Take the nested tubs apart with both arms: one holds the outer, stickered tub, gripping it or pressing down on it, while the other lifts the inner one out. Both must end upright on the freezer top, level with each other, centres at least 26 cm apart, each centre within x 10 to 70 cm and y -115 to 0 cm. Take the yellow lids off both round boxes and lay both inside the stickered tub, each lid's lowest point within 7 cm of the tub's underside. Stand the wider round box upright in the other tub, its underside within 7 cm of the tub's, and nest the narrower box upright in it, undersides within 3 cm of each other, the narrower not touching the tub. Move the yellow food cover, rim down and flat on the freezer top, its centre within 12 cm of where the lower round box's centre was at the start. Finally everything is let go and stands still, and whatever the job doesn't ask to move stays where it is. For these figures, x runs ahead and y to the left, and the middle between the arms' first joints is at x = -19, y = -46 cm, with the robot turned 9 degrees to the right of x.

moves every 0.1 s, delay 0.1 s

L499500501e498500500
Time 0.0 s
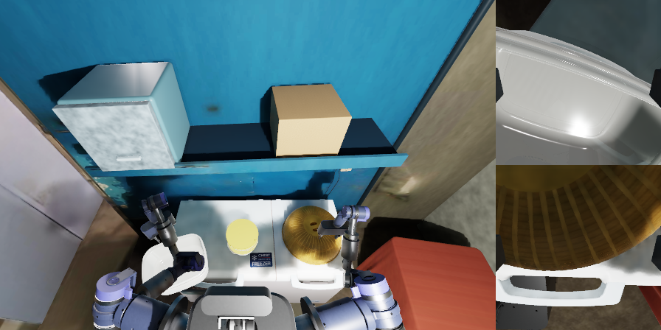C547 R606803379497600504600503500090e615790320 L374791381500600499576501565090e407779340

R503500501 L497500505502502500500e494501501
R503500501 L493500510503505500500e488503502
L489499514504507500500e481503503
L485498518505509500500e474504503
L483497520506511501500e469504503
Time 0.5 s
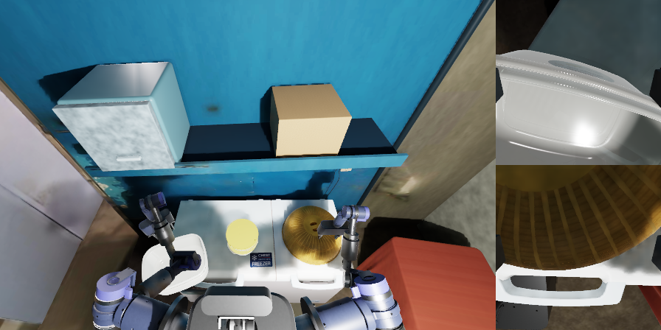C547 R606803379497600504600503500090e615790320 L370790386500600504581498558090e401780341

L482497521506513501500e465504501
L483496521506514501500e460504501
L483496520506515501500e457502500
L484495518505517500500e455501499
L486495515504518500500e453498498
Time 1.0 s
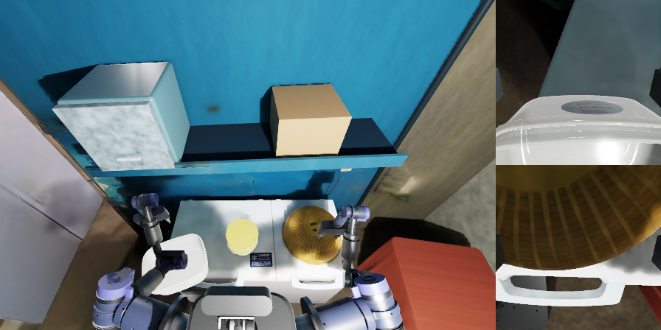C547 R606803379497600504600503500090e615790320 L361788397501599514594494534090e381781342

L488496511503518500500e453497496
L490497507501517500500e454495494
L492497503500516500500e455493493
L494497499499516499500e457492492
L495498496498515498500e460491492
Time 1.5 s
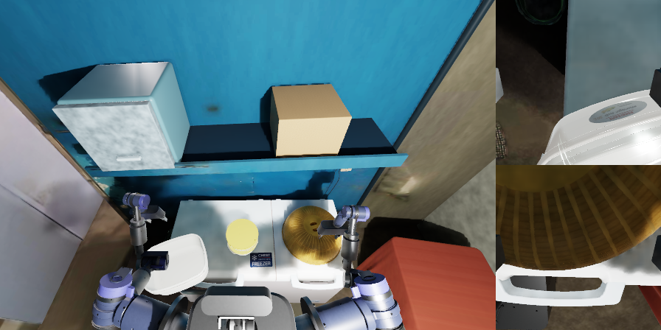C547 R606803379497600504600503500090e615790320 L356786402507599516600493501090e357779340

L496499493498513498500e464491491
L498499491498512499500e469491491
L498500491497510499500e473491492
L499500492497508498500e479492494
L499499493498505498500e485495495
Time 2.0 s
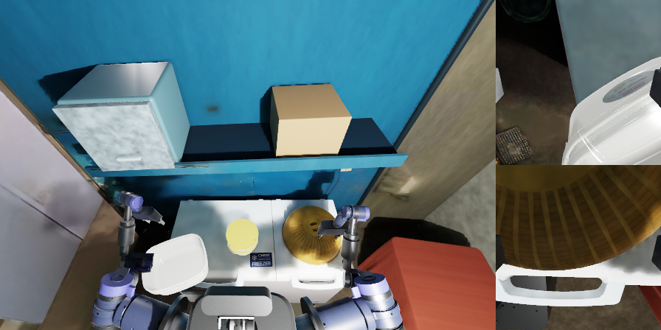C547 R606803379497600504600503500090e615790320 L355785398512599509597490479090e340774336

L500499496e492497497
Le497499498
hold
hold
hold
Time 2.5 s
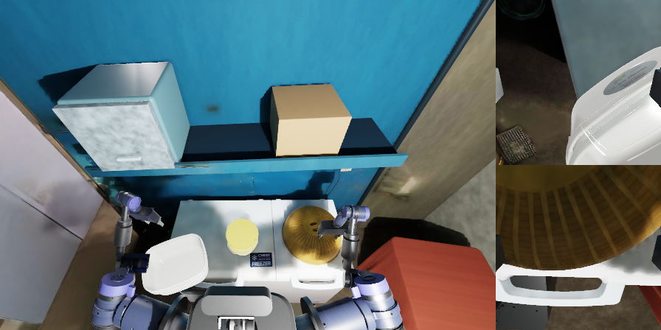C547 R606803379497600504600503500090e615790320 L355785397513599507596489476090e336773335

hold
L502501499501502499500e500501498
L506505498502507497500e498504493
L512510496503513495500e496507487
L517513494504517492500e495509482
L521515492506520489500e494511476
L524514489508522488500e493513471
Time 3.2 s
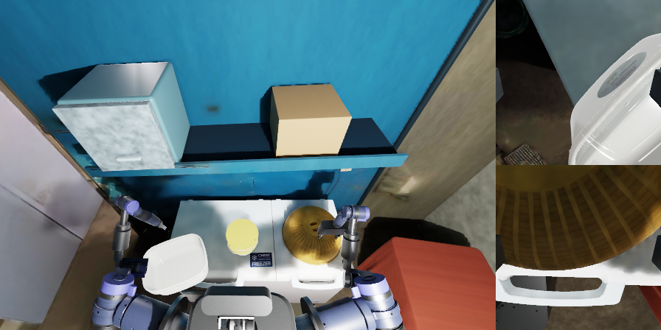C547 R606803379497600504600503500090e615790320 L360790395525597508587482455090e334776329

L526512486510523487500e492512468
L526509485512523486500e491511466
L525505484513522486500e491510465
L523501484513520487500e491507466
L520498485513517488500e492506468
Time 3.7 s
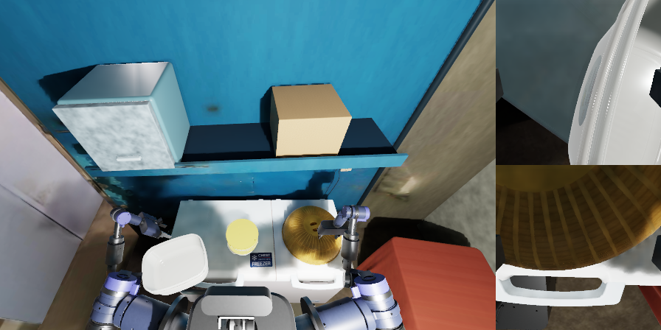C547 R606803379497600504600503500090e615790320 L374794388552585511554478419090e330781312

L517496487513513489500e493504470
L513495489511510491500e494503474
L509495491508507494500e496501482
L505496495505504496500e498501490
L502499498e499500496
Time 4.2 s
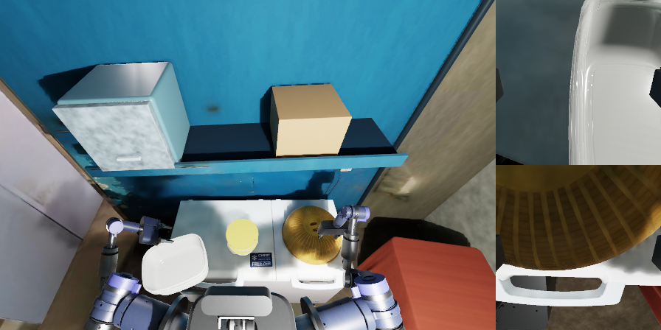C547 R606803379497600504600503500090e615790320 L381792383567573514533488406090e326783300

hold
hold
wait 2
R489502497499498503500e494502498
R459506489498493510500e477506494
R423507477496488518500e456511488
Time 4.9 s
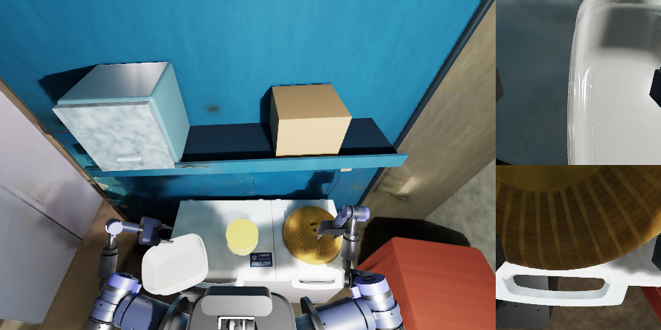C547 R602804379493600504600507502090e612790319 L381791382568572515532489406090e326783299

R397502464494484525500e439511482
R387492455494481530500e430508477
R389482450494481531500e429503473
R403475451495484528500e435498473
R426474458496487523500e448496477
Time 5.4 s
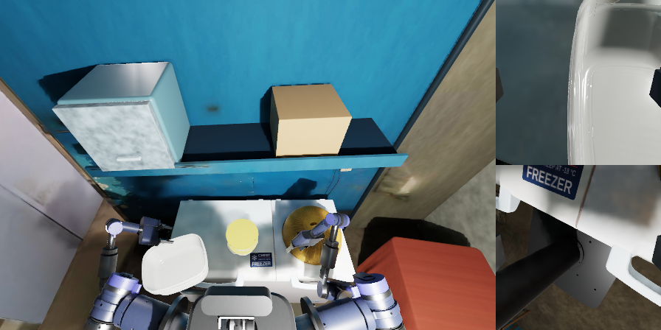C547 R550800359449585486580553528090e583794310 L381791382568572515532489406090e326783299

R456481473497492514500e468496485
R483492489499497505500e487498494
R497498498
hold
hold
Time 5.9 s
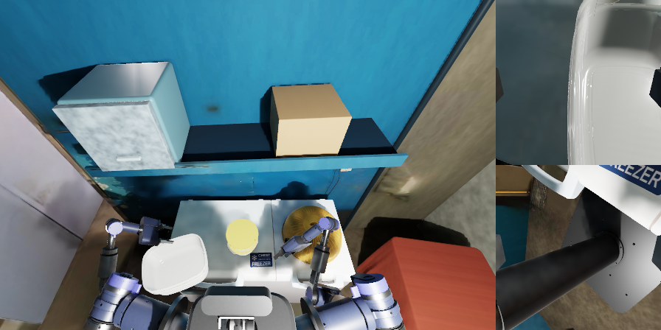C547 R534794350437575478567566534090e570793304 L381791382568572515532489406090e326783299

hold
R497501500500500501500e500500498
R489502502501498503500e499501496
R479504504502496506500e499502493
R467505504502496509500e498502489
R457505503502495512500e497503486
R448505502502495515500e497503484
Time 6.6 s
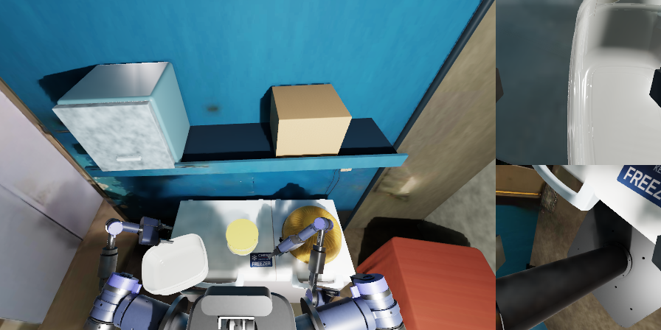C547 R524795352431568477558572539090e569793301 L381791382568572515532489406090e326783299

R441504499501496517500e497503481
R436503496500498519500e496503479
R433501494498499520500e496503478
R433500492495501520500e496502479
R435500491493504519500e497502478
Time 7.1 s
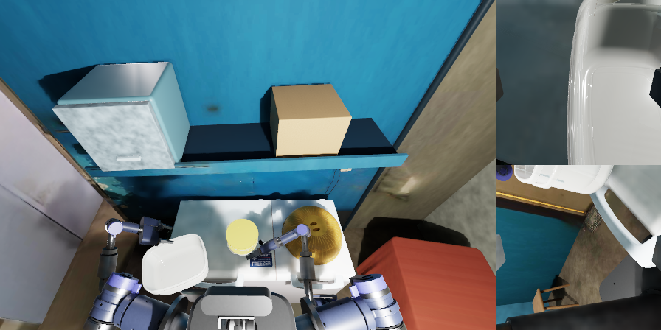C547 R491796351413542474529586541090e567795291 L381791382568572515532489406090e326783299

R438502491491506518500e497501477
R443504492489507516500e496501478
R449508493488509513500e496500479
R454513495487510511500e497500479
R461517495487510508500e498499481
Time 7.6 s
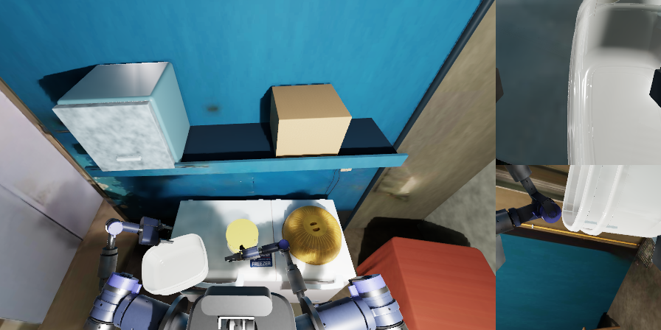C547 R460798348402510483506597523090e565795280 L381791382568572515532489406090e326783299

R468520496487510505500e498499483
R475522496489509503500e498499485
R481520496491507502500e499499489
R486516497493505501500e499499492
R492510498496503500500e499499495
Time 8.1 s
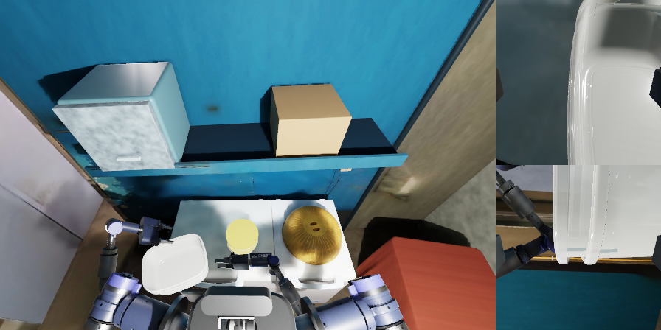C547 R446808347400500497500600503090e564795272 L381791382568572515532489406090e326783299

R497504499e500500498
hold
hold
hold
hold
R497500500500500500460 L499505499500500500489
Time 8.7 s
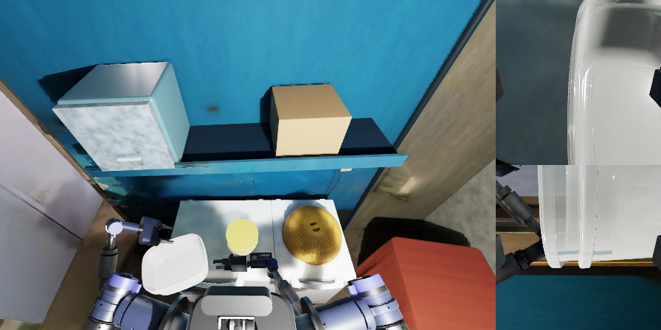C547 R445810346400500499500600501090e564795271 L381791382568572515532489406090e326783299

R493500500500500500460 L499510498500500500489
R491501499500500501460 L500512498500499500484
R491503499500500501470e509504510 L500513498500499500487
R491504499500500500482e512506512 L499513498500499500484
R492505499500500499493 L499512498500499500487
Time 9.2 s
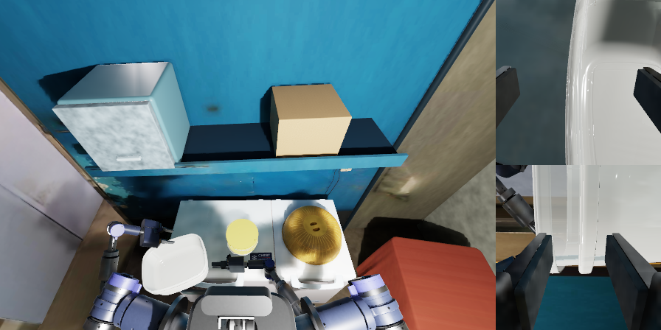C547 R441811346400499499499600501030e564795273 L381796381568572515532489406066e328785295

R491504499 L500513498499500500483
R490503499 L500513498499500500487
R489502499e504502510 L499512499500499500490
R489500499e506503512 L500512499500500500493
R494501500 L500507499
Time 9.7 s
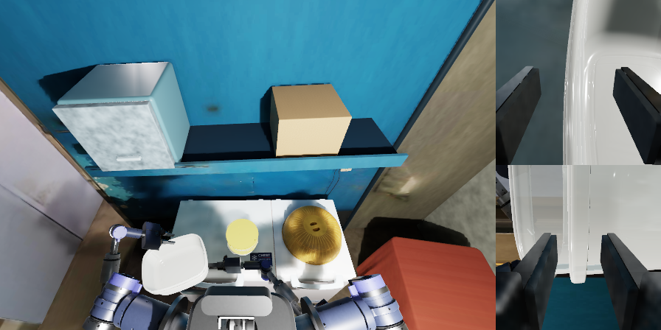C547 R436812345400499499499600500026e565796277 L381803381568572516533489406043e329786292

R494500501 L500506500500500500493
R492500500 L500508500500500500494
R492499500e503501509 L500508500
R496500500500500500484e506502508 L500504500500499500464
R500500500500500500484 L500501500500499500464e496498497
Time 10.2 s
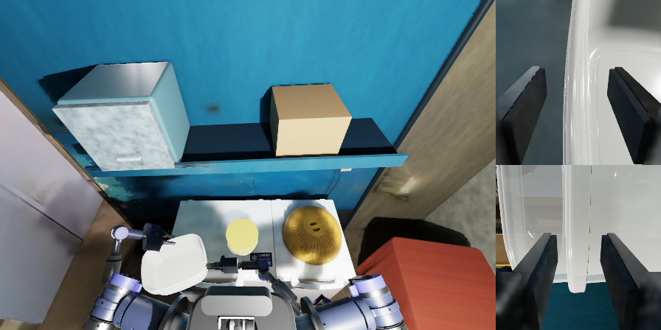C547 R432812345400499499499600500021e565796280 L381806381568572516533489406028e330787290

R500500500500500500494 L500501500500500500481e496497499
R500500500500500500495 L500500500500501500488
R500500501500500500495 L500500500500501500488
R500500500500500500495 L500500500500500500488
R500500500500500500504 L500497500
L500494500
L500494500
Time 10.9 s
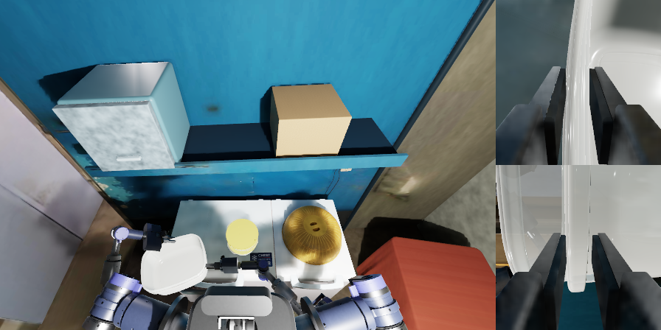C547 R432812345400499499499600500015e566796280 L381806381568571516534489407013e329786290

Re508503507 L500495500
Re509503508 L500495500
L500495500
L500495500
L500496500
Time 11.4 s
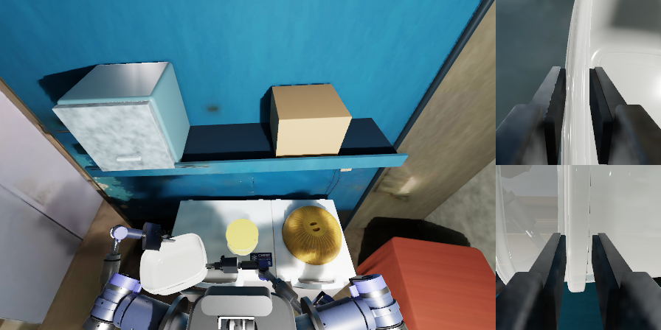C547 R432812345400499499499600500015e568797282 L381804381568571516533489406013e328786291

L500496500
Re509503509 L500496500
Re510503510 L500497500
L500498500
L500498500
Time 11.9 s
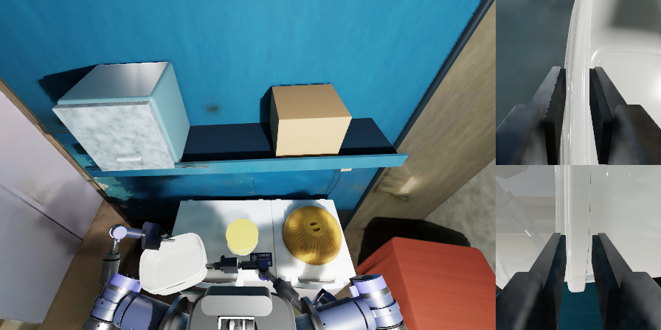C547 R432812345400499499499600500015e570798284 L381802381568572516533489406013e328785291

L500497500
L500497500
Re507502508 L500497500
Re508502508 L500497500e494496500
L500497501e494496500
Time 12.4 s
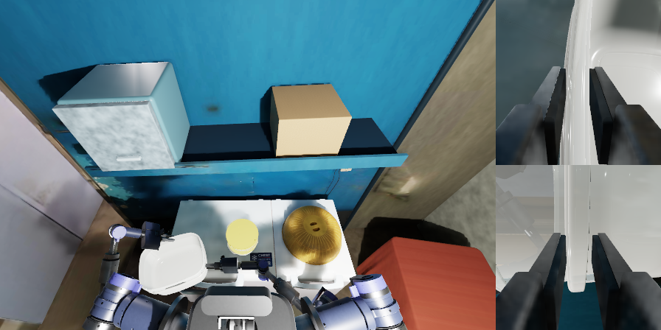C547 R432812345400499499499600500015e572798285 L381801381568572516533489406013e327785292

L500498501
L500498500
L500497500
hold
Re505501505
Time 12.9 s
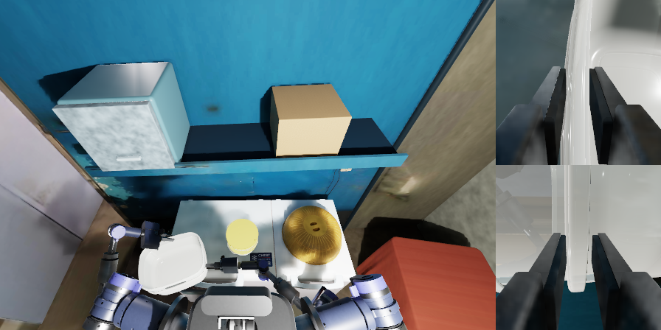C547 R432812345400499499499600500015e573798286 L381800381568572516533489406013e326784292

Re504501505
hold
hold
hold
hold
L501481502e495495510
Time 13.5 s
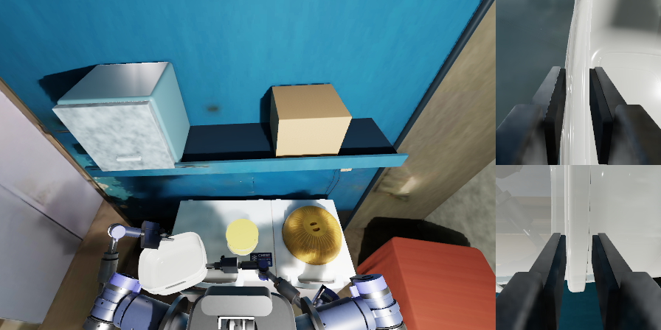C547 R432812345400499499499600500015e574798287 L381799381568572516534489407013e325783294

L501440505e485484532
L500413502e478473547
L498429498e481475537
L498468498e491488516
L499493500
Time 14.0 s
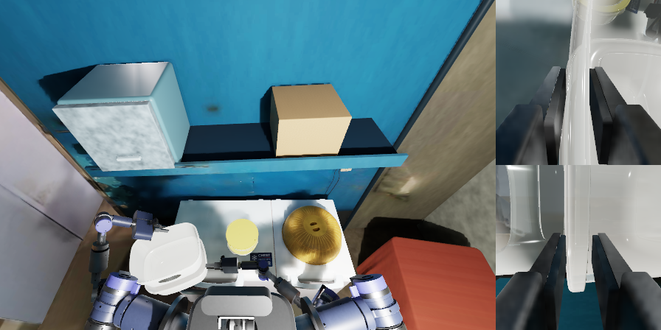C547 R432812345400499499499600500015e574799287 L381771381568571516534489407013e319775307

hold
hold
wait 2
L498501509500497500490e501500502
L494502535498487498490e502499509
L487503565495475496490e505497517
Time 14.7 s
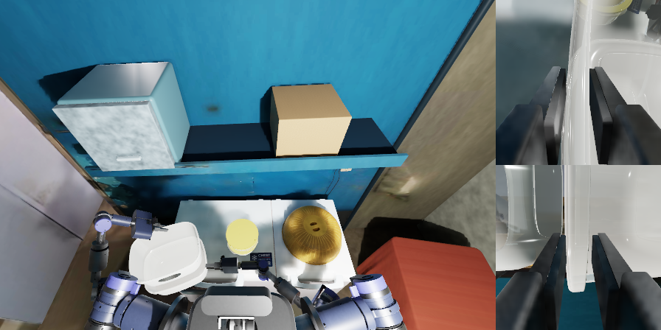C547 R432812345400499499499600500015e574799287 L380771384567571519538488408013e319774309

L478504587495467495490e507495524
L469505597496463495490e508494527
L462505596497463495490e508493528
L460503584499467496490e507492526
L465501565500475497490e506493521
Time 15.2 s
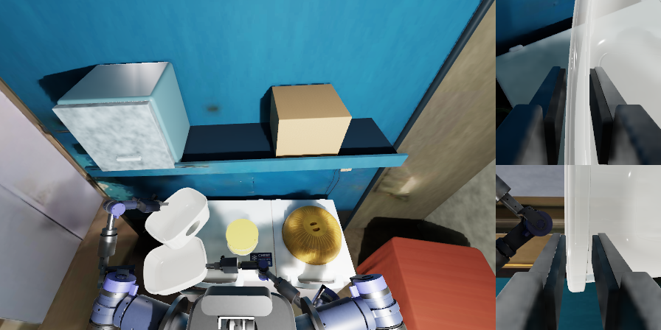C547 R432812345400499499499600500015e574799287 L365774430551569551583476449013e322772320

L478499539501485499490e504495514
L492499515501494500490e501498505
L499500503
hold
hold
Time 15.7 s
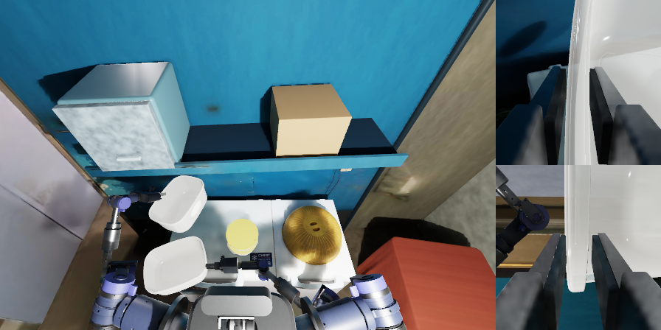C547 R432812345400499499499600500015e574799287 L358774444542568561590475465013e324771324

hold
L500508503499498500490e502502500
L499531511498494503490e508509495
L499556517499490506490e514516490
L501572516499489508490e518522484
L505573511500490509490e519522482
L508560506502493508490e517519483
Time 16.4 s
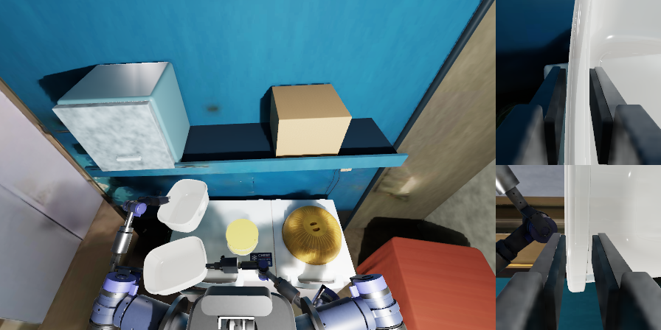C547 R432812345400499499499600500015e574799287 L358797451526571565596483480013e329777321

L507538501501497506490e511512488
L504515500e505505496
L501502500
hold
hold
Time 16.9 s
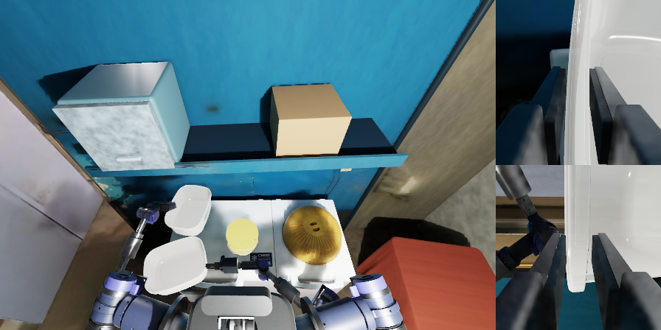C547 R432812345400499499499600500015e574799287 L360811451518572566598490484013e334782316

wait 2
R500500500500500500514 L500503500
R500500500500500500509 L500507500
R505500500 L500508500
R510500500 L500508500
R512501500 L499508500
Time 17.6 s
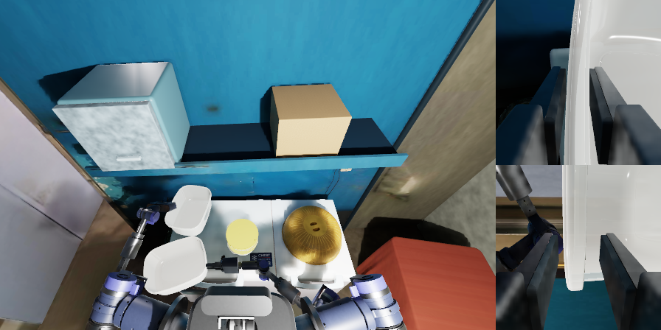C547 R433813345400500499500600500025e575799287 L360813451518572567598490484013e334782316

R511501500e514503503 L500508500
R507500500e511502504 L500505500
R503500501 L500501500500500500528
L500500500500500500528
L500501500500501500517
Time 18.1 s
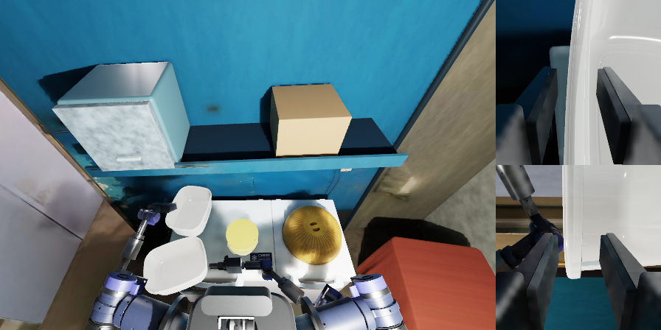C547 R437813345400500499500600500025e579800287 L360815452518572567598489484032e334782315

hold
hold
hold
R502496500 L500495500
R504492500 L499490500
R505491500500500500504 L500488500
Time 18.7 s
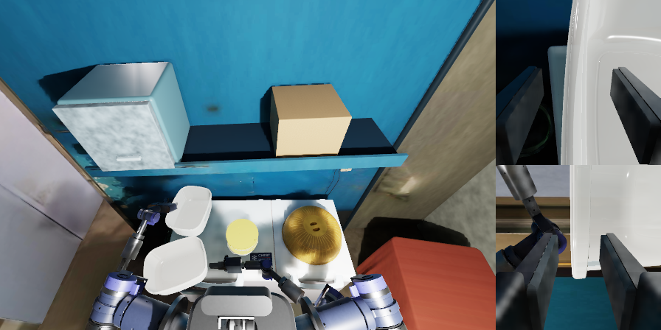C547 R437811345400499499499600500025e580800287 L360814452519572567598489484041e334782316

R505491500 L500488500
R505491500 L500488500
R504491500 L500489500
R504492500 L500488500
R505491500 L500488500
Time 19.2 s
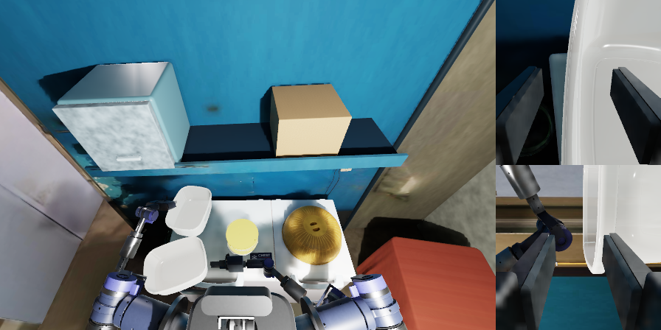C547 R440806345400499499499600500028e583800287 L360808452519572567598489484041e333781317

R503495500 L500493501
L500498501
hold
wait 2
R503498501503499500500e503500504
R512492503509496500500e510500512
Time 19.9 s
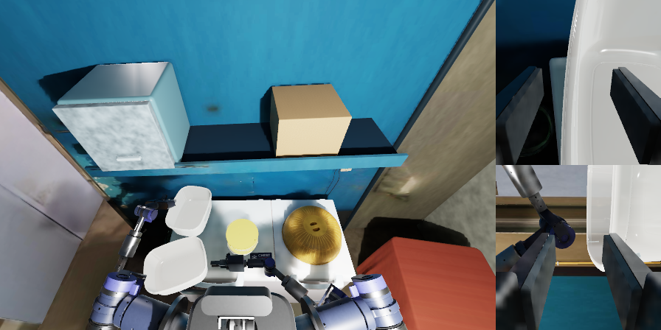C547 R441804345400499499499600501028e586801289 L360806452519572567598489483041e333780318

R525484505517491499500e519499523
R537479507524488498500e528497533
R549479507530485496500e536494540
R559482506535482494500e541490545
R569486507537481492500e546484547
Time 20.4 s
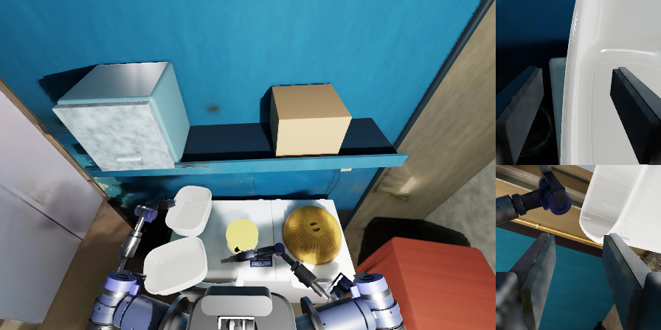C547 R459796346403508479499592540028e598798303 L360806452519572567598489483041e333780318

R576492507537480489500e549479547
R582497509537480486500e549475545
R585500513535481484500e547472540
R584502515532483483500e544470534
R579502516527485483500e539471527
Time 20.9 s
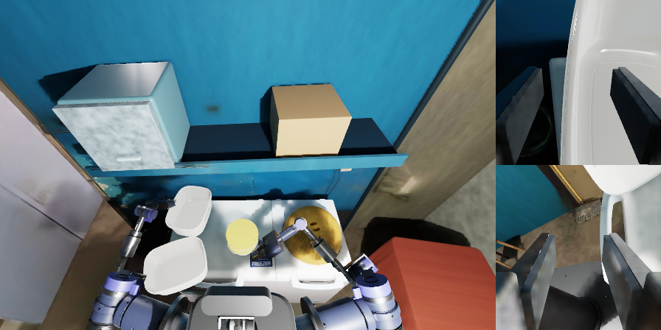C547 R500794350421550464491549587028e622787324 L360806452519572567598489483041e333780318

R569501516521488485500e532475520
R552500513516492488500e524480513
R531500508509496493500e515488507
R511499504503499497500e506495503
R502499501
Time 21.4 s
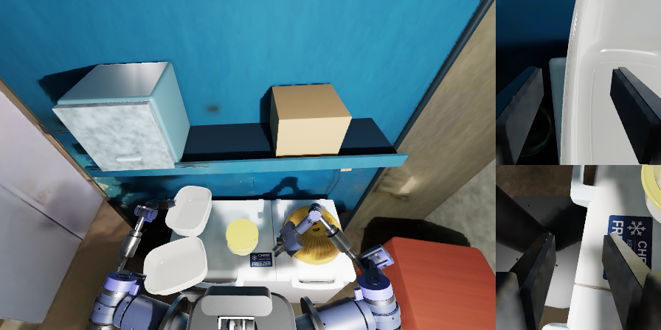C547 R527794355440574471484524596028e636777333 L360806452519572567598489483041e333780318

hold
hold
hold
R511508511504499497500e505494504
R541524539512496486500e517478517
R581534572520493474500e530458530
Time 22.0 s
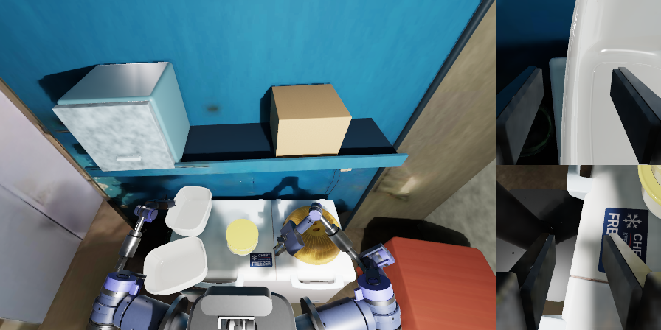C547 R532797359445579474483520597028e638774334 L360806452519572567598489483041e333780318

R616527594522492467500e539444531
R635510595519495465500e541441524
R627494576514498470500e536449513
R587489545508500481500e524467505
R536493518503501492500e510486502
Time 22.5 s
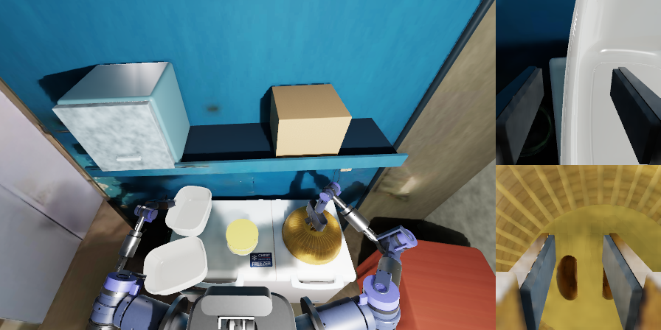C547 R590805399496600499478500598028e655750345 L360806452519572567598489483041e333780318

R507498504
hold
hold
hold
L507498497500501503500e502501501
L526492490499505509500e505500505
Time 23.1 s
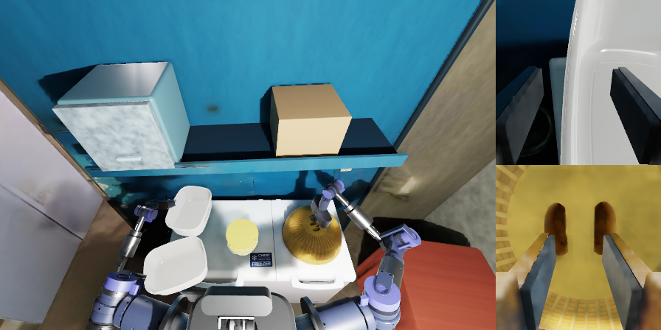C547 R595804402501600500478500598028e657747346 L360805452519572567598490483041e333780319

L546484481499509517500e509499512
L557474473501510523500e512498516
L559465467504510525500e515498519
L556459463506508523500e516497519
L547458463508505519500e515497518
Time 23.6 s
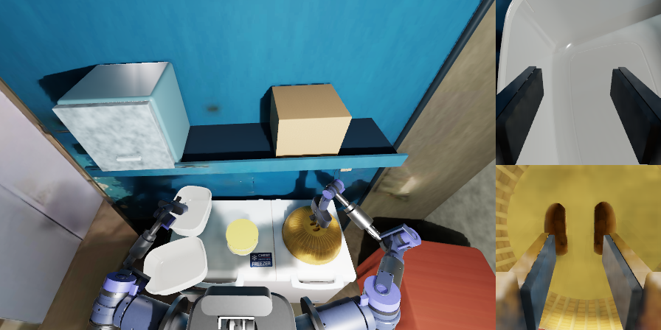C547 R595804402501600500478500598028e657747346 L385793438502574567592525469041e338779325

L534464469508503513500e513498513
L520477480506502507500e508499507
L507491492503501503500e502500502
L501498498
hold
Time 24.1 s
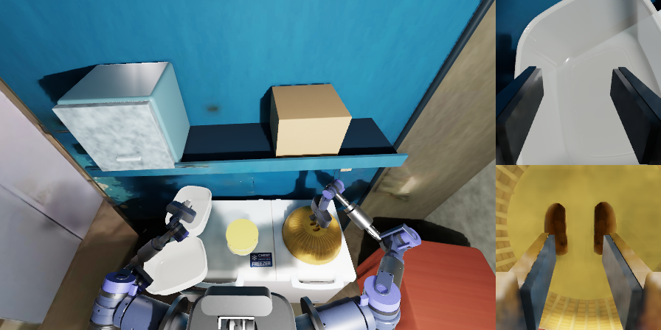C547 R595804402501600500478500598028e657747346 L398781427494567574585543469041e343779330

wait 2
L502503499500501501500e501501499
L508510497501504505500e503505495
L517520492501508510500e506509488
L526528486502511514500e508514482
L535534479504515517500e509517474
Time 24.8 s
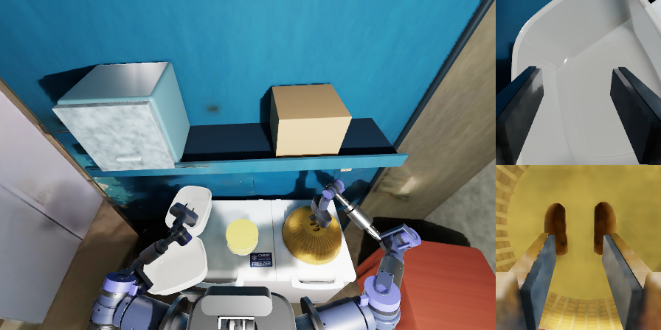C547 R595804402501600500478500598028e657747346 L402786425493564576577552464041e344781326

L543538471505519519500e510519468
L552539462505522520500e512519464
L560536453506524521500e513519461
L566532444507525520500e514517458
L569526437508526518500e513515456
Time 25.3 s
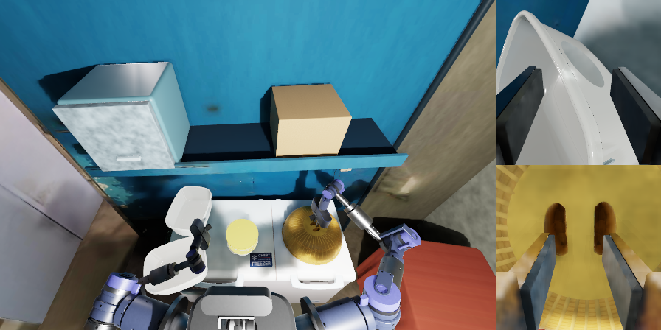C547 R595804402501600500478500598028e657747346 L428804406502554584535579449041e350790309

L569518432509526516500e512512456
L565512430509524514500e511509458
L558505434508521511500e510507463
L549500442507518508500e509504469
L536497455505513505500e506502476
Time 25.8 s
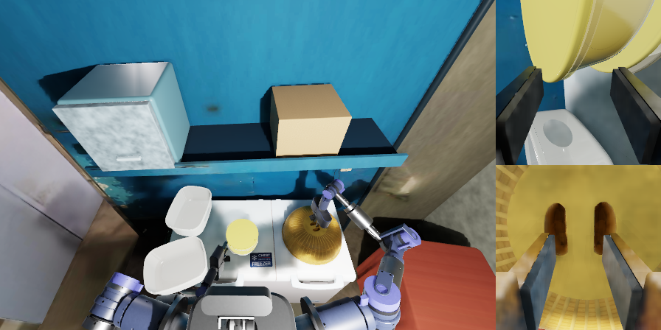C547 R595804402501600500478500598028e657747346 L461810371527543586491590458041e356796289

L520498472503508503500e503501485
L508499489501503501500e500500494
L501500498
L500500500
hold
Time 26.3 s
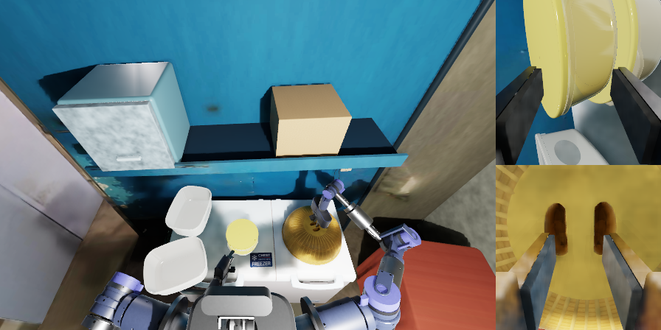C547 R595804402501600500478500598028e657747346 L469810361534541585484591462041e357797284

hold
L503500507e503501504
L508499519e509502513
L509497522e510502515
L505497512e505501508
L501499502
hold
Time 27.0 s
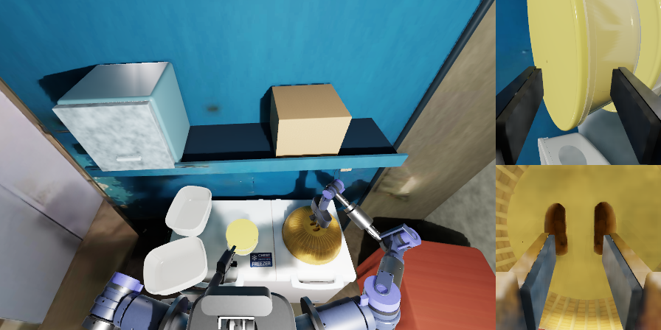C547 R595804402501600500478500598028e657747346 L471809368534541585484591462041e360797287

hold
hold
L501500502500500500486
L502500504500500500486
L503501505500500500494
L502500506
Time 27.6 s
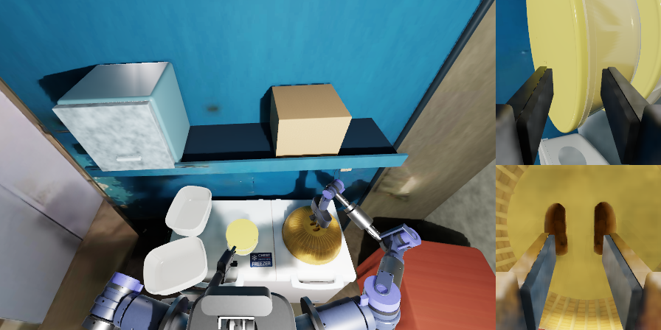C547 R595804402501600500478500598028e657747346 L471809368534541585484591462028e361797288

L502500506
L502500506e504501496
L501500504500500500473e503501495
L501500501500500500473
L500500500500500500490
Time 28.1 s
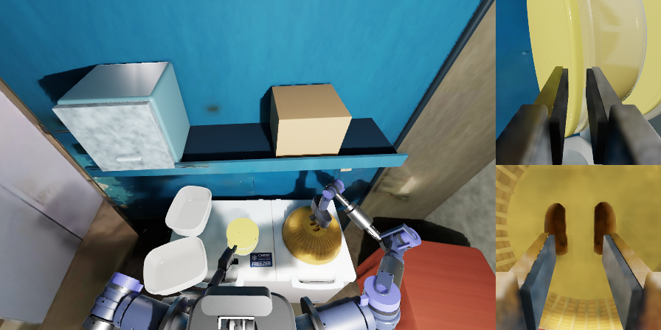C547 R595804402501600500478500598028e657747346 L472809371534541585484591462010e362798288

L500500500500500500492
L500500500500500500492
L500500500500500500492
L500495500
L500490500
L500488500
L500488500
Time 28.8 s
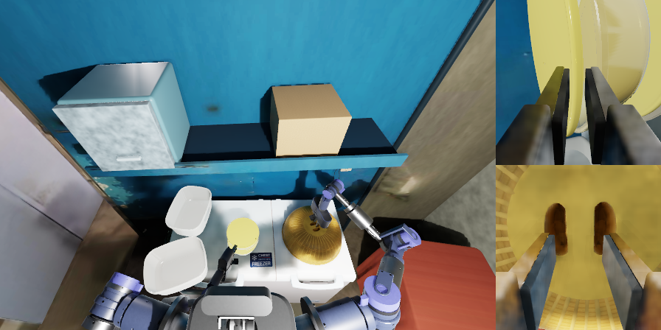C547 R595804402501600500478500598028e657747346 L473807371534541585483591463009e363798288

L500488500
L500488500e506502492
L500492500e504501492
L500498500
hold
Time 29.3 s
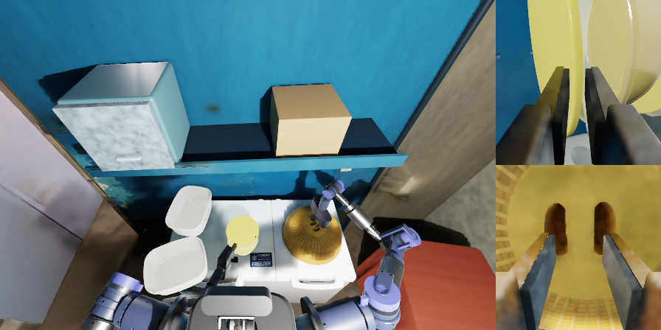C547 R595804402501600500478500598028e657747346 L473802371534541585484591462009e365798286

hold
Le499500499
L498499503501500499492e496499499
L496498507502500498492e493499498
L493497511502500497492e490498496
L490495514503500496492e487498494
L487494517504501496492e484497493
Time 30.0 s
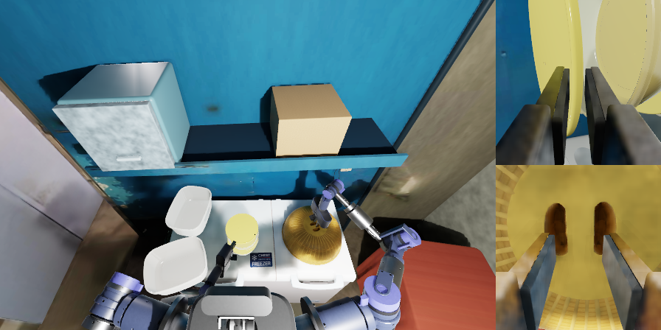C547 R595804402501600500478500598028e657747346 L471800375536537586487593465009e362798285

L484493518504501496492e481496492
L482492519505501496492e480495492
L480490520506502496492e477494491
L477488520507503496492e475492489
L475487520507504496492e473491488
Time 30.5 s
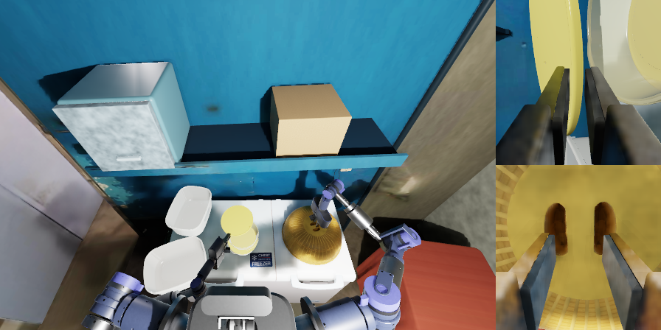C547 R595804402501600500478500598028e657747346 L462795385541526587494596474009e352795281

L474487518507505497492e473490488
L472486515507506498492e472488488
L471486512507507499492e471486487
L471486508507508500492e470485487
L471487505507509501492e470483487
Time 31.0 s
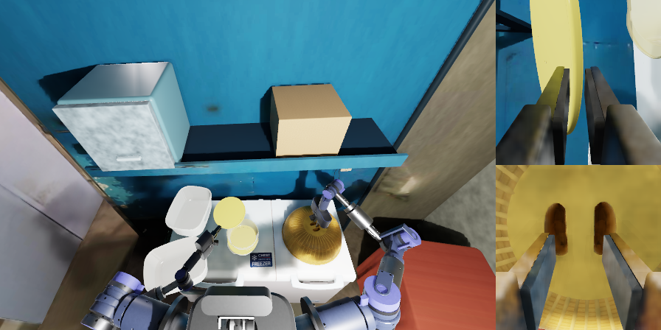C547 R595804402501600500478500598028e657747346 L449788393552513585497599487009e337789275

L471488501506510502492e470482487
L472489496506511504492e470480487
L472492492505512505492e471479487
L472496488503513507492e472478488
L472500485502514510492e472476489
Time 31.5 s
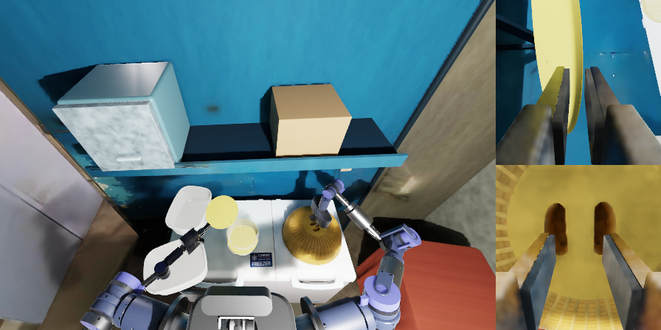C547 R595804402501600500478500598028e657747346 L434781392568507573491600499009e322779269

L472500481499514508492e472474491
L470503479499514510492e474474490
L470505476498513511492e476474491
L468507475497513512492e478474492
L467510473495513512492e480475493
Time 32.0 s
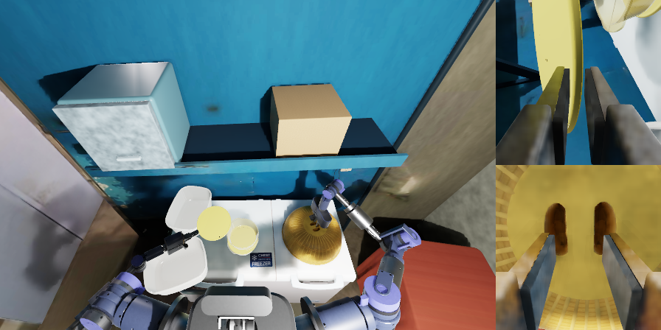C547 R595804402501600500478500598028e657747346 L419783381582522554473596502009e309766264

L465510473494512512492e481475494
L465510472494511513492e482475494
L464509473493510513492e484476495
L463509473493509513492e486477496
L464507475493507513492e487478496
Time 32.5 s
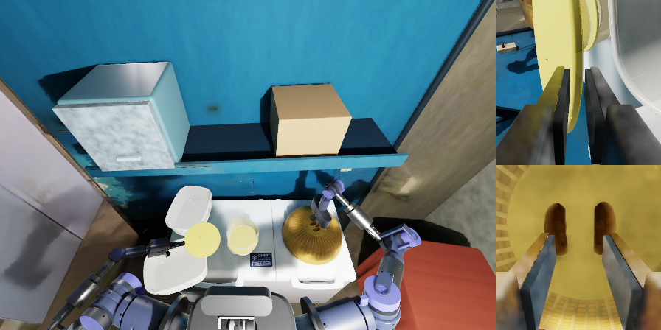C547 R595804402501600500478500598028e657747346 L401787367583545532452588499009e300754262

L465506476493506512492e489480497
L467504478493506511492e490482499
L469503480493505510492e491484500
L472502483494504509492e493486500
L477501486495503507492e494489499
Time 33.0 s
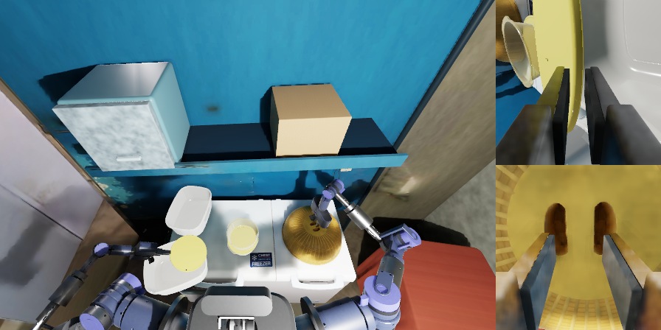C547 R595804402501600500478500598028e657747346 L383790355574565517435576495009e295745261

L482501489496502506492e496491499
L487500492497501504492e497493500
L492500495e498496499
L497500498e499499500
hold
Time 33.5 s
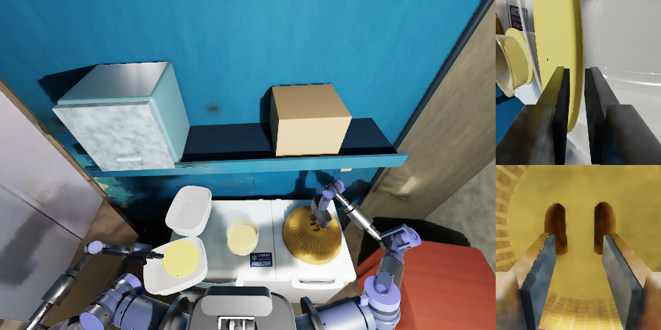C547 R595804402501600500478500598028e657747346 L376790351570571511429570493009e293741261

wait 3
L502505501499501502492e498498507
L507518504498502505492e494496518
L510532506497503508492e492493530
L509542506497504511492e491491536
L505543505498504512492e492489537
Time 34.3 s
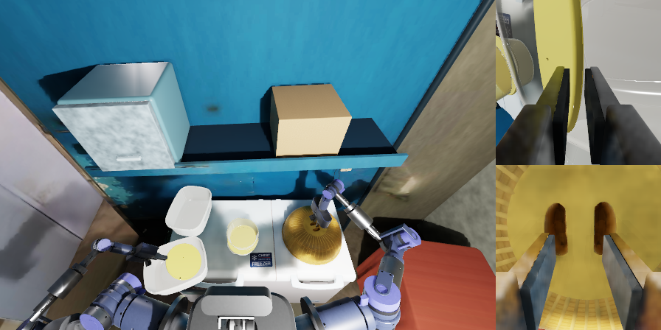C547 R595804402501600500478500598028e657747346 L379800352563577506423564493009e291739268

L501536504499503511492e494488531
L499524502499502507492e496492520
L499509502500501503492e499496508
hold
hold
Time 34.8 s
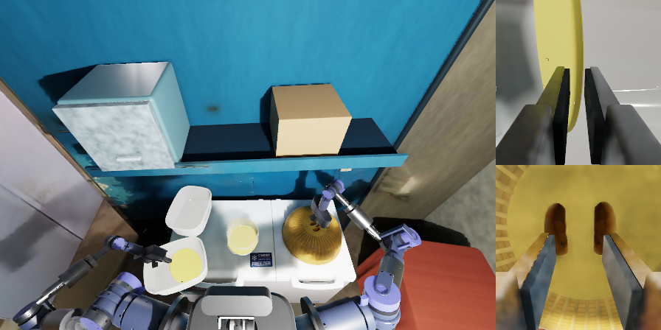C547 R595804402501600500478500598028e657747346 L379813353553585502415553494009e288735280

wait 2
L502503502
L504506503
L505507504
L506507504
L507507501500500500514
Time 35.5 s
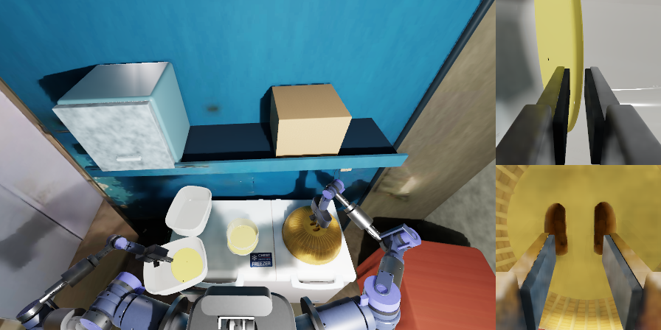C547 R595804402501600500478500598028e657747346 L381815354552585503415553495009e289737282

L508507497
L509507496500500501500
L510507496500500502495
L504509498500501503500
L498512499500501503504
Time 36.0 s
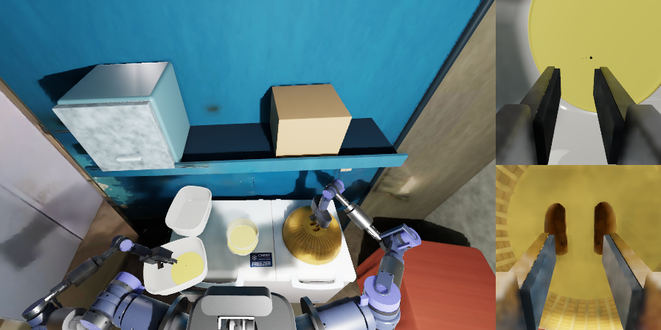C547 R595804402501600500478500598028e657747346 L384819353550586503414551494019e290739284

L495513500500500503510
L495514500500500503507
L495513500500500503508
L495513500500500503506
L496513500500500503507
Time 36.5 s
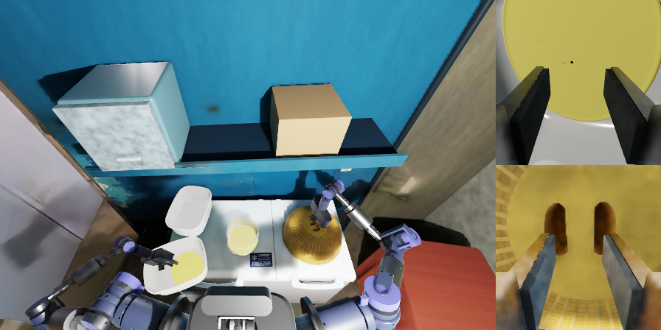C547 R595804402501600500478500598028e657747346 L382826353546589502411546495033e291741285

L498514500500500503506
L499509500
L499509500500500502505
L498511500500500503505
L498508500
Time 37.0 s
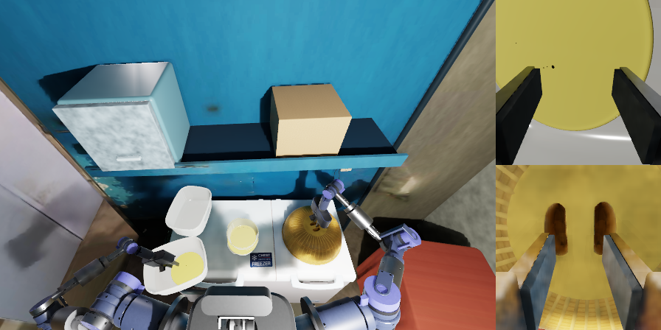C547 R595804402501600500478500598028e657747346 L381832353541591502409541495043e292743286

L499508500500500501506
L499510500499500502506
L499509500
L497499501
L495491500
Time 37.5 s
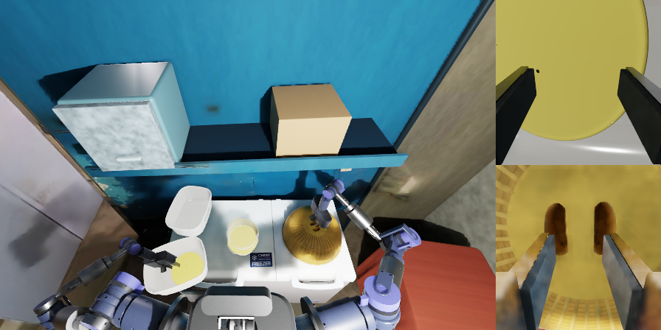C547 R595804402501600500478500598028e657747346 L380836353539592502408539494050e293745287

L495488499
L495488499
L496487499
L497486500
L498490500
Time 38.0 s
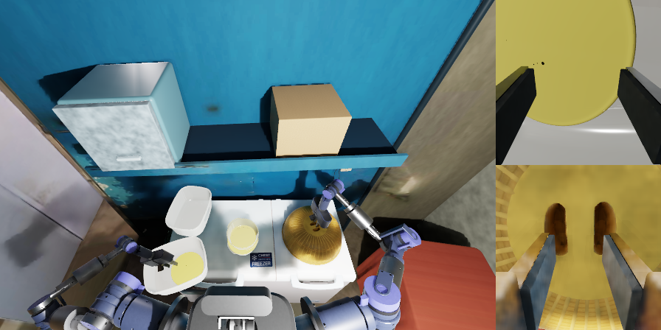C547 R595804402501600500478500598028e657747346 L378830353539592502408539494050e291741287

L500496500
hold
hold
hold
L503499500e501502501
L514495503499498500500e505511508
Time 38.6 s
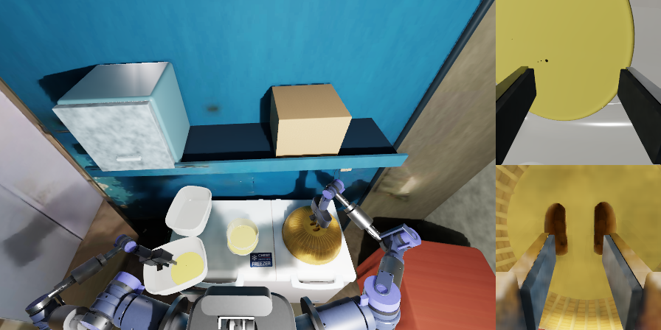C547 R595804402501600500478500598028e657747346 L378828353539592502408539494050e291741288

L527490507497497499500e511522517
L538483511496497498500e518530527
L546476515497496498500e523533537
L549471518498496500500e529533546
L548466520499497502500e534529556
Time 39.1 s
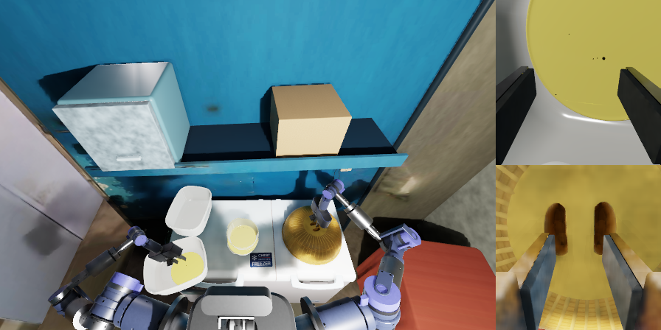C547 R595804402501600500478500598028e657747346 L395820357540592499409539484050e299752300

L544462521500498504500e537521562
L539460522502497505500e538511563
L532461522504497506500e536503558
L523465519505497506500e531497549
L516472515505498504500e524494537
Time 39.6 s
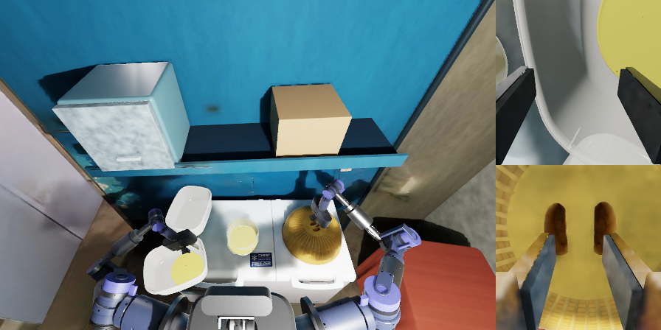C547 R595804402501600500478500598028e657747346 L414802366531595502408531478050e317760328

L509482510503499502500e514495522
L504493504e506498510
L501498501
hold
hold
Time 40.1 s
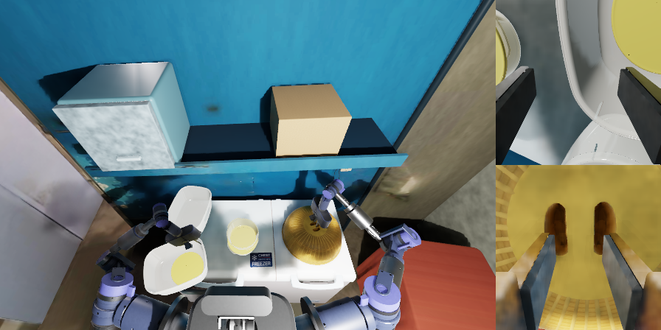C547 R595804402501600500478500598028e657747346 L418796370529596506407529478050e324758338

hold
L507502502499498500500e506501505
L525506506496494499500e519502517
L547511511492490498500e535501530
L563513515490487498500e549498540
L571513516490485500500e558492545
L572511516492485502500e562486544
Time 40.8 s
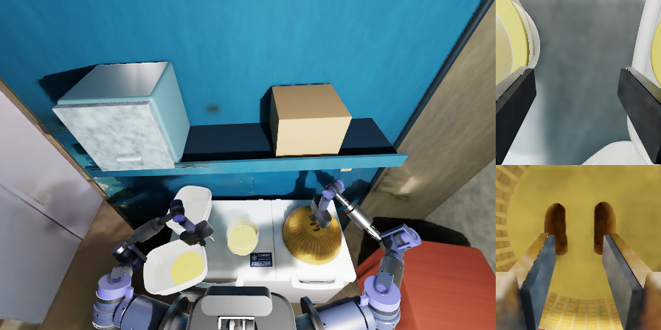C547 R595804402501600500478500598028e657747346 L438801374529596499413526458050e338758349

L564509515494487504500e559482538
L550506512497489504500e549482529
L530503508499493503500e530487517
L512500503e512494507
L503500501
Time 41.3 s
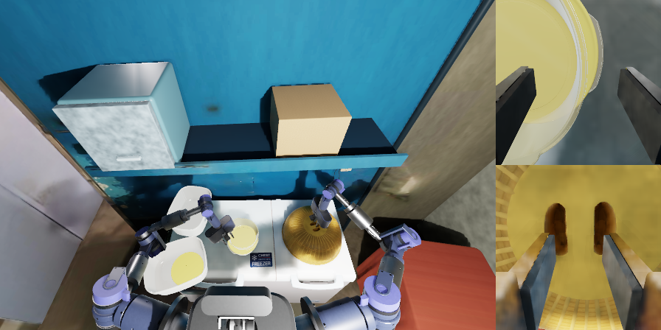C547 R595804402501600500478500598028e657747346 L463805379524597497422518440050e362751364

hold
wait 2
L501505500500500500495
L502510499500500500495
L502511499500500500493
L502512499500500500494
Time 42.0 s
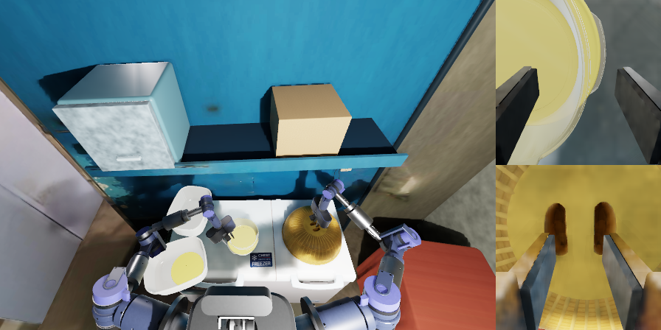C547 R595804402501600500478500598028e657747346 L464807380524597498423518439045e363752364

L502512499500500500492
L501512499500500500494
L500508500
L500507500500500500494
L500508500500500500494
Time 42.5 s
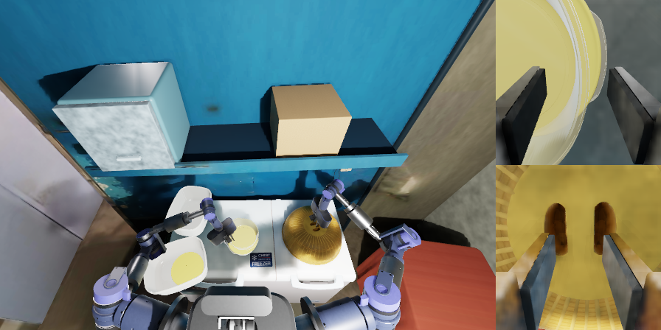C547 R595804402501600500478500598028e657747346 L464812379524597498423518439035e363754363

L500508500
L500505500500500500468
L500502500500500500468
L500500500500500500486
L500500500500500500490
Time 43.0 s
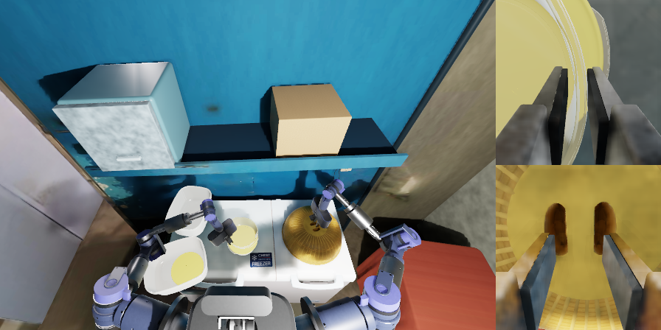C547 R595804402501600500478500598028e657747346 L465815380524597498423518439011e363755362

L500500500500500500490
L500500500500500500490
L500495500
L500490500
L500488500
L500488500
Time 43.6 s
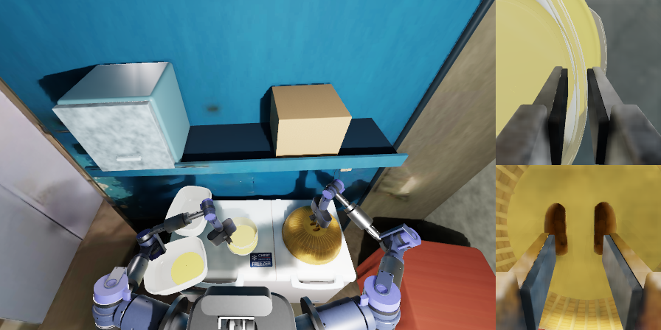C547 R595804402501600500478500598028e657747346 L464813379524597498423517439011e363754362

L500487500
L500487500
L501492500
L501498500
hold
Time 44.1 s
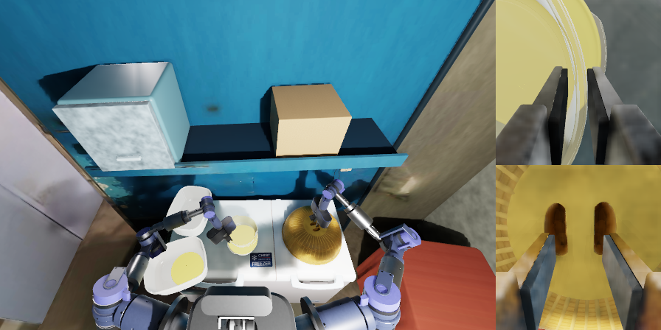C547 R595804402501600500478500598028e657747346 L464808379524597498423517439011e362751364

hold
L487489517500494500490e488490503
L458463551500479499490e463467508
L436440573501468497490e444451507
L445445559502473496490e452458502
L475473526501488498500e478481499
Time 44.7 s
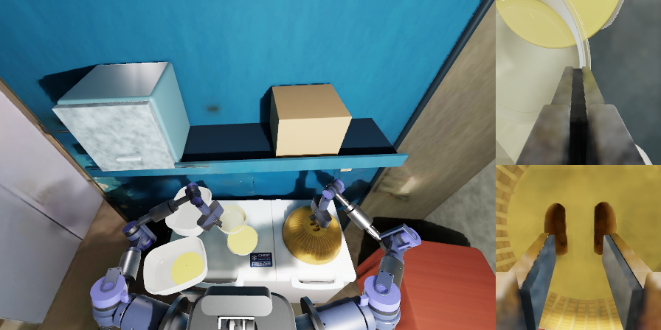C547 R595804402501600500478500598028e657747346 L447792399526596506446519418000e350740366

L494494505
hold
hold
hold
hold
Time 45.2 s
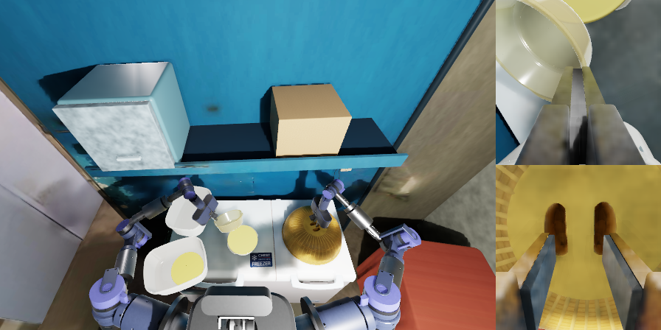C547 R595804402501600500478500598028e657747346 L443787403527596508451521415000e345736366

L502505502495498498514
L503510504490495496509
L503513505488494496507
L503513505488494496500
L503512505488494496509
L503511504489494496507
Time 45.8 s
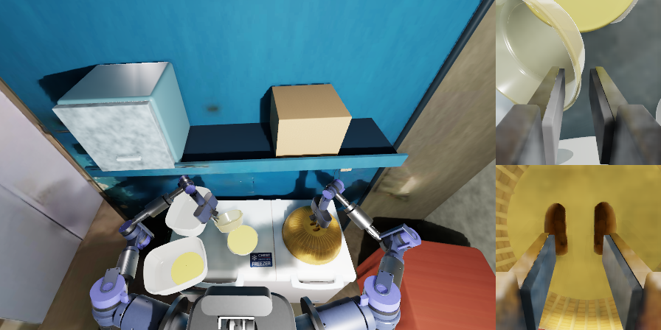C547 R595804402501600500478500598028e657747346 L444793405532594493460507409017e348739366

L502506502493497497500
L502507502494497498507
L502508504492496497507
L502508503492497497500
L502507503493497498508
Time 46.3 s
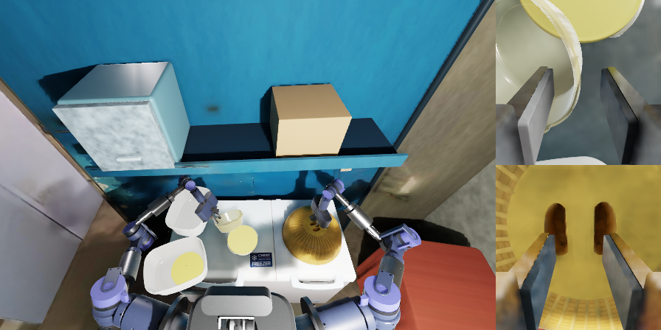C547 R595804402501600500478500598028e657747346 L446797407539591482467495406028e351742366

L502506503494497498508
L502506502494497498500
L502505502494497498500
L502505502495497498507
L501505502496498499507
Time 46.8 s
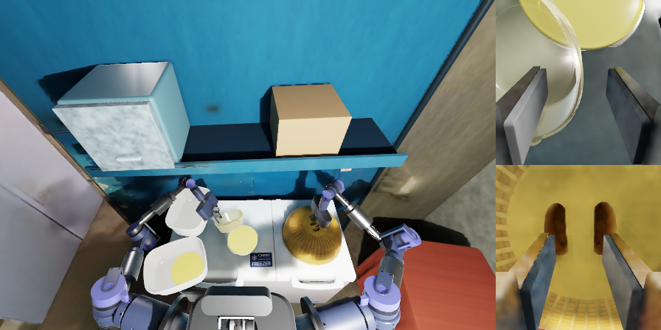C547 R595804402501600500478500598028e657747346 L447800409543587475472486405038e354743366

L501504502496498499500
L501503501496498498500
L501503501496498499500
L501504501497499499500
L501502501498499499500
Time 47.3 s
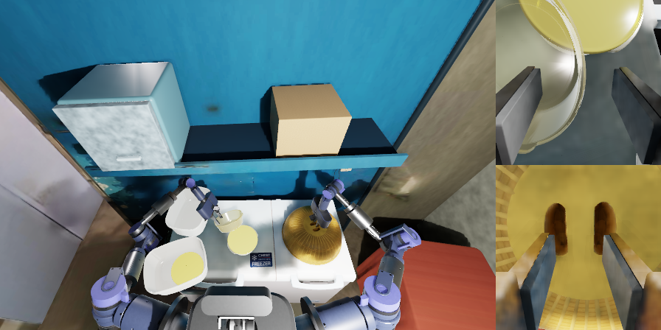C547 R595804402501600500478500598028e657747346 L447802410546584470475480405042e356745366

L500502501498499499508
L501502501498499499508
L501502500498499500500
L501502500498499500500
L501502501498499499500
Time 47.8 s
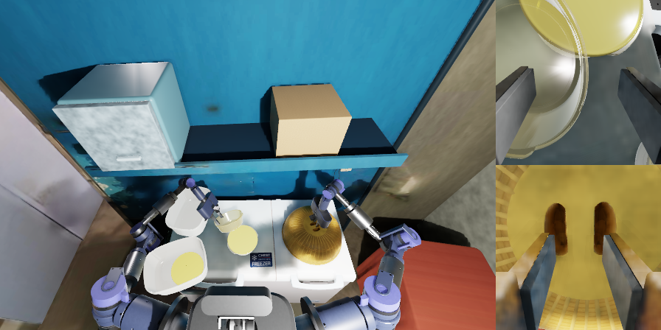C547 R595804402501600500478500598028e657747346 L447803410547582468476477406050e358745367

L500502501497499499500
L500503501
L501502501498499499500
L501502501
L500502501498499499500
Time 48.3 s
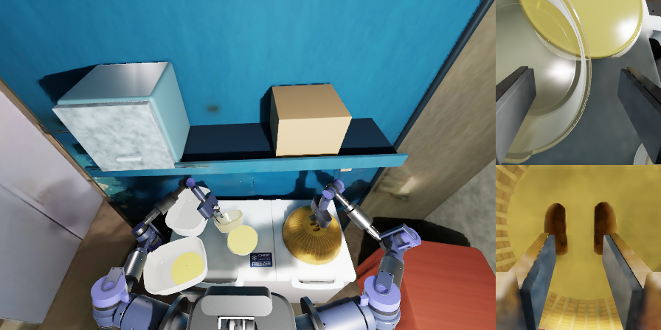C547 R595804402501600500478500598028e657747346 L448804411549580466477474406050e359745367

L501502501497499499500
hold
hold
hold
hold
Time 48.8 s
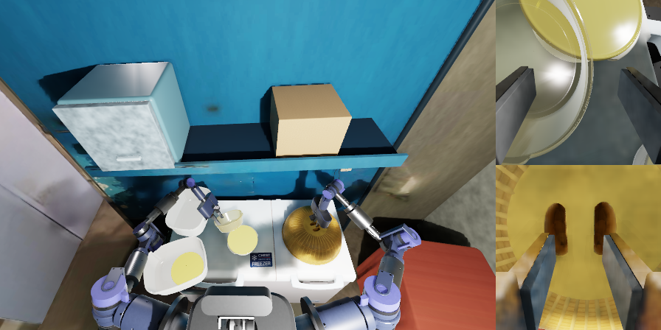C547 R595804402501600500478500598028e657747346 L448805411550579464478471407050e361746367

hold
L502505497500499500495
L504510494501499500495
L503508495
L503508495500500500494
L504510493501500499494
L503508494
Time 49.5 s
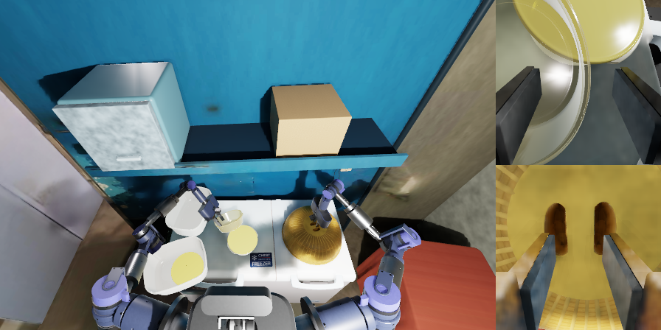C547 R595804402501600500478500598028e657747346 L450808408551578465478472406042e360748365

L503508495500500500494
L503509495500500500494
L502507496
L502506497500500500493
L503507496500500500494
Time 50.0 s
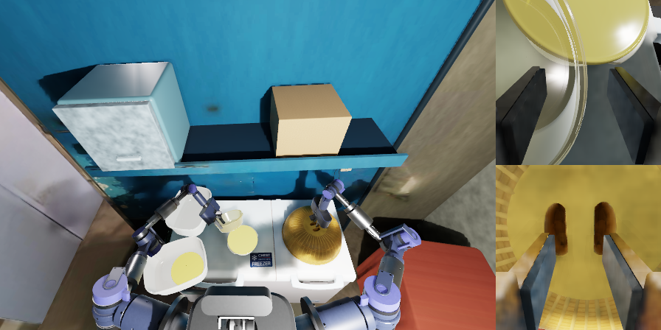C547 R595804402501600500478500598028e657747346 L451812406551578465478473406035e359751364

L503507495
L502504497500500500469
L501501499500499500469
L500500500500499500486
L500500500500500500493
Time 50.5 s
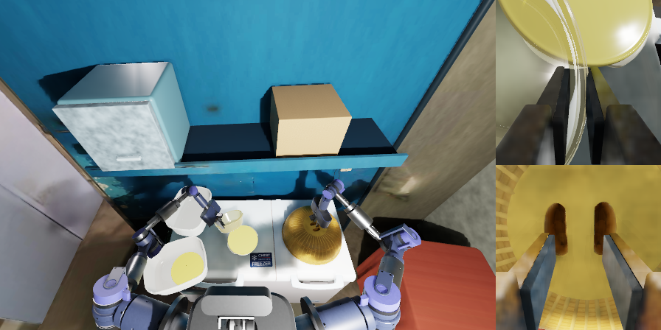C547 R595804402501600500478500598028e657747346 L452814404552578466478473406009e359752363

L500501500499500501493
L500500500499500500493
L500495500
L500490500
L500488500
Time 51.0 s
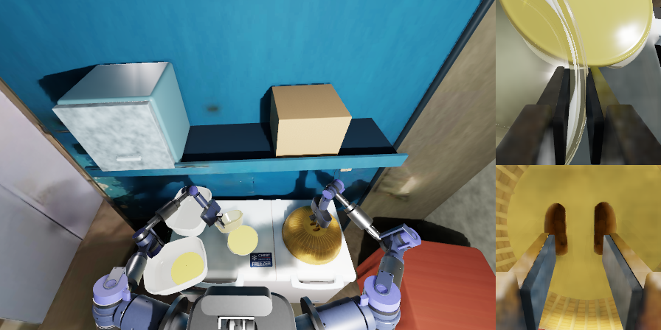C547 R595804402501600500478500598028e657747346 L452814404552578465479473406008e359752363

L500488501
L500488501
L500487500
L500492500
L500498500
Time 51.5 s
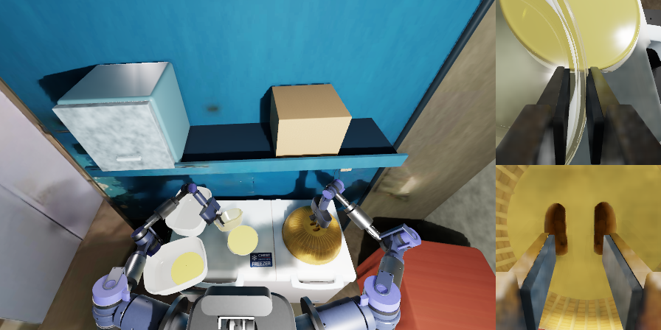C547 R595804402501600500478500598028e657747346 L452808404552578465479473406008e358750364

hold
hold
L498494500502501500493e497499499
L493480502506501499493e487500496
L486464504511500499493e476501491
L478453506516498499493e468501488
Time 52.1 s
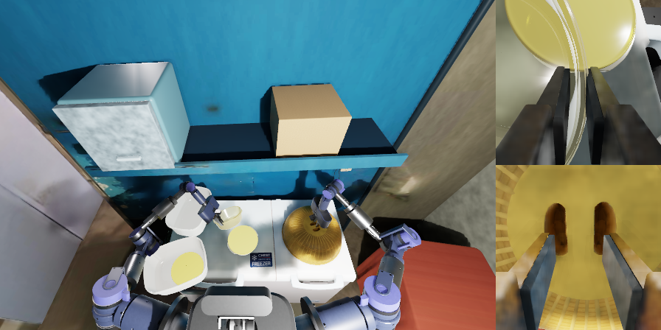C547 R595804402501600500478500598028e657747346 L450801405552580470478479405008e354750363

L473449508518497498493e467501486
L473455508517497499493e472500487
L482471505511498500493e483500492
L493489502504499500493e493500497
L499498500
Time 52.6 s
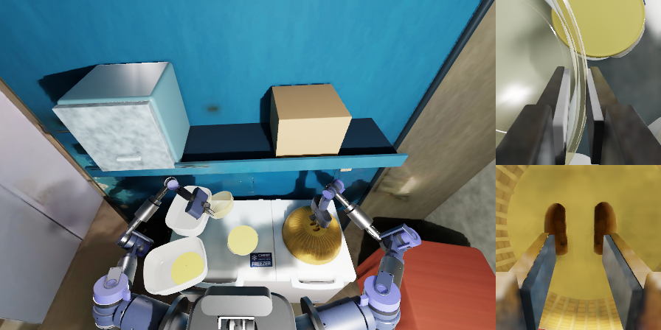C547 R595804402501600500478500598028e657747346 L440781408554584493481504402008e341750357

hold
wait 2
L473508518504496504493e485494495
L411520553512488513493e454480483
L357523572517483520493e434467471
L404512543510489513493e458479480
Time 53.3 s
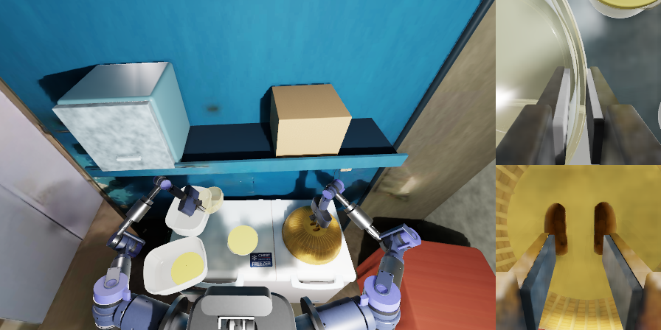C547 R595804402501600500478500598028e657747346 L416786422544590508490513401008e332746354

L439504521506494508493e475486486
L469502510504498504493e487493492
L485501504
hold
hold
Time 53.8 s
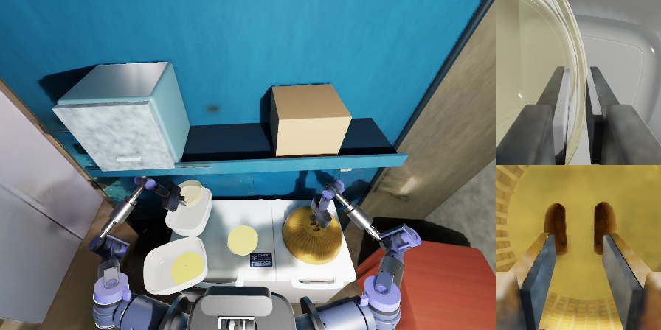C547 R595804402501600500478500598028e657747346 L391788432532593520497521402008e319740348

hold
L497541501499503505493e505509499
L488619495498510513493e512527494
L483636485497512515493e513532491
L489573485497506508493e507517494
L498515496
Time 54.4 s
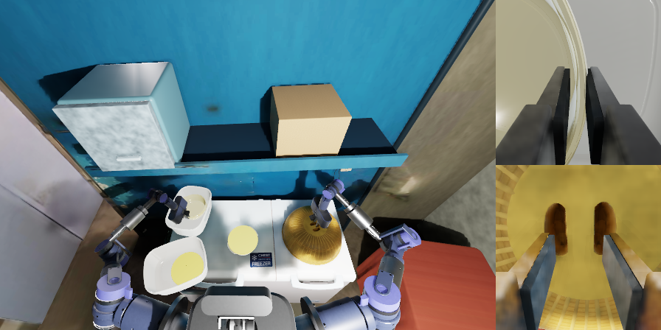C547 R595804402501600500478500598028e657747346 L387827429520597514482517403008e323748346

hold
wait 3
L500504500
L500507500
L500508501
L500509500
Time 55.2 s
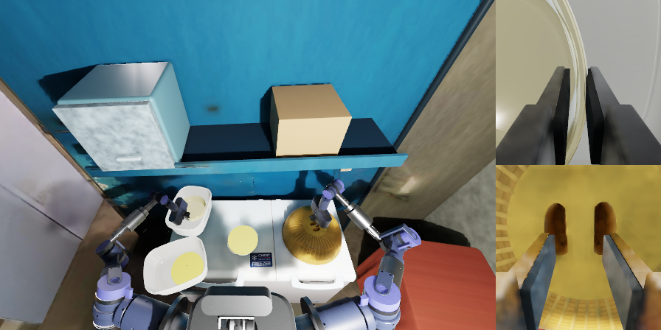C547 R595804402501600500478500598028e657747346 L387830429520597514482518403008e323749345

L501508499
L501508500
L500505500500500500523
L499502500500500500523
L500501500500500500511
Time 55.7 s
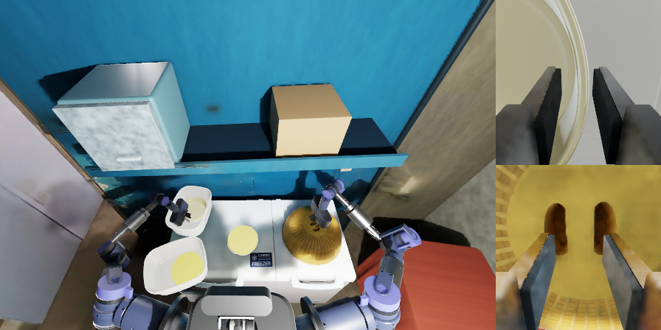C547 R595804402501600500478500598028e657747346 L387833429520597514482518403025e324750345

L500500500
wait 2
L500495499
L500489500
L500486500
L500486500
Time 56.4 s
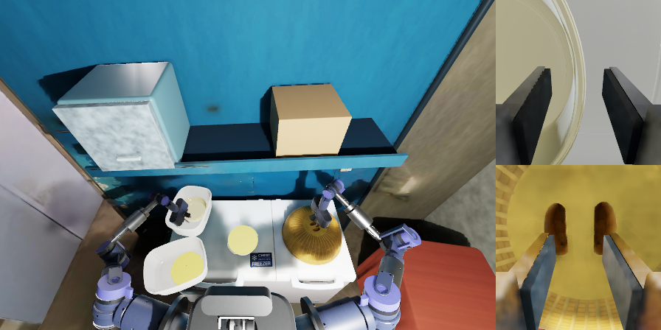C547 R595804402501600500478500598028e657747346 L387831429520597514482518403031e324749345

L500486500
L500486501
L500492501
L500497500
L500499500
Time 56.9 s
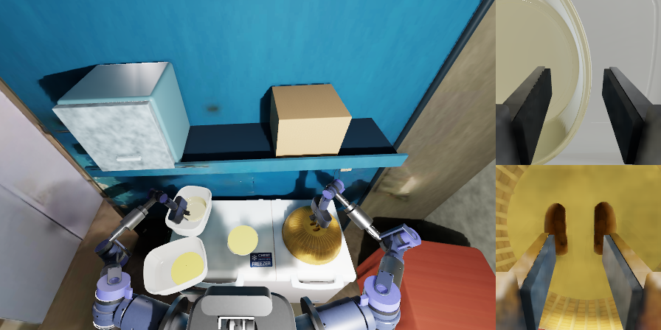C547 R595804402501600500478500598028e657747346 L387825429520597514482518403031e323747346

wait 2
L504498498499502501500e503500503
L514493493496506504500e513498513
L526484488494511508500e526496525
L533473485492515512500e537491533
L532463484491516515500e544486538
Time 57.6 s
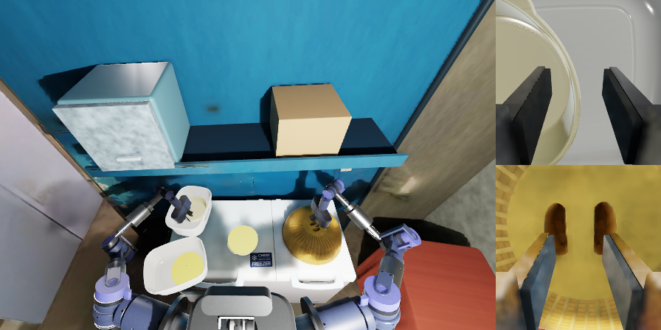C547 R595804402501600500478500598028e657747346 L394821425512599505470509405031e330746353

L528455485493516516500e546481536
L521453488495514516500e542479531
L514458491496511514500e535480524
L508472495498506509500e522486515
L503489499500502503500e508494505
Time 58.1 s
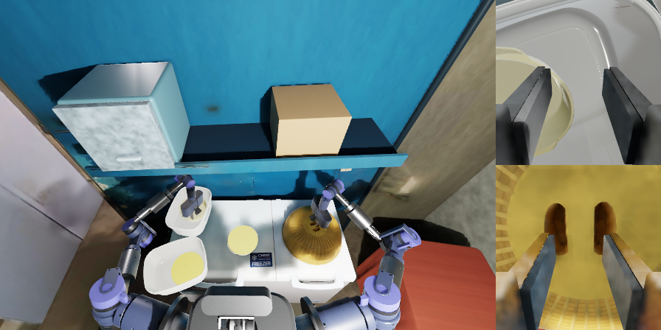C547 R595804402501600500478500598028e657747346 L405800417486599494448488415031e350737368

L500498500
hold
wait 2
L505501498500504502500e505500502
L517506493502513506500e515500505
L533511486505526512500e528501508
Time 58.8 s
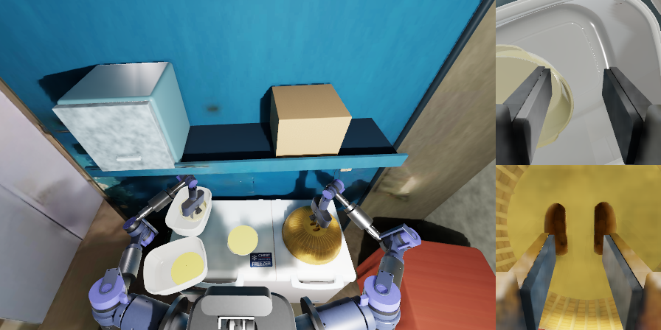C547 R595804402501600500478500598028e657747346 L406799417481598496444486418031e355736369

L548514477508538516500e540502509
L561514469510547518500e549502509
L568513460511554520500e557502507
L571512451511557520500e561501504
L570511443511558518500e562501500
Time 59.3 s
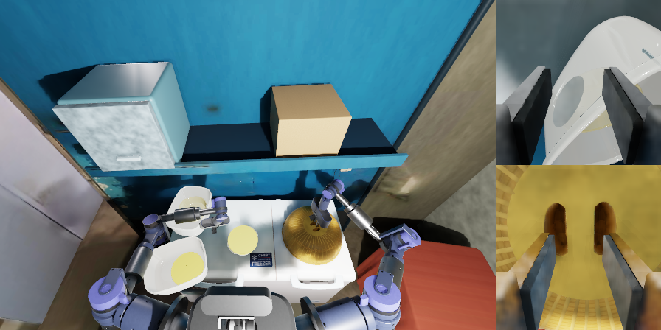C547 R595804402501600500478500598028e657747346 L435806401464586536407470479031e377737372

L564509437511556516500e559500496
L553507436509550514500e555500493
L540505441507542512500e546500492
L528504452506532509500e535499492
L515502470503519505500e521499495
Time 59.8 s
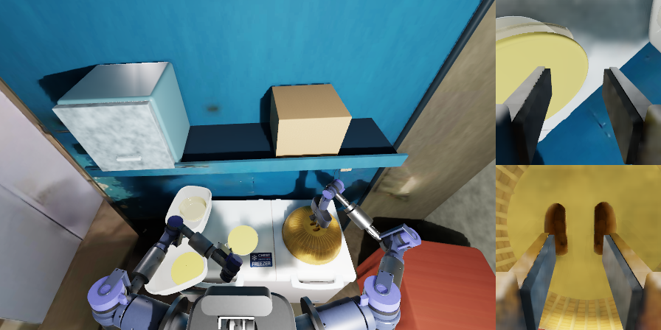C547 R595804402501600500478500598028e657747346 L462810370494570571433444549031e403737370

L506500489501507501500e507499498
hold
hold
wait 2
L501506499502504504500e507501497
L506519496507512513500e524506490
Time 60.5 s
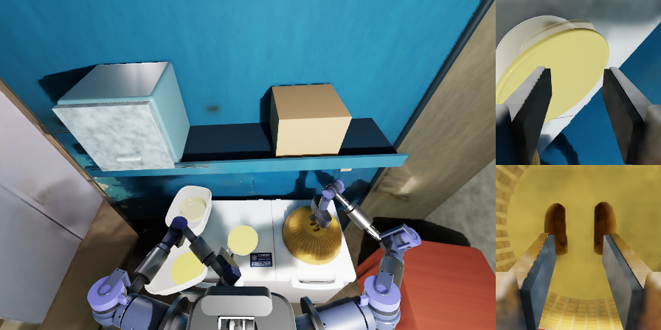C547 R595804402501600500478500598028e657747346 L465811364500568573442441556031e410738368

L512531493513521522500e542511480
L518535491518527527500e553514471
L523529491520528527500e553514466
L524520492519525522500e545511468
L517510494513516513500e529507477
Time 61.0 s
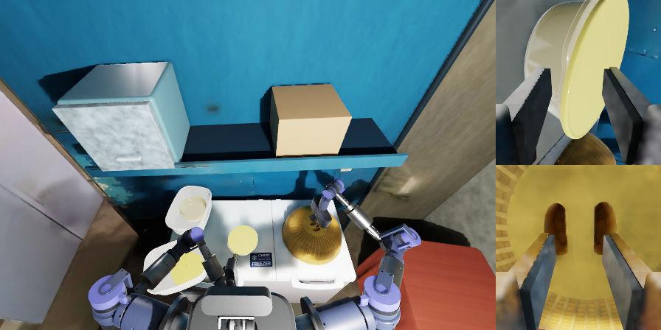C547 R595804402501600500478500598028e657747346 L473825361510547588496412547031e429742357

L507503497506506505500e511503490
L502500499
hold
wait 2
L502501507e498497504
L504502519e494492509
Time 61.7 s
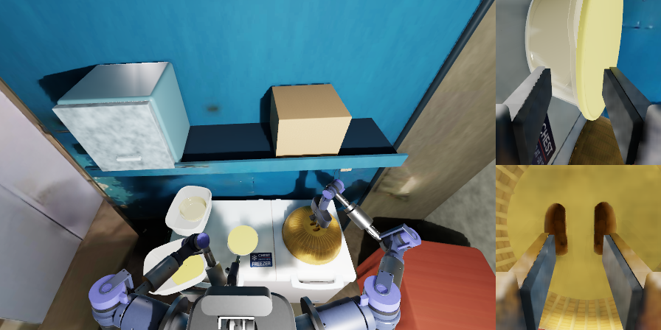C547 R595804402501600500478500598028e657747346 L476826360515540590507408539031e436744352

L505501522e494491509
L502500512e496494506
L500500503
hold
hold
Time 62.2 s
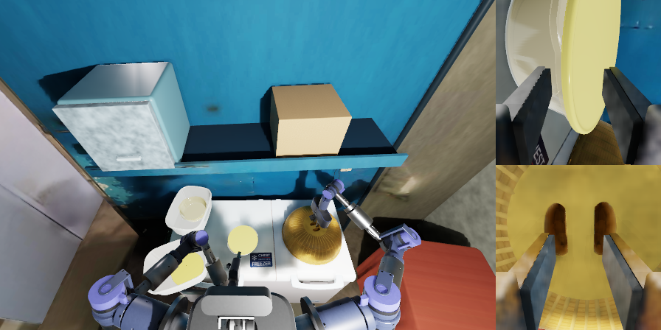C547 R595804402501600500478500598028e657747346 L477827366515540591507408539031e435741354

hold
L501500502
L501500504
L501500505e512485499
L501500506e515481498
L502498507
L501499508
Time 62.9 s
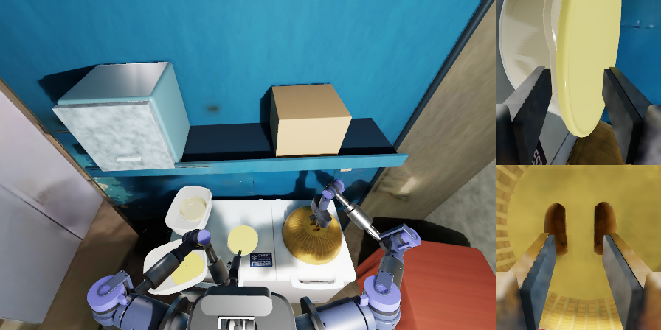C547 R595804402501600500478500598028e657747346 L478827368515540590507408539031e438738354

L500500505500500500470
L500500501500500500470e504494499
L500500500500500500487e505495499
L501499500500501500493
L500500500500500500493
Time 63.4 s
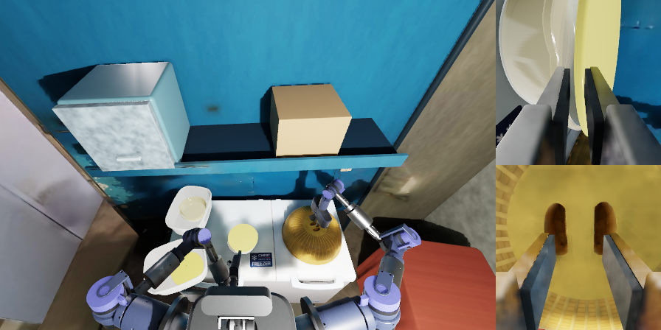C547 R595804402501600500478500598028e657747346 L478827370515540591507408539009e439735354

L500500500500500500493
L500495500
L500490500
L500488500
L500488501
L500488501e504486502
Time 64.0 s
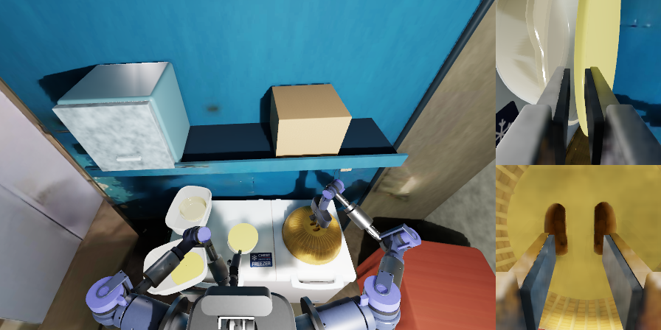C547 R595804402501600500478500598028e657747346 L478823370515540590507408540008e439733355

L500487500e505486501
L501492500
L501498501
hold
hold
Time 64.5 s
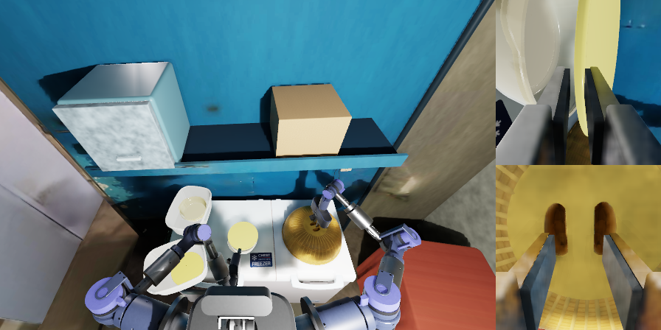C547 R595804402501600500478500598028e657747346 L478820370515540590507408539008e440728356

L496497502499498500493e500496501
L486490507498494499493e501485504
L474481513498489498493e502471507
L464472516498484498493e502460508
L458466514498481498493e501454507
L456463510499481498493e501452505
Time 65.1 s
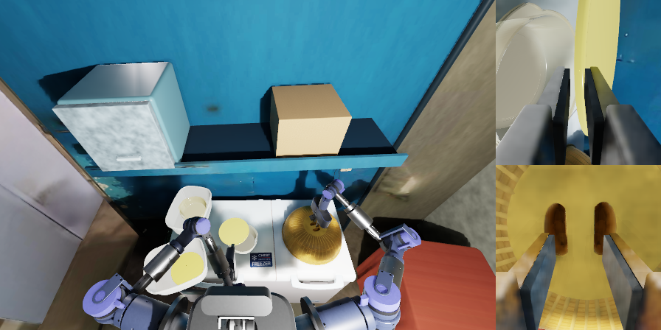C547 R595804402501600500478500598028e657747346 L466811375499543590497410543008e440716359

L459464506500482497493e500455503
L467469503501486498493e499464501
L480480501501492499493e500477500
L492492501500497499493e500491499
L499498500
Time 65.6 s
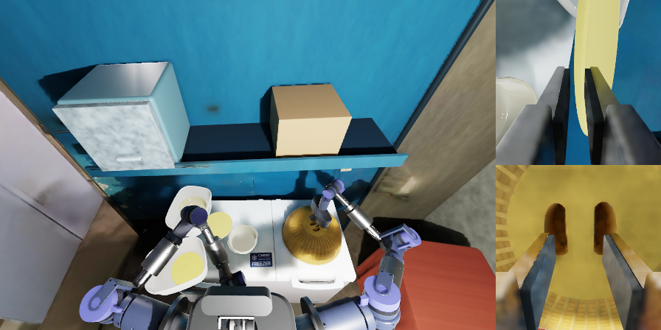C547 R595804402501600500478500598028e657747346 L450797377479544587483410541008e440698360

hold
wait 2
L493499503500496500493e497500502
L474497508499487498493e484496511
L451493512498475495493e465491522
L431489510497464493493e447486529
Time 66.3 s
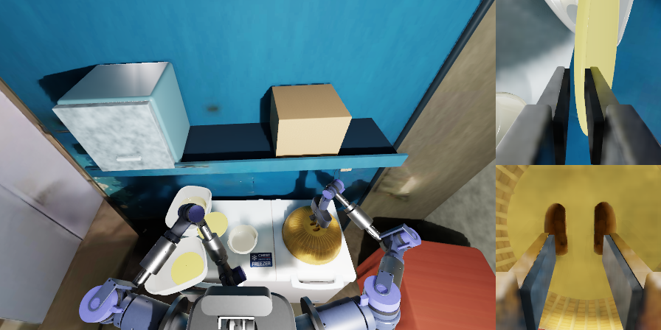C547 R595804402501600500478500598028e657747346 L442796379468546583475412540008e434696363

L421487501495456491493e433483531
L420486490494451490493e421482528
L428484478494448488493e413483522
L442482468494448487493e410484513
L459481464494450487493e412487505
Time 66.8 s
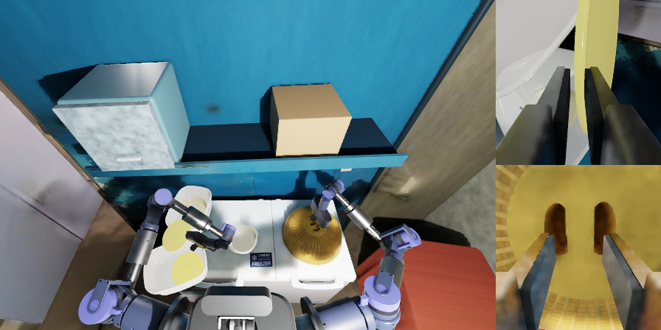C547 R595804402501600500478500598028e657747346 L403788374427562530437423507008e398688376

L475480465493455487493e420491498
L486481470493462488493e431493493
L494483479495472491493e448496491
L499489488497484495493e470499494
L500496496499494498493e489500497
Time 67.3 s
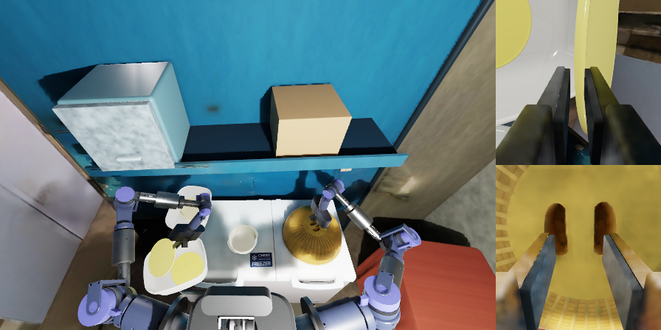C547 R595804402501600500478500598028e657747346 L393780359440576475431435469008e363684376

hold
hold
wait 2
L499522500501497497493e493512501
L495569499504491492493e479537500
L489601494505488490493e469555497
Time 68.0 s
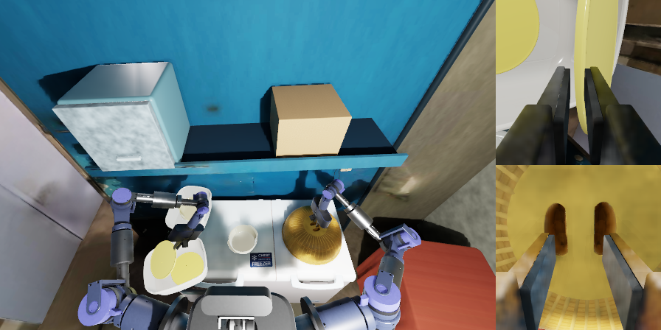C547 R595804402501600500478500598028e657747346 L393787359445579473430439463008e359687375

L488583490503490492493e474547495
L494537492501495496493e487521496
L499507498
hold
hold
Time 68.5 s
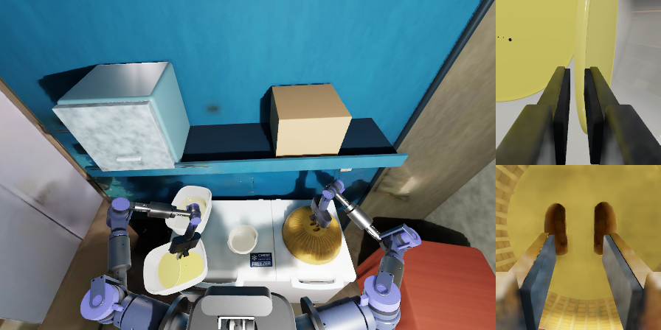C547 R595804402501600500478500598028e657747346 L390813357456585470430447453008e350702374

hold
L498504499
L495508499
L494510499
L494510499
L494508496500500500514
L494507494
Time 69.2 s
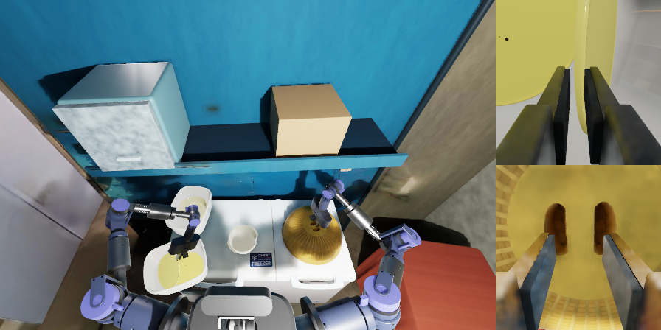C547 R595804402501600500478500598028e657747346 L388816356456585471430447452012e349704374

L493507492501500499500
L493506492
L497509497501500498500
L502512501e495512497
L504513502502500498507e496513498
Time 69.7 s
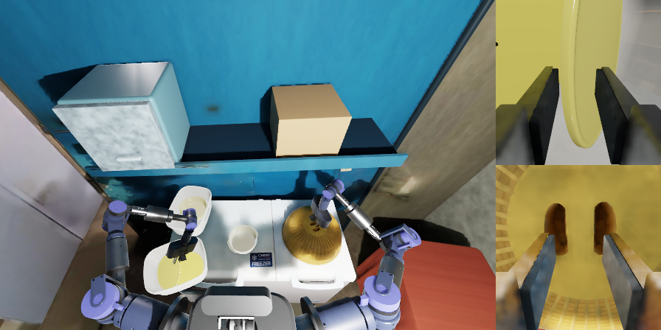C547 R595804402501600500478500598028e657747346 L386820354458586472429450452022e345706373

L504514502502500497507
L504514503502500497508
L504513503502500498506
L503513502501500498507
L502514501501500497506
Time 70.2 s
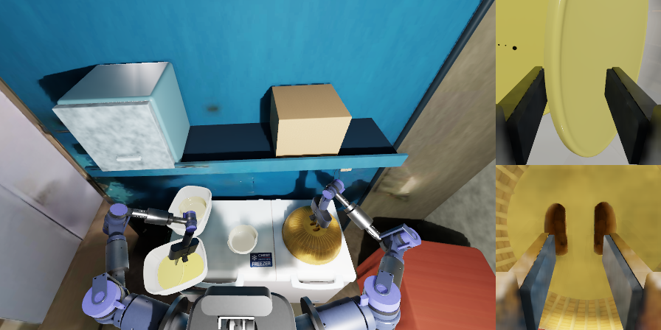C547 R595804402501600500478500598028e657747346 L387827355462589475426454450036e344711372

L501509500
L500509500501500499506
L501512501502500498505
L501509500
L501507500501500499506
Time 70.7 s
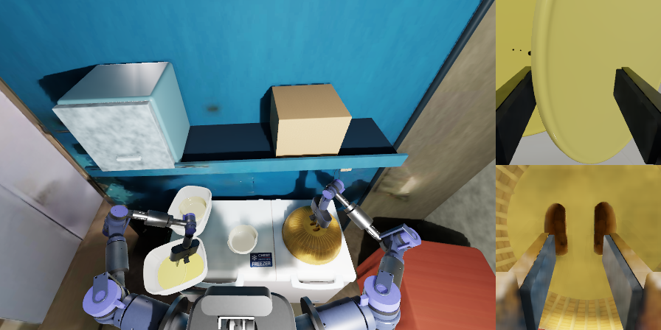C547 R595804402501600500478500598028e657747346 L388833356465591477425459449045e343713371

L501509501501500498506e495510496
L501509501e495511496
L502500501
L503492502
L504489503
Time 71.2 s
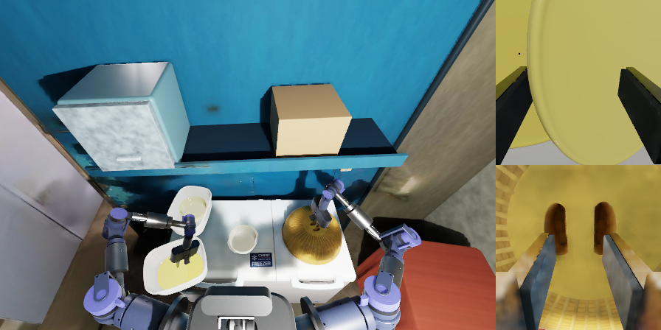C547 R595804402501600500478500598028e657747346 L389835356467592478424460448050e342716370

L504488503
L503486502
L502486501
L501490501
L500496501
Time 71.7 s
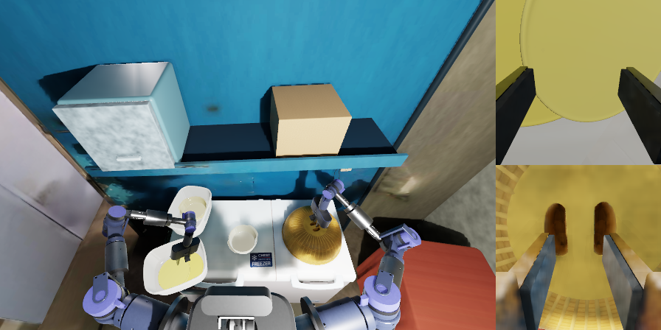C547 R595804402501600500478500598028e657747346 L391829357467592478424460449050e342713370

hold
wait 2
L504494503501499500500e500499500
L513479510502497499500e500497500
L524460517504494498500e500494500
L530444521505491498500e500492500
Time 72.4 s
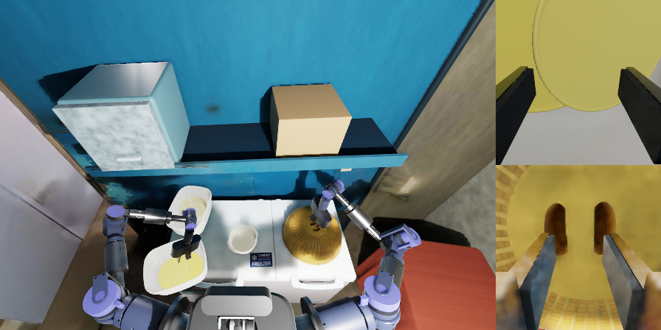C547 R595804402501600500478500598028e657747346 L394822360469593479425462445050e341711370

L531434520504491497500e500492500
L528431516504492496500e499492500
L521435511503493497500e499493500
L514447507502494497500e500494500
L508467503502496498500e499497500
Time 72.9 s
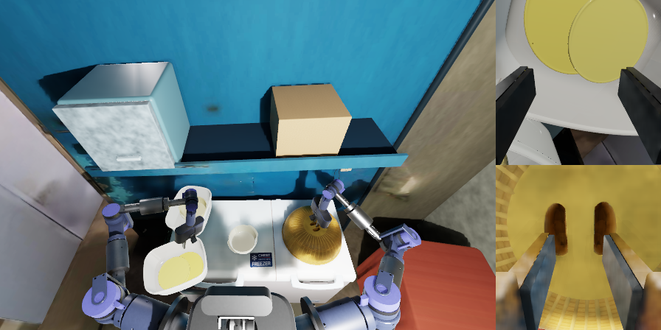C547 R595804402501600500478500598028e657747346 L408789368477595481433470432050e341708370

L503487501e500499500
L500497501
L500500500
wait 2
L504504502501500499500e501504500
L517516506503498496500e506514502
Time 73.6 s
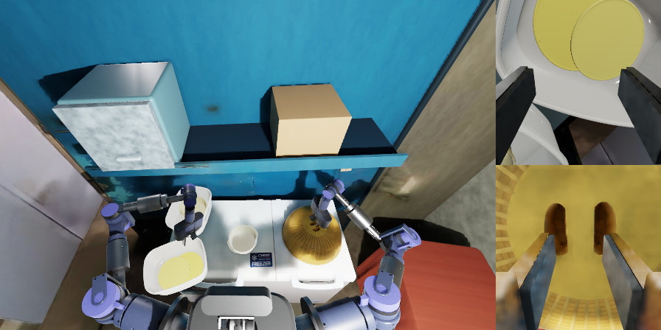C547 R595804402501600500478500598028e657747346 L409783369478596482434472430050e341708370

L533531509507495493500e511528503
L550543510509493489500e517542502
L564549509510492485500e520554498
L573551506509489482500e522563493
L579548502507487480500e522567486
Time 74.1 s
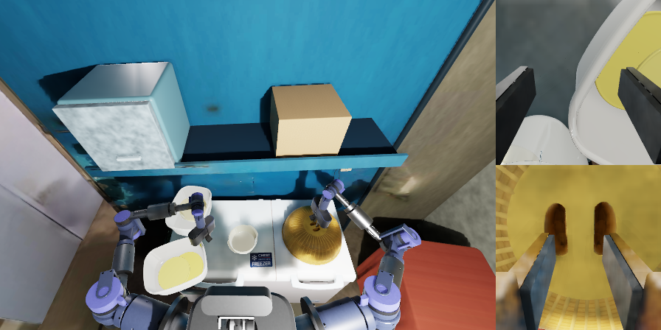C547 R595804402501600500478500598028e657747346 L433802374499600496441496419050e348726369

L579542498506485478500e521568479
L574535496504484478500e518566472
L564527495501484480500e516559469
L552519495500486483500e513549470
L536513496500489487500e509536474
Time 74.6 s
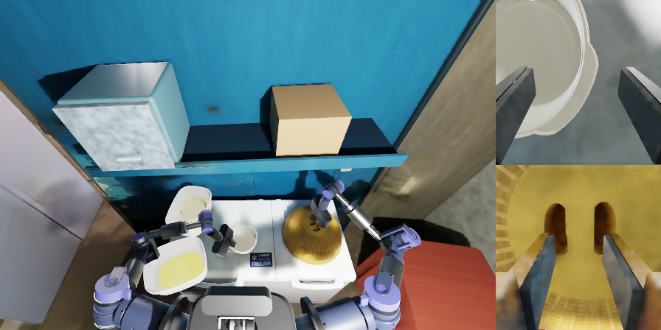C547 R595804402501600500478500598028e657747346 L470820374535593509470520407050e357757359

L521508497500493492500e504522483
L508503498500497497500e502508493
hold
hold
hold
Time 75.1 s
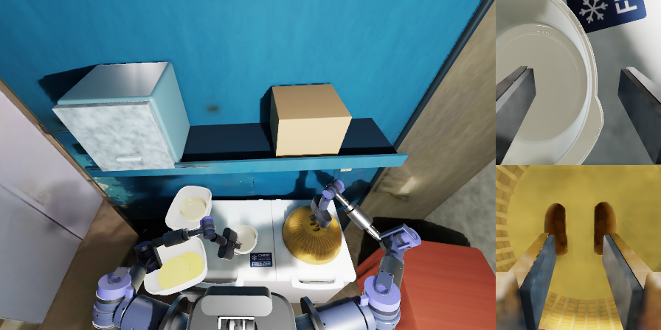C547 R595804402501600500478500598028e657747346 L478824373543590512480523405050e359767352

hold
L501505500500500500495
L502510499500500500495
L502511498500500500492
L503511498500501500494e506517485
L502512499500501500492e506519482
L501513498499499500494
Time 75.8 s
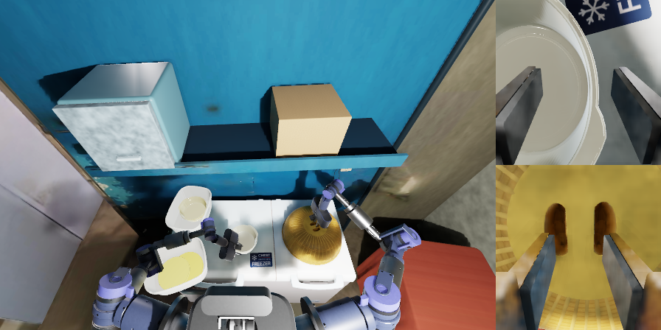C547 R595804402501600500478500598028e657747346 L480828373543589512479523405040e361770349

L500509499
L500507499500500500494
L500508499500500500494e503511489
L500509500e503512487
L500506499499500500468
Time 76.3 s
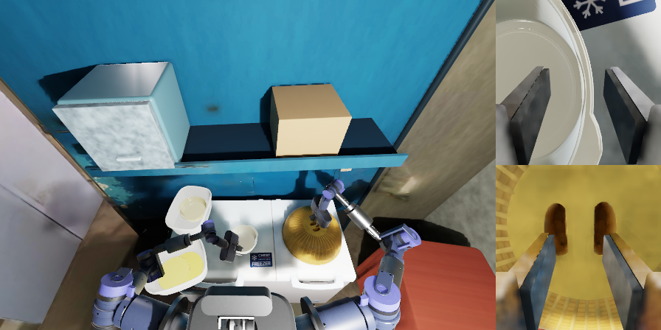C547 R595804402501600500478500598028e657747346 L479832372543589513480523405032e362775345

L500502499500500500468
L500500500500500500486
L500500500500500500491
L500500500500500500491
L500500500500500500491
L500495500
L500490500
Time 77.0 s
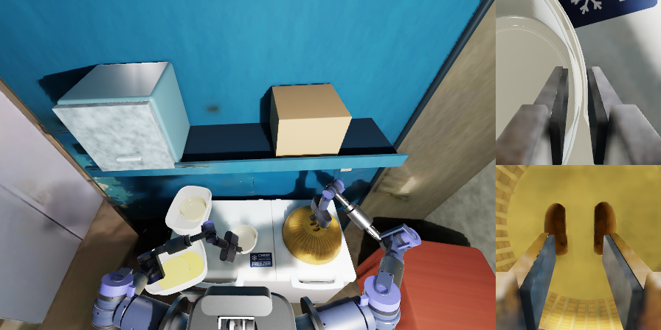C547 R595804402501600500478500598028e657747346 L479833372543590512480523405010e362776343

L500488500
L500487500e504504497
L500488500e505506495
L501488499
L500494500
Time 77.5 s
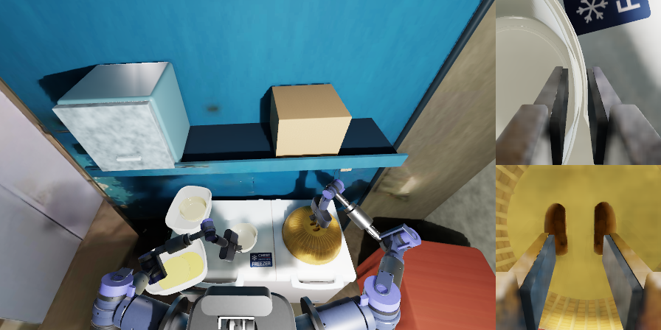C547 R595804402501600500478500598028e657747346 L479827372543590512480522405010e363776343

L500498500
hold
hold
L484479522500497500491e492490509
L448428562500491500491e474468527
L421384582501488499491e462451536
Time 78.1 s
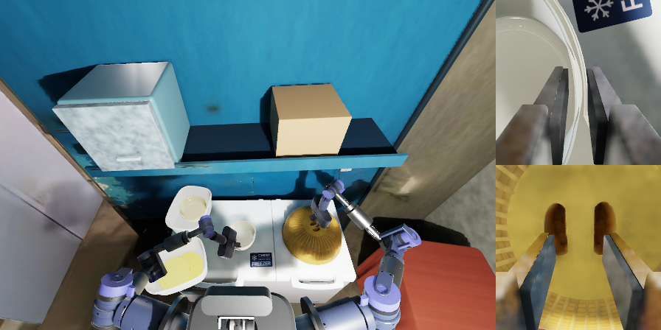C547 R595804402501600500478500598028e657747346 L474819379542590513483521404010e361774345

L450422550501493499491e477468522
L471451523501497498491e486480512
L484474509e492489506
L493488507
hold
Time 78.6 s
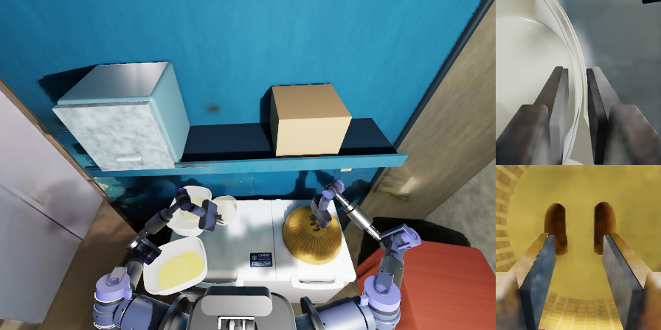C547 R595804402501600500478500598028e657747346 L453787399543589518494523403010e350760355

hold
hold
L486501510499498500491e492498498
L451503536499494500491e470493491
L409503563500489500491e447487481
L382499571501485499491e436481474
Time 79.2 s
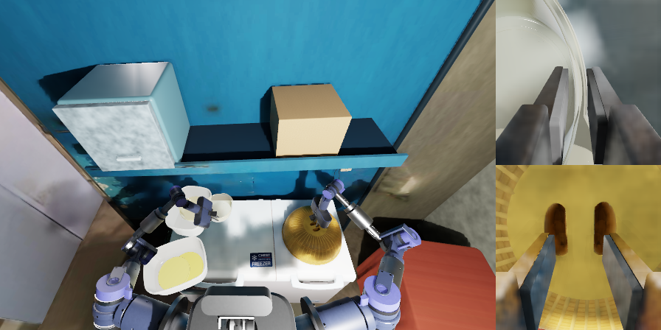C547 R595804402501600500478500598028e657747346 L440788408542589519498522403010e343758352

L383493560502485498491e442480472
L417492537502490499491e462485479
L465495514501496500491e485493491
L494499502
hold
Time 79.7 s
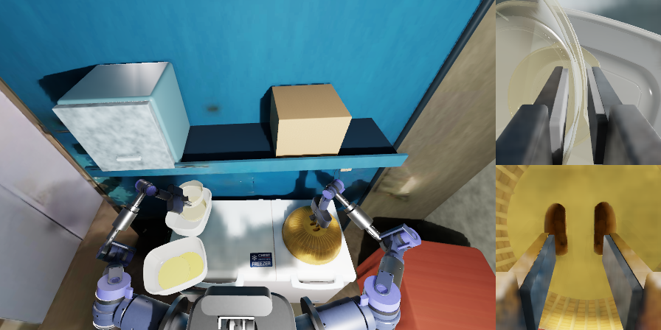C547 R595804402501600500478500598028e657747346 L400785430539587529515525404010e323752343

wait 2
L497528505e503511494
L488583510498498502491e510530483
L484599505496498504491e512533480
L491555498497499502491e507517489
L499512499
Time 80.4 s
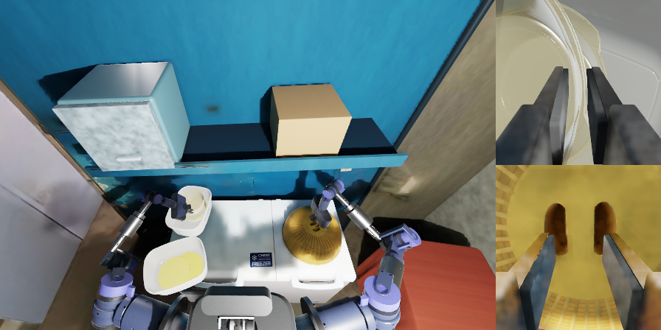C547 R595804402501600500478500598028e657747346 L396813432536590526515522404010e326761338

hold
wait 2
L500506500
L500512500
L500514500
L500514500
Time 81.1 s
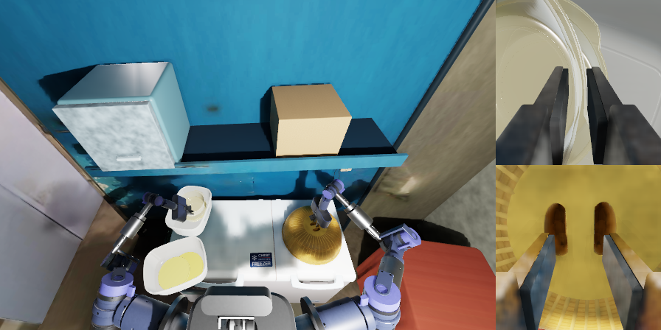C547 R595804402501600500478500598028e657747346 L396817432536589527515523404010e326762337

L500515499
L500515499
L500514500
L500514500
L500514500
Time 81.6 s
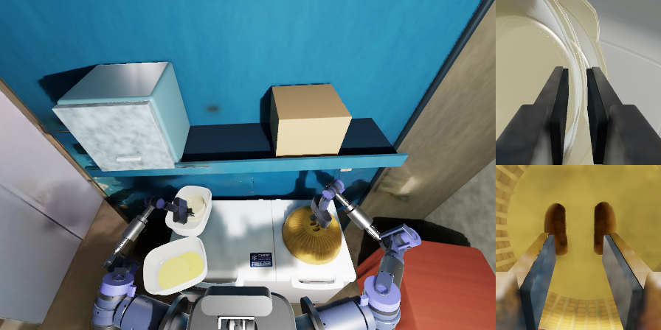C547 R595804402501600500478500598028e657747346 L396824433536589527516523404010e327764335

L500515499
L500509499500500500521
L500503500500500500521
L500500500500500500511
L500501499
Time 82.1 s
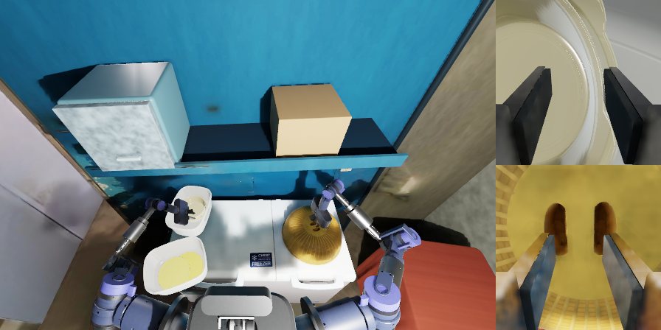C547 R595804402501600500478500598028e657747346 L396828433537589528516523404031e328766334

hold
hold
L500494500
L500488500
L500492500
L500491501
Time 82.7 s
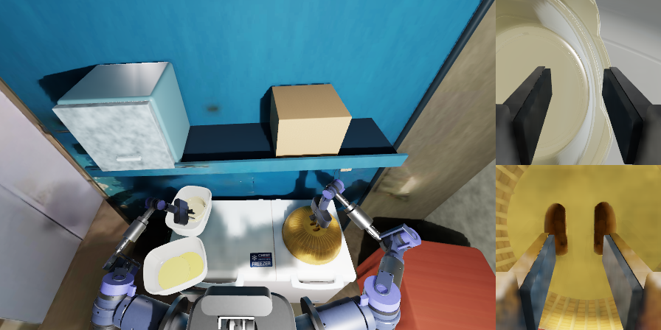C547 R595804402501600500478500598028e657747346 L396826432536589527515523404031e328765335

L500487500
L501485501500500500508
L500485501500500500508
L500488501
L500488500500500500508
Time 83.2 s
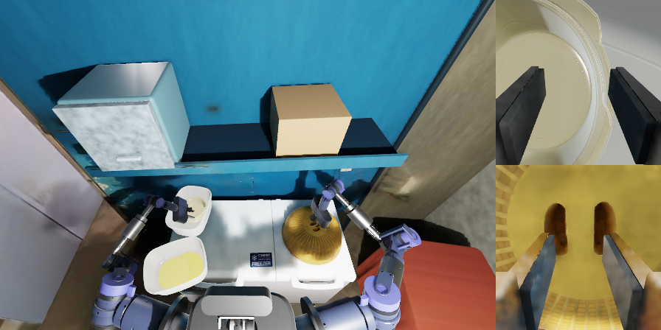C547 R595804402501600500478500598028e657747346 L396820432536589527515522404038e327763336

L500486500500500500508
L501488501
L500488501500500500508
L500486500500500500508
L501487501
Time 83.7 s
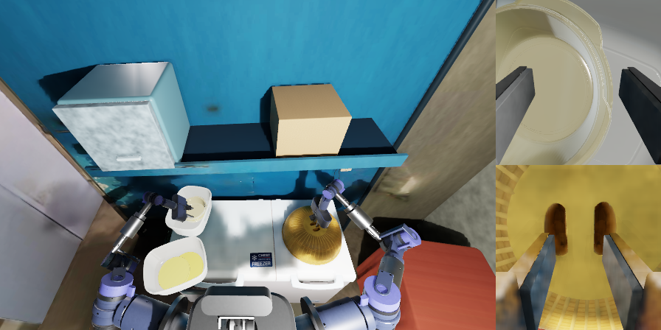C547 R595804402501600500478500598028e657747346 L396814432536590526515522404052e326761338

L501487501500500500509
L500486500500500500509
L500488501
L500488501501500500508
L500486501500500499508
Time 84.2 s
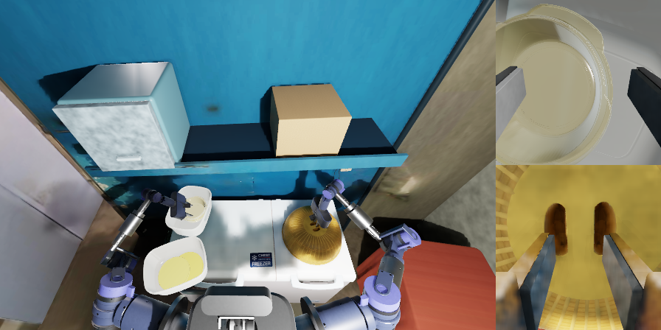C547 R595804402501600500478500598028e657747346 L396808432536590526515522404065e326759339

L500488500
L501493501
L500498500
hold
hold
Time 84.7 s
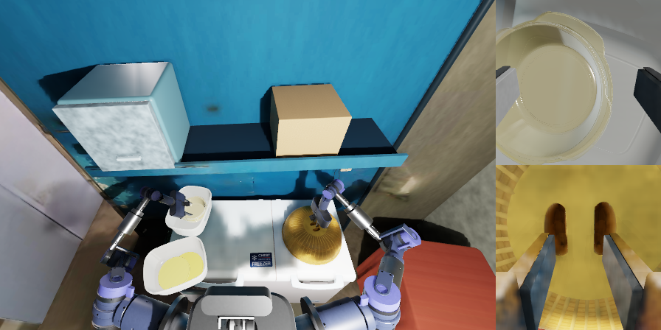C547 R595804402501600500478500598028e657748346 L396804432537589526515522404070e325758340

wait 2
R500505500500498500506
R501511501500497500506
R501513501
R501513501e493517493
R501513501e492519493
R501514499
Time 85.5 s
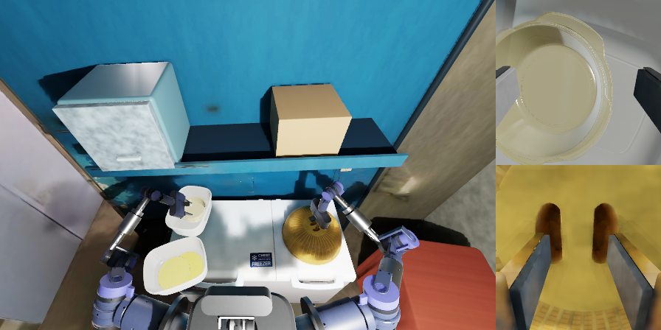C547 R596809402501600500475500597034e656751344 L396804432537589526515522404070e325758340

R501513499
R500511500
R500507500e495510496
R500506500e495511496
R500508499
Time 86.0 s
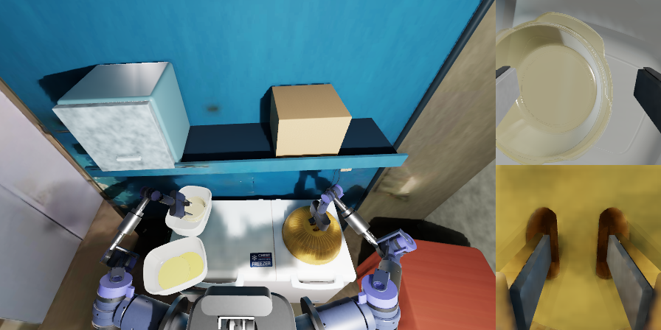C547 R596814403501600500476500597034e654755342 L396804432537589526515522404070e325758340

R500508499
R500504500500500500466
R500501500500500500466
R500500500500500500478
R500501500500500500478
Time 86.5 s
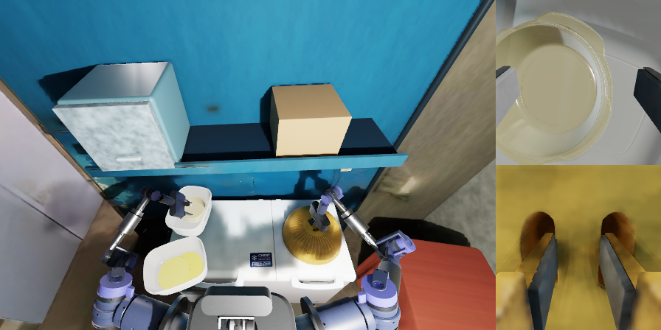C547 R596816402500600500475500597024e654757341 L396804432537589526515522404070e325758340

R500500500500500500478
R500495500
R500490500
R500488500
R500488500e495503501
R500488501e495504501
R499488500
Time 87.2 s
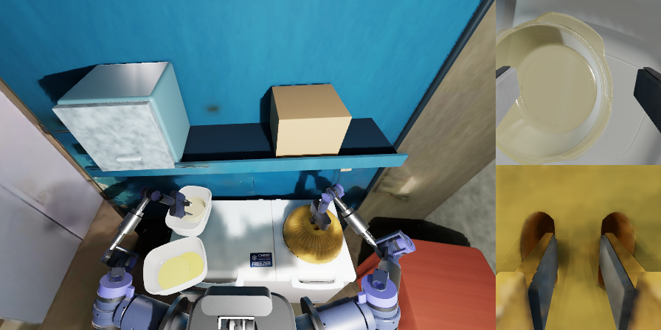C547 R596812402501600500476500597024e653756342 L396804432537589526515522404070e325758340

R499493500
R500498501
hold
hold
R495500501e496501502
R482502505e485505507
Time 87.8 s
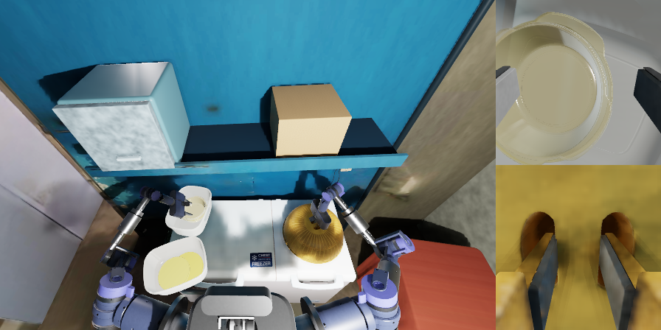C547 R596809402501600500476500597024e651757343 L396804432537589526515522404070e325758340

R463505510500501502490e470510514
R444506513e455514519
R430506513501500502490e441515521
R417505509e430515520
R408503502500500502490e421512517
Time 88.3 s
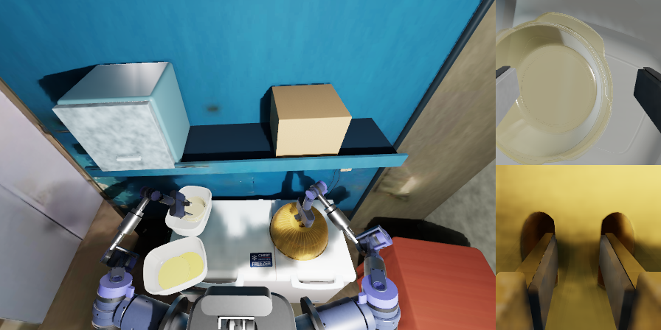C547 R570812408499600501477499597024e630762351 L396804432537589526515522404070e325758340

R402501495e416508513
R401498487e413504507
R405496480499499499490e415500500
R412494474e420496495
R422493471500498499490e431494490
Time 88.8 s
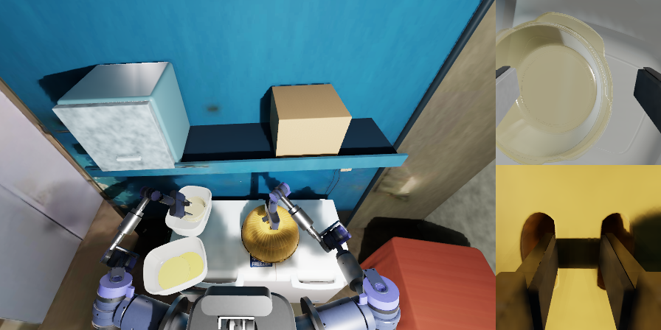C547 R522812404498600500478499597024e589765355 L396804432537589526515522404070e325758340

R437493472500498498490e444494489
R454494477e458494490
R473496486e476497493
R490498495e491499497
R498500499
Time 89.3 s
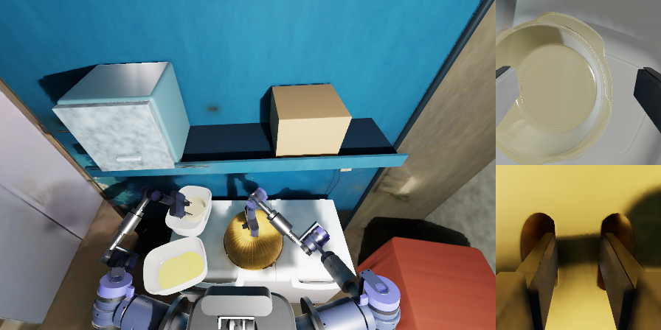C547 R497809393500600500476500597024e566763351 L396804432537589526515522404070e325758340

hold
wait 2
R500505500
R500509500
R500511500
R500512500
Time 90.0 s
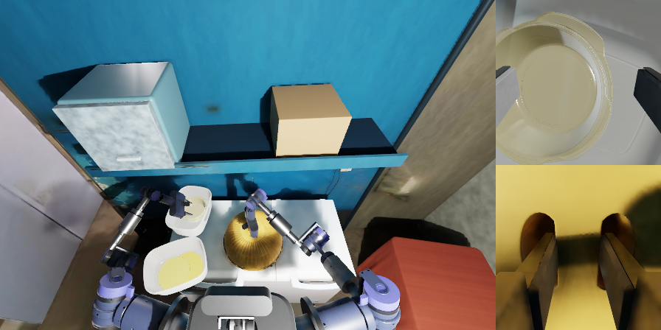C547 R497811393500600500476500597024e566764350 L396804432537589526515522404070e325758340

R500512500e496508491
R500511500e495508490
R500507499
R500503499500499500514
R500500500500499500510
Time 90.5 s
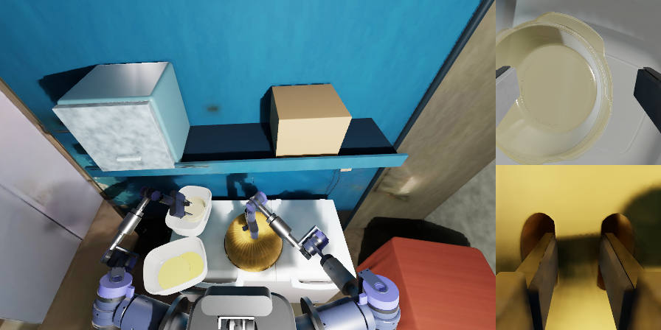C547 R497816393500600500476500597026e565766348 L396804432537589526515522404070e325758340

R500500500500500500505
hold
hold
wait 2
R500495500
R500490500
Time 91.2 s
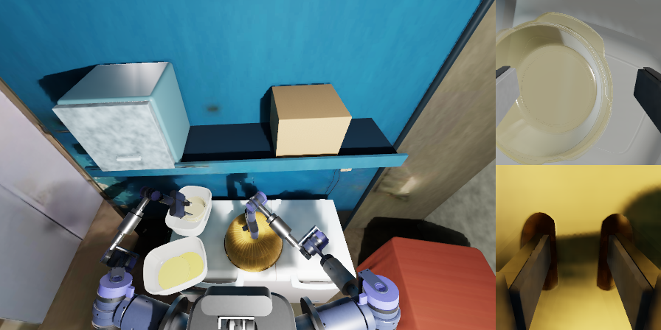C547 R497816393500600500476500597034e565766348 L396804432537589526515522404070e325758340

R500489500
R500489500
R500488501500500500517
R500488501500500500517e493498498
R500488500500500500525e492499497
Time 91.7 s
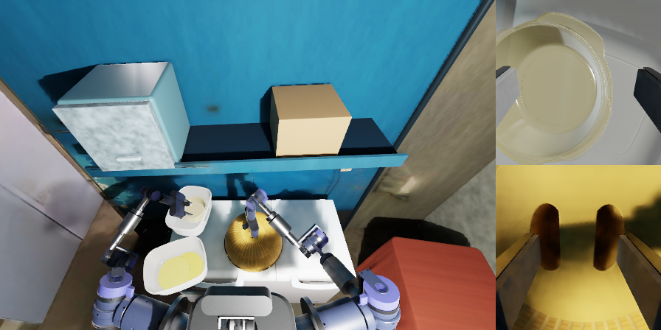C547 R498810394500600500476500597049e564764349 L396804432537589526515522404070e325758340

R499488499500500500519
R499493500500500500505
R500498500
hold
hold
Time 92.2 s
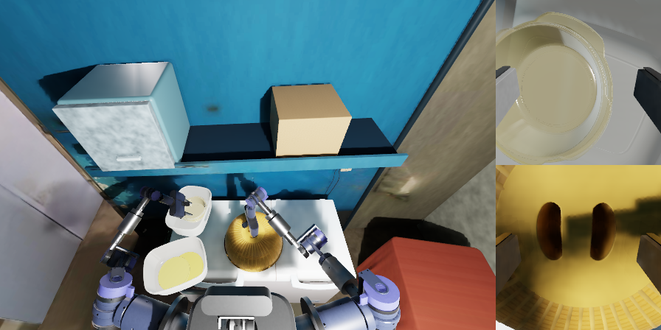C547 R497806394500600500476500597071e563764349 L396804432537589526515522404070e325758340

R506496499e504502501
R523486496e516505503
R543476493e529510504
R555473491e536511504
R553476490e534510503
R537485492e523507501
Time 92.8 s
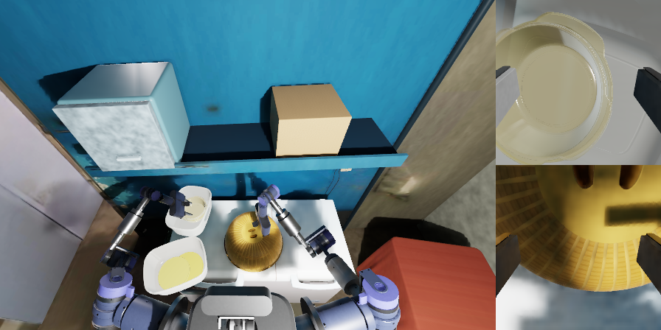C547 R515796390500600500476500597071e573767350 L396804432537589526515522404070e325758340

R516495497e510503500
R503500500
R500500500
hold
hold
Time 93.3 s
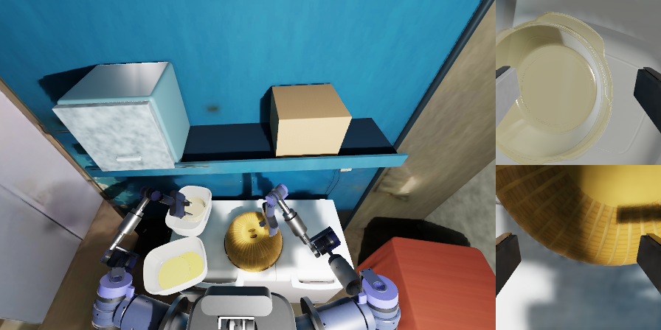C547 R522794388500600500476500597071e578768350 L396804432537589526515522404070e325758340

hold
hold
hold
hold
hold
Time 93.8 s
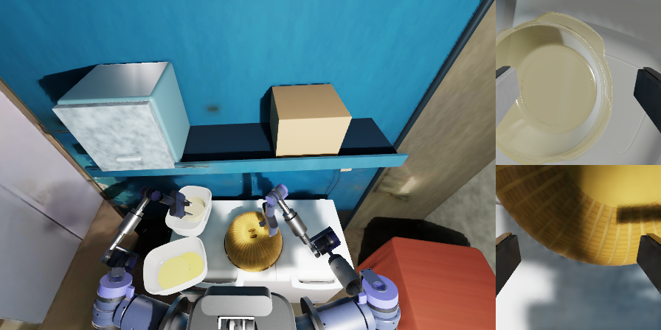C547 R522794388500600500476500597071e578768350 L396804432537589526515522404070e325758340

hold
hold
hold
hold
hold
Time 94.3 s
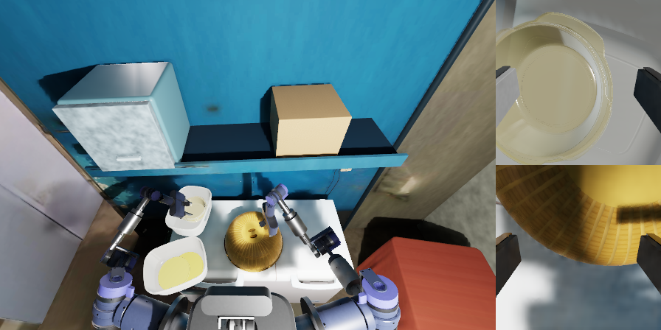C547 R522794388500600500476500597071e578768350 L396804432537589526515522404070e325758340

done
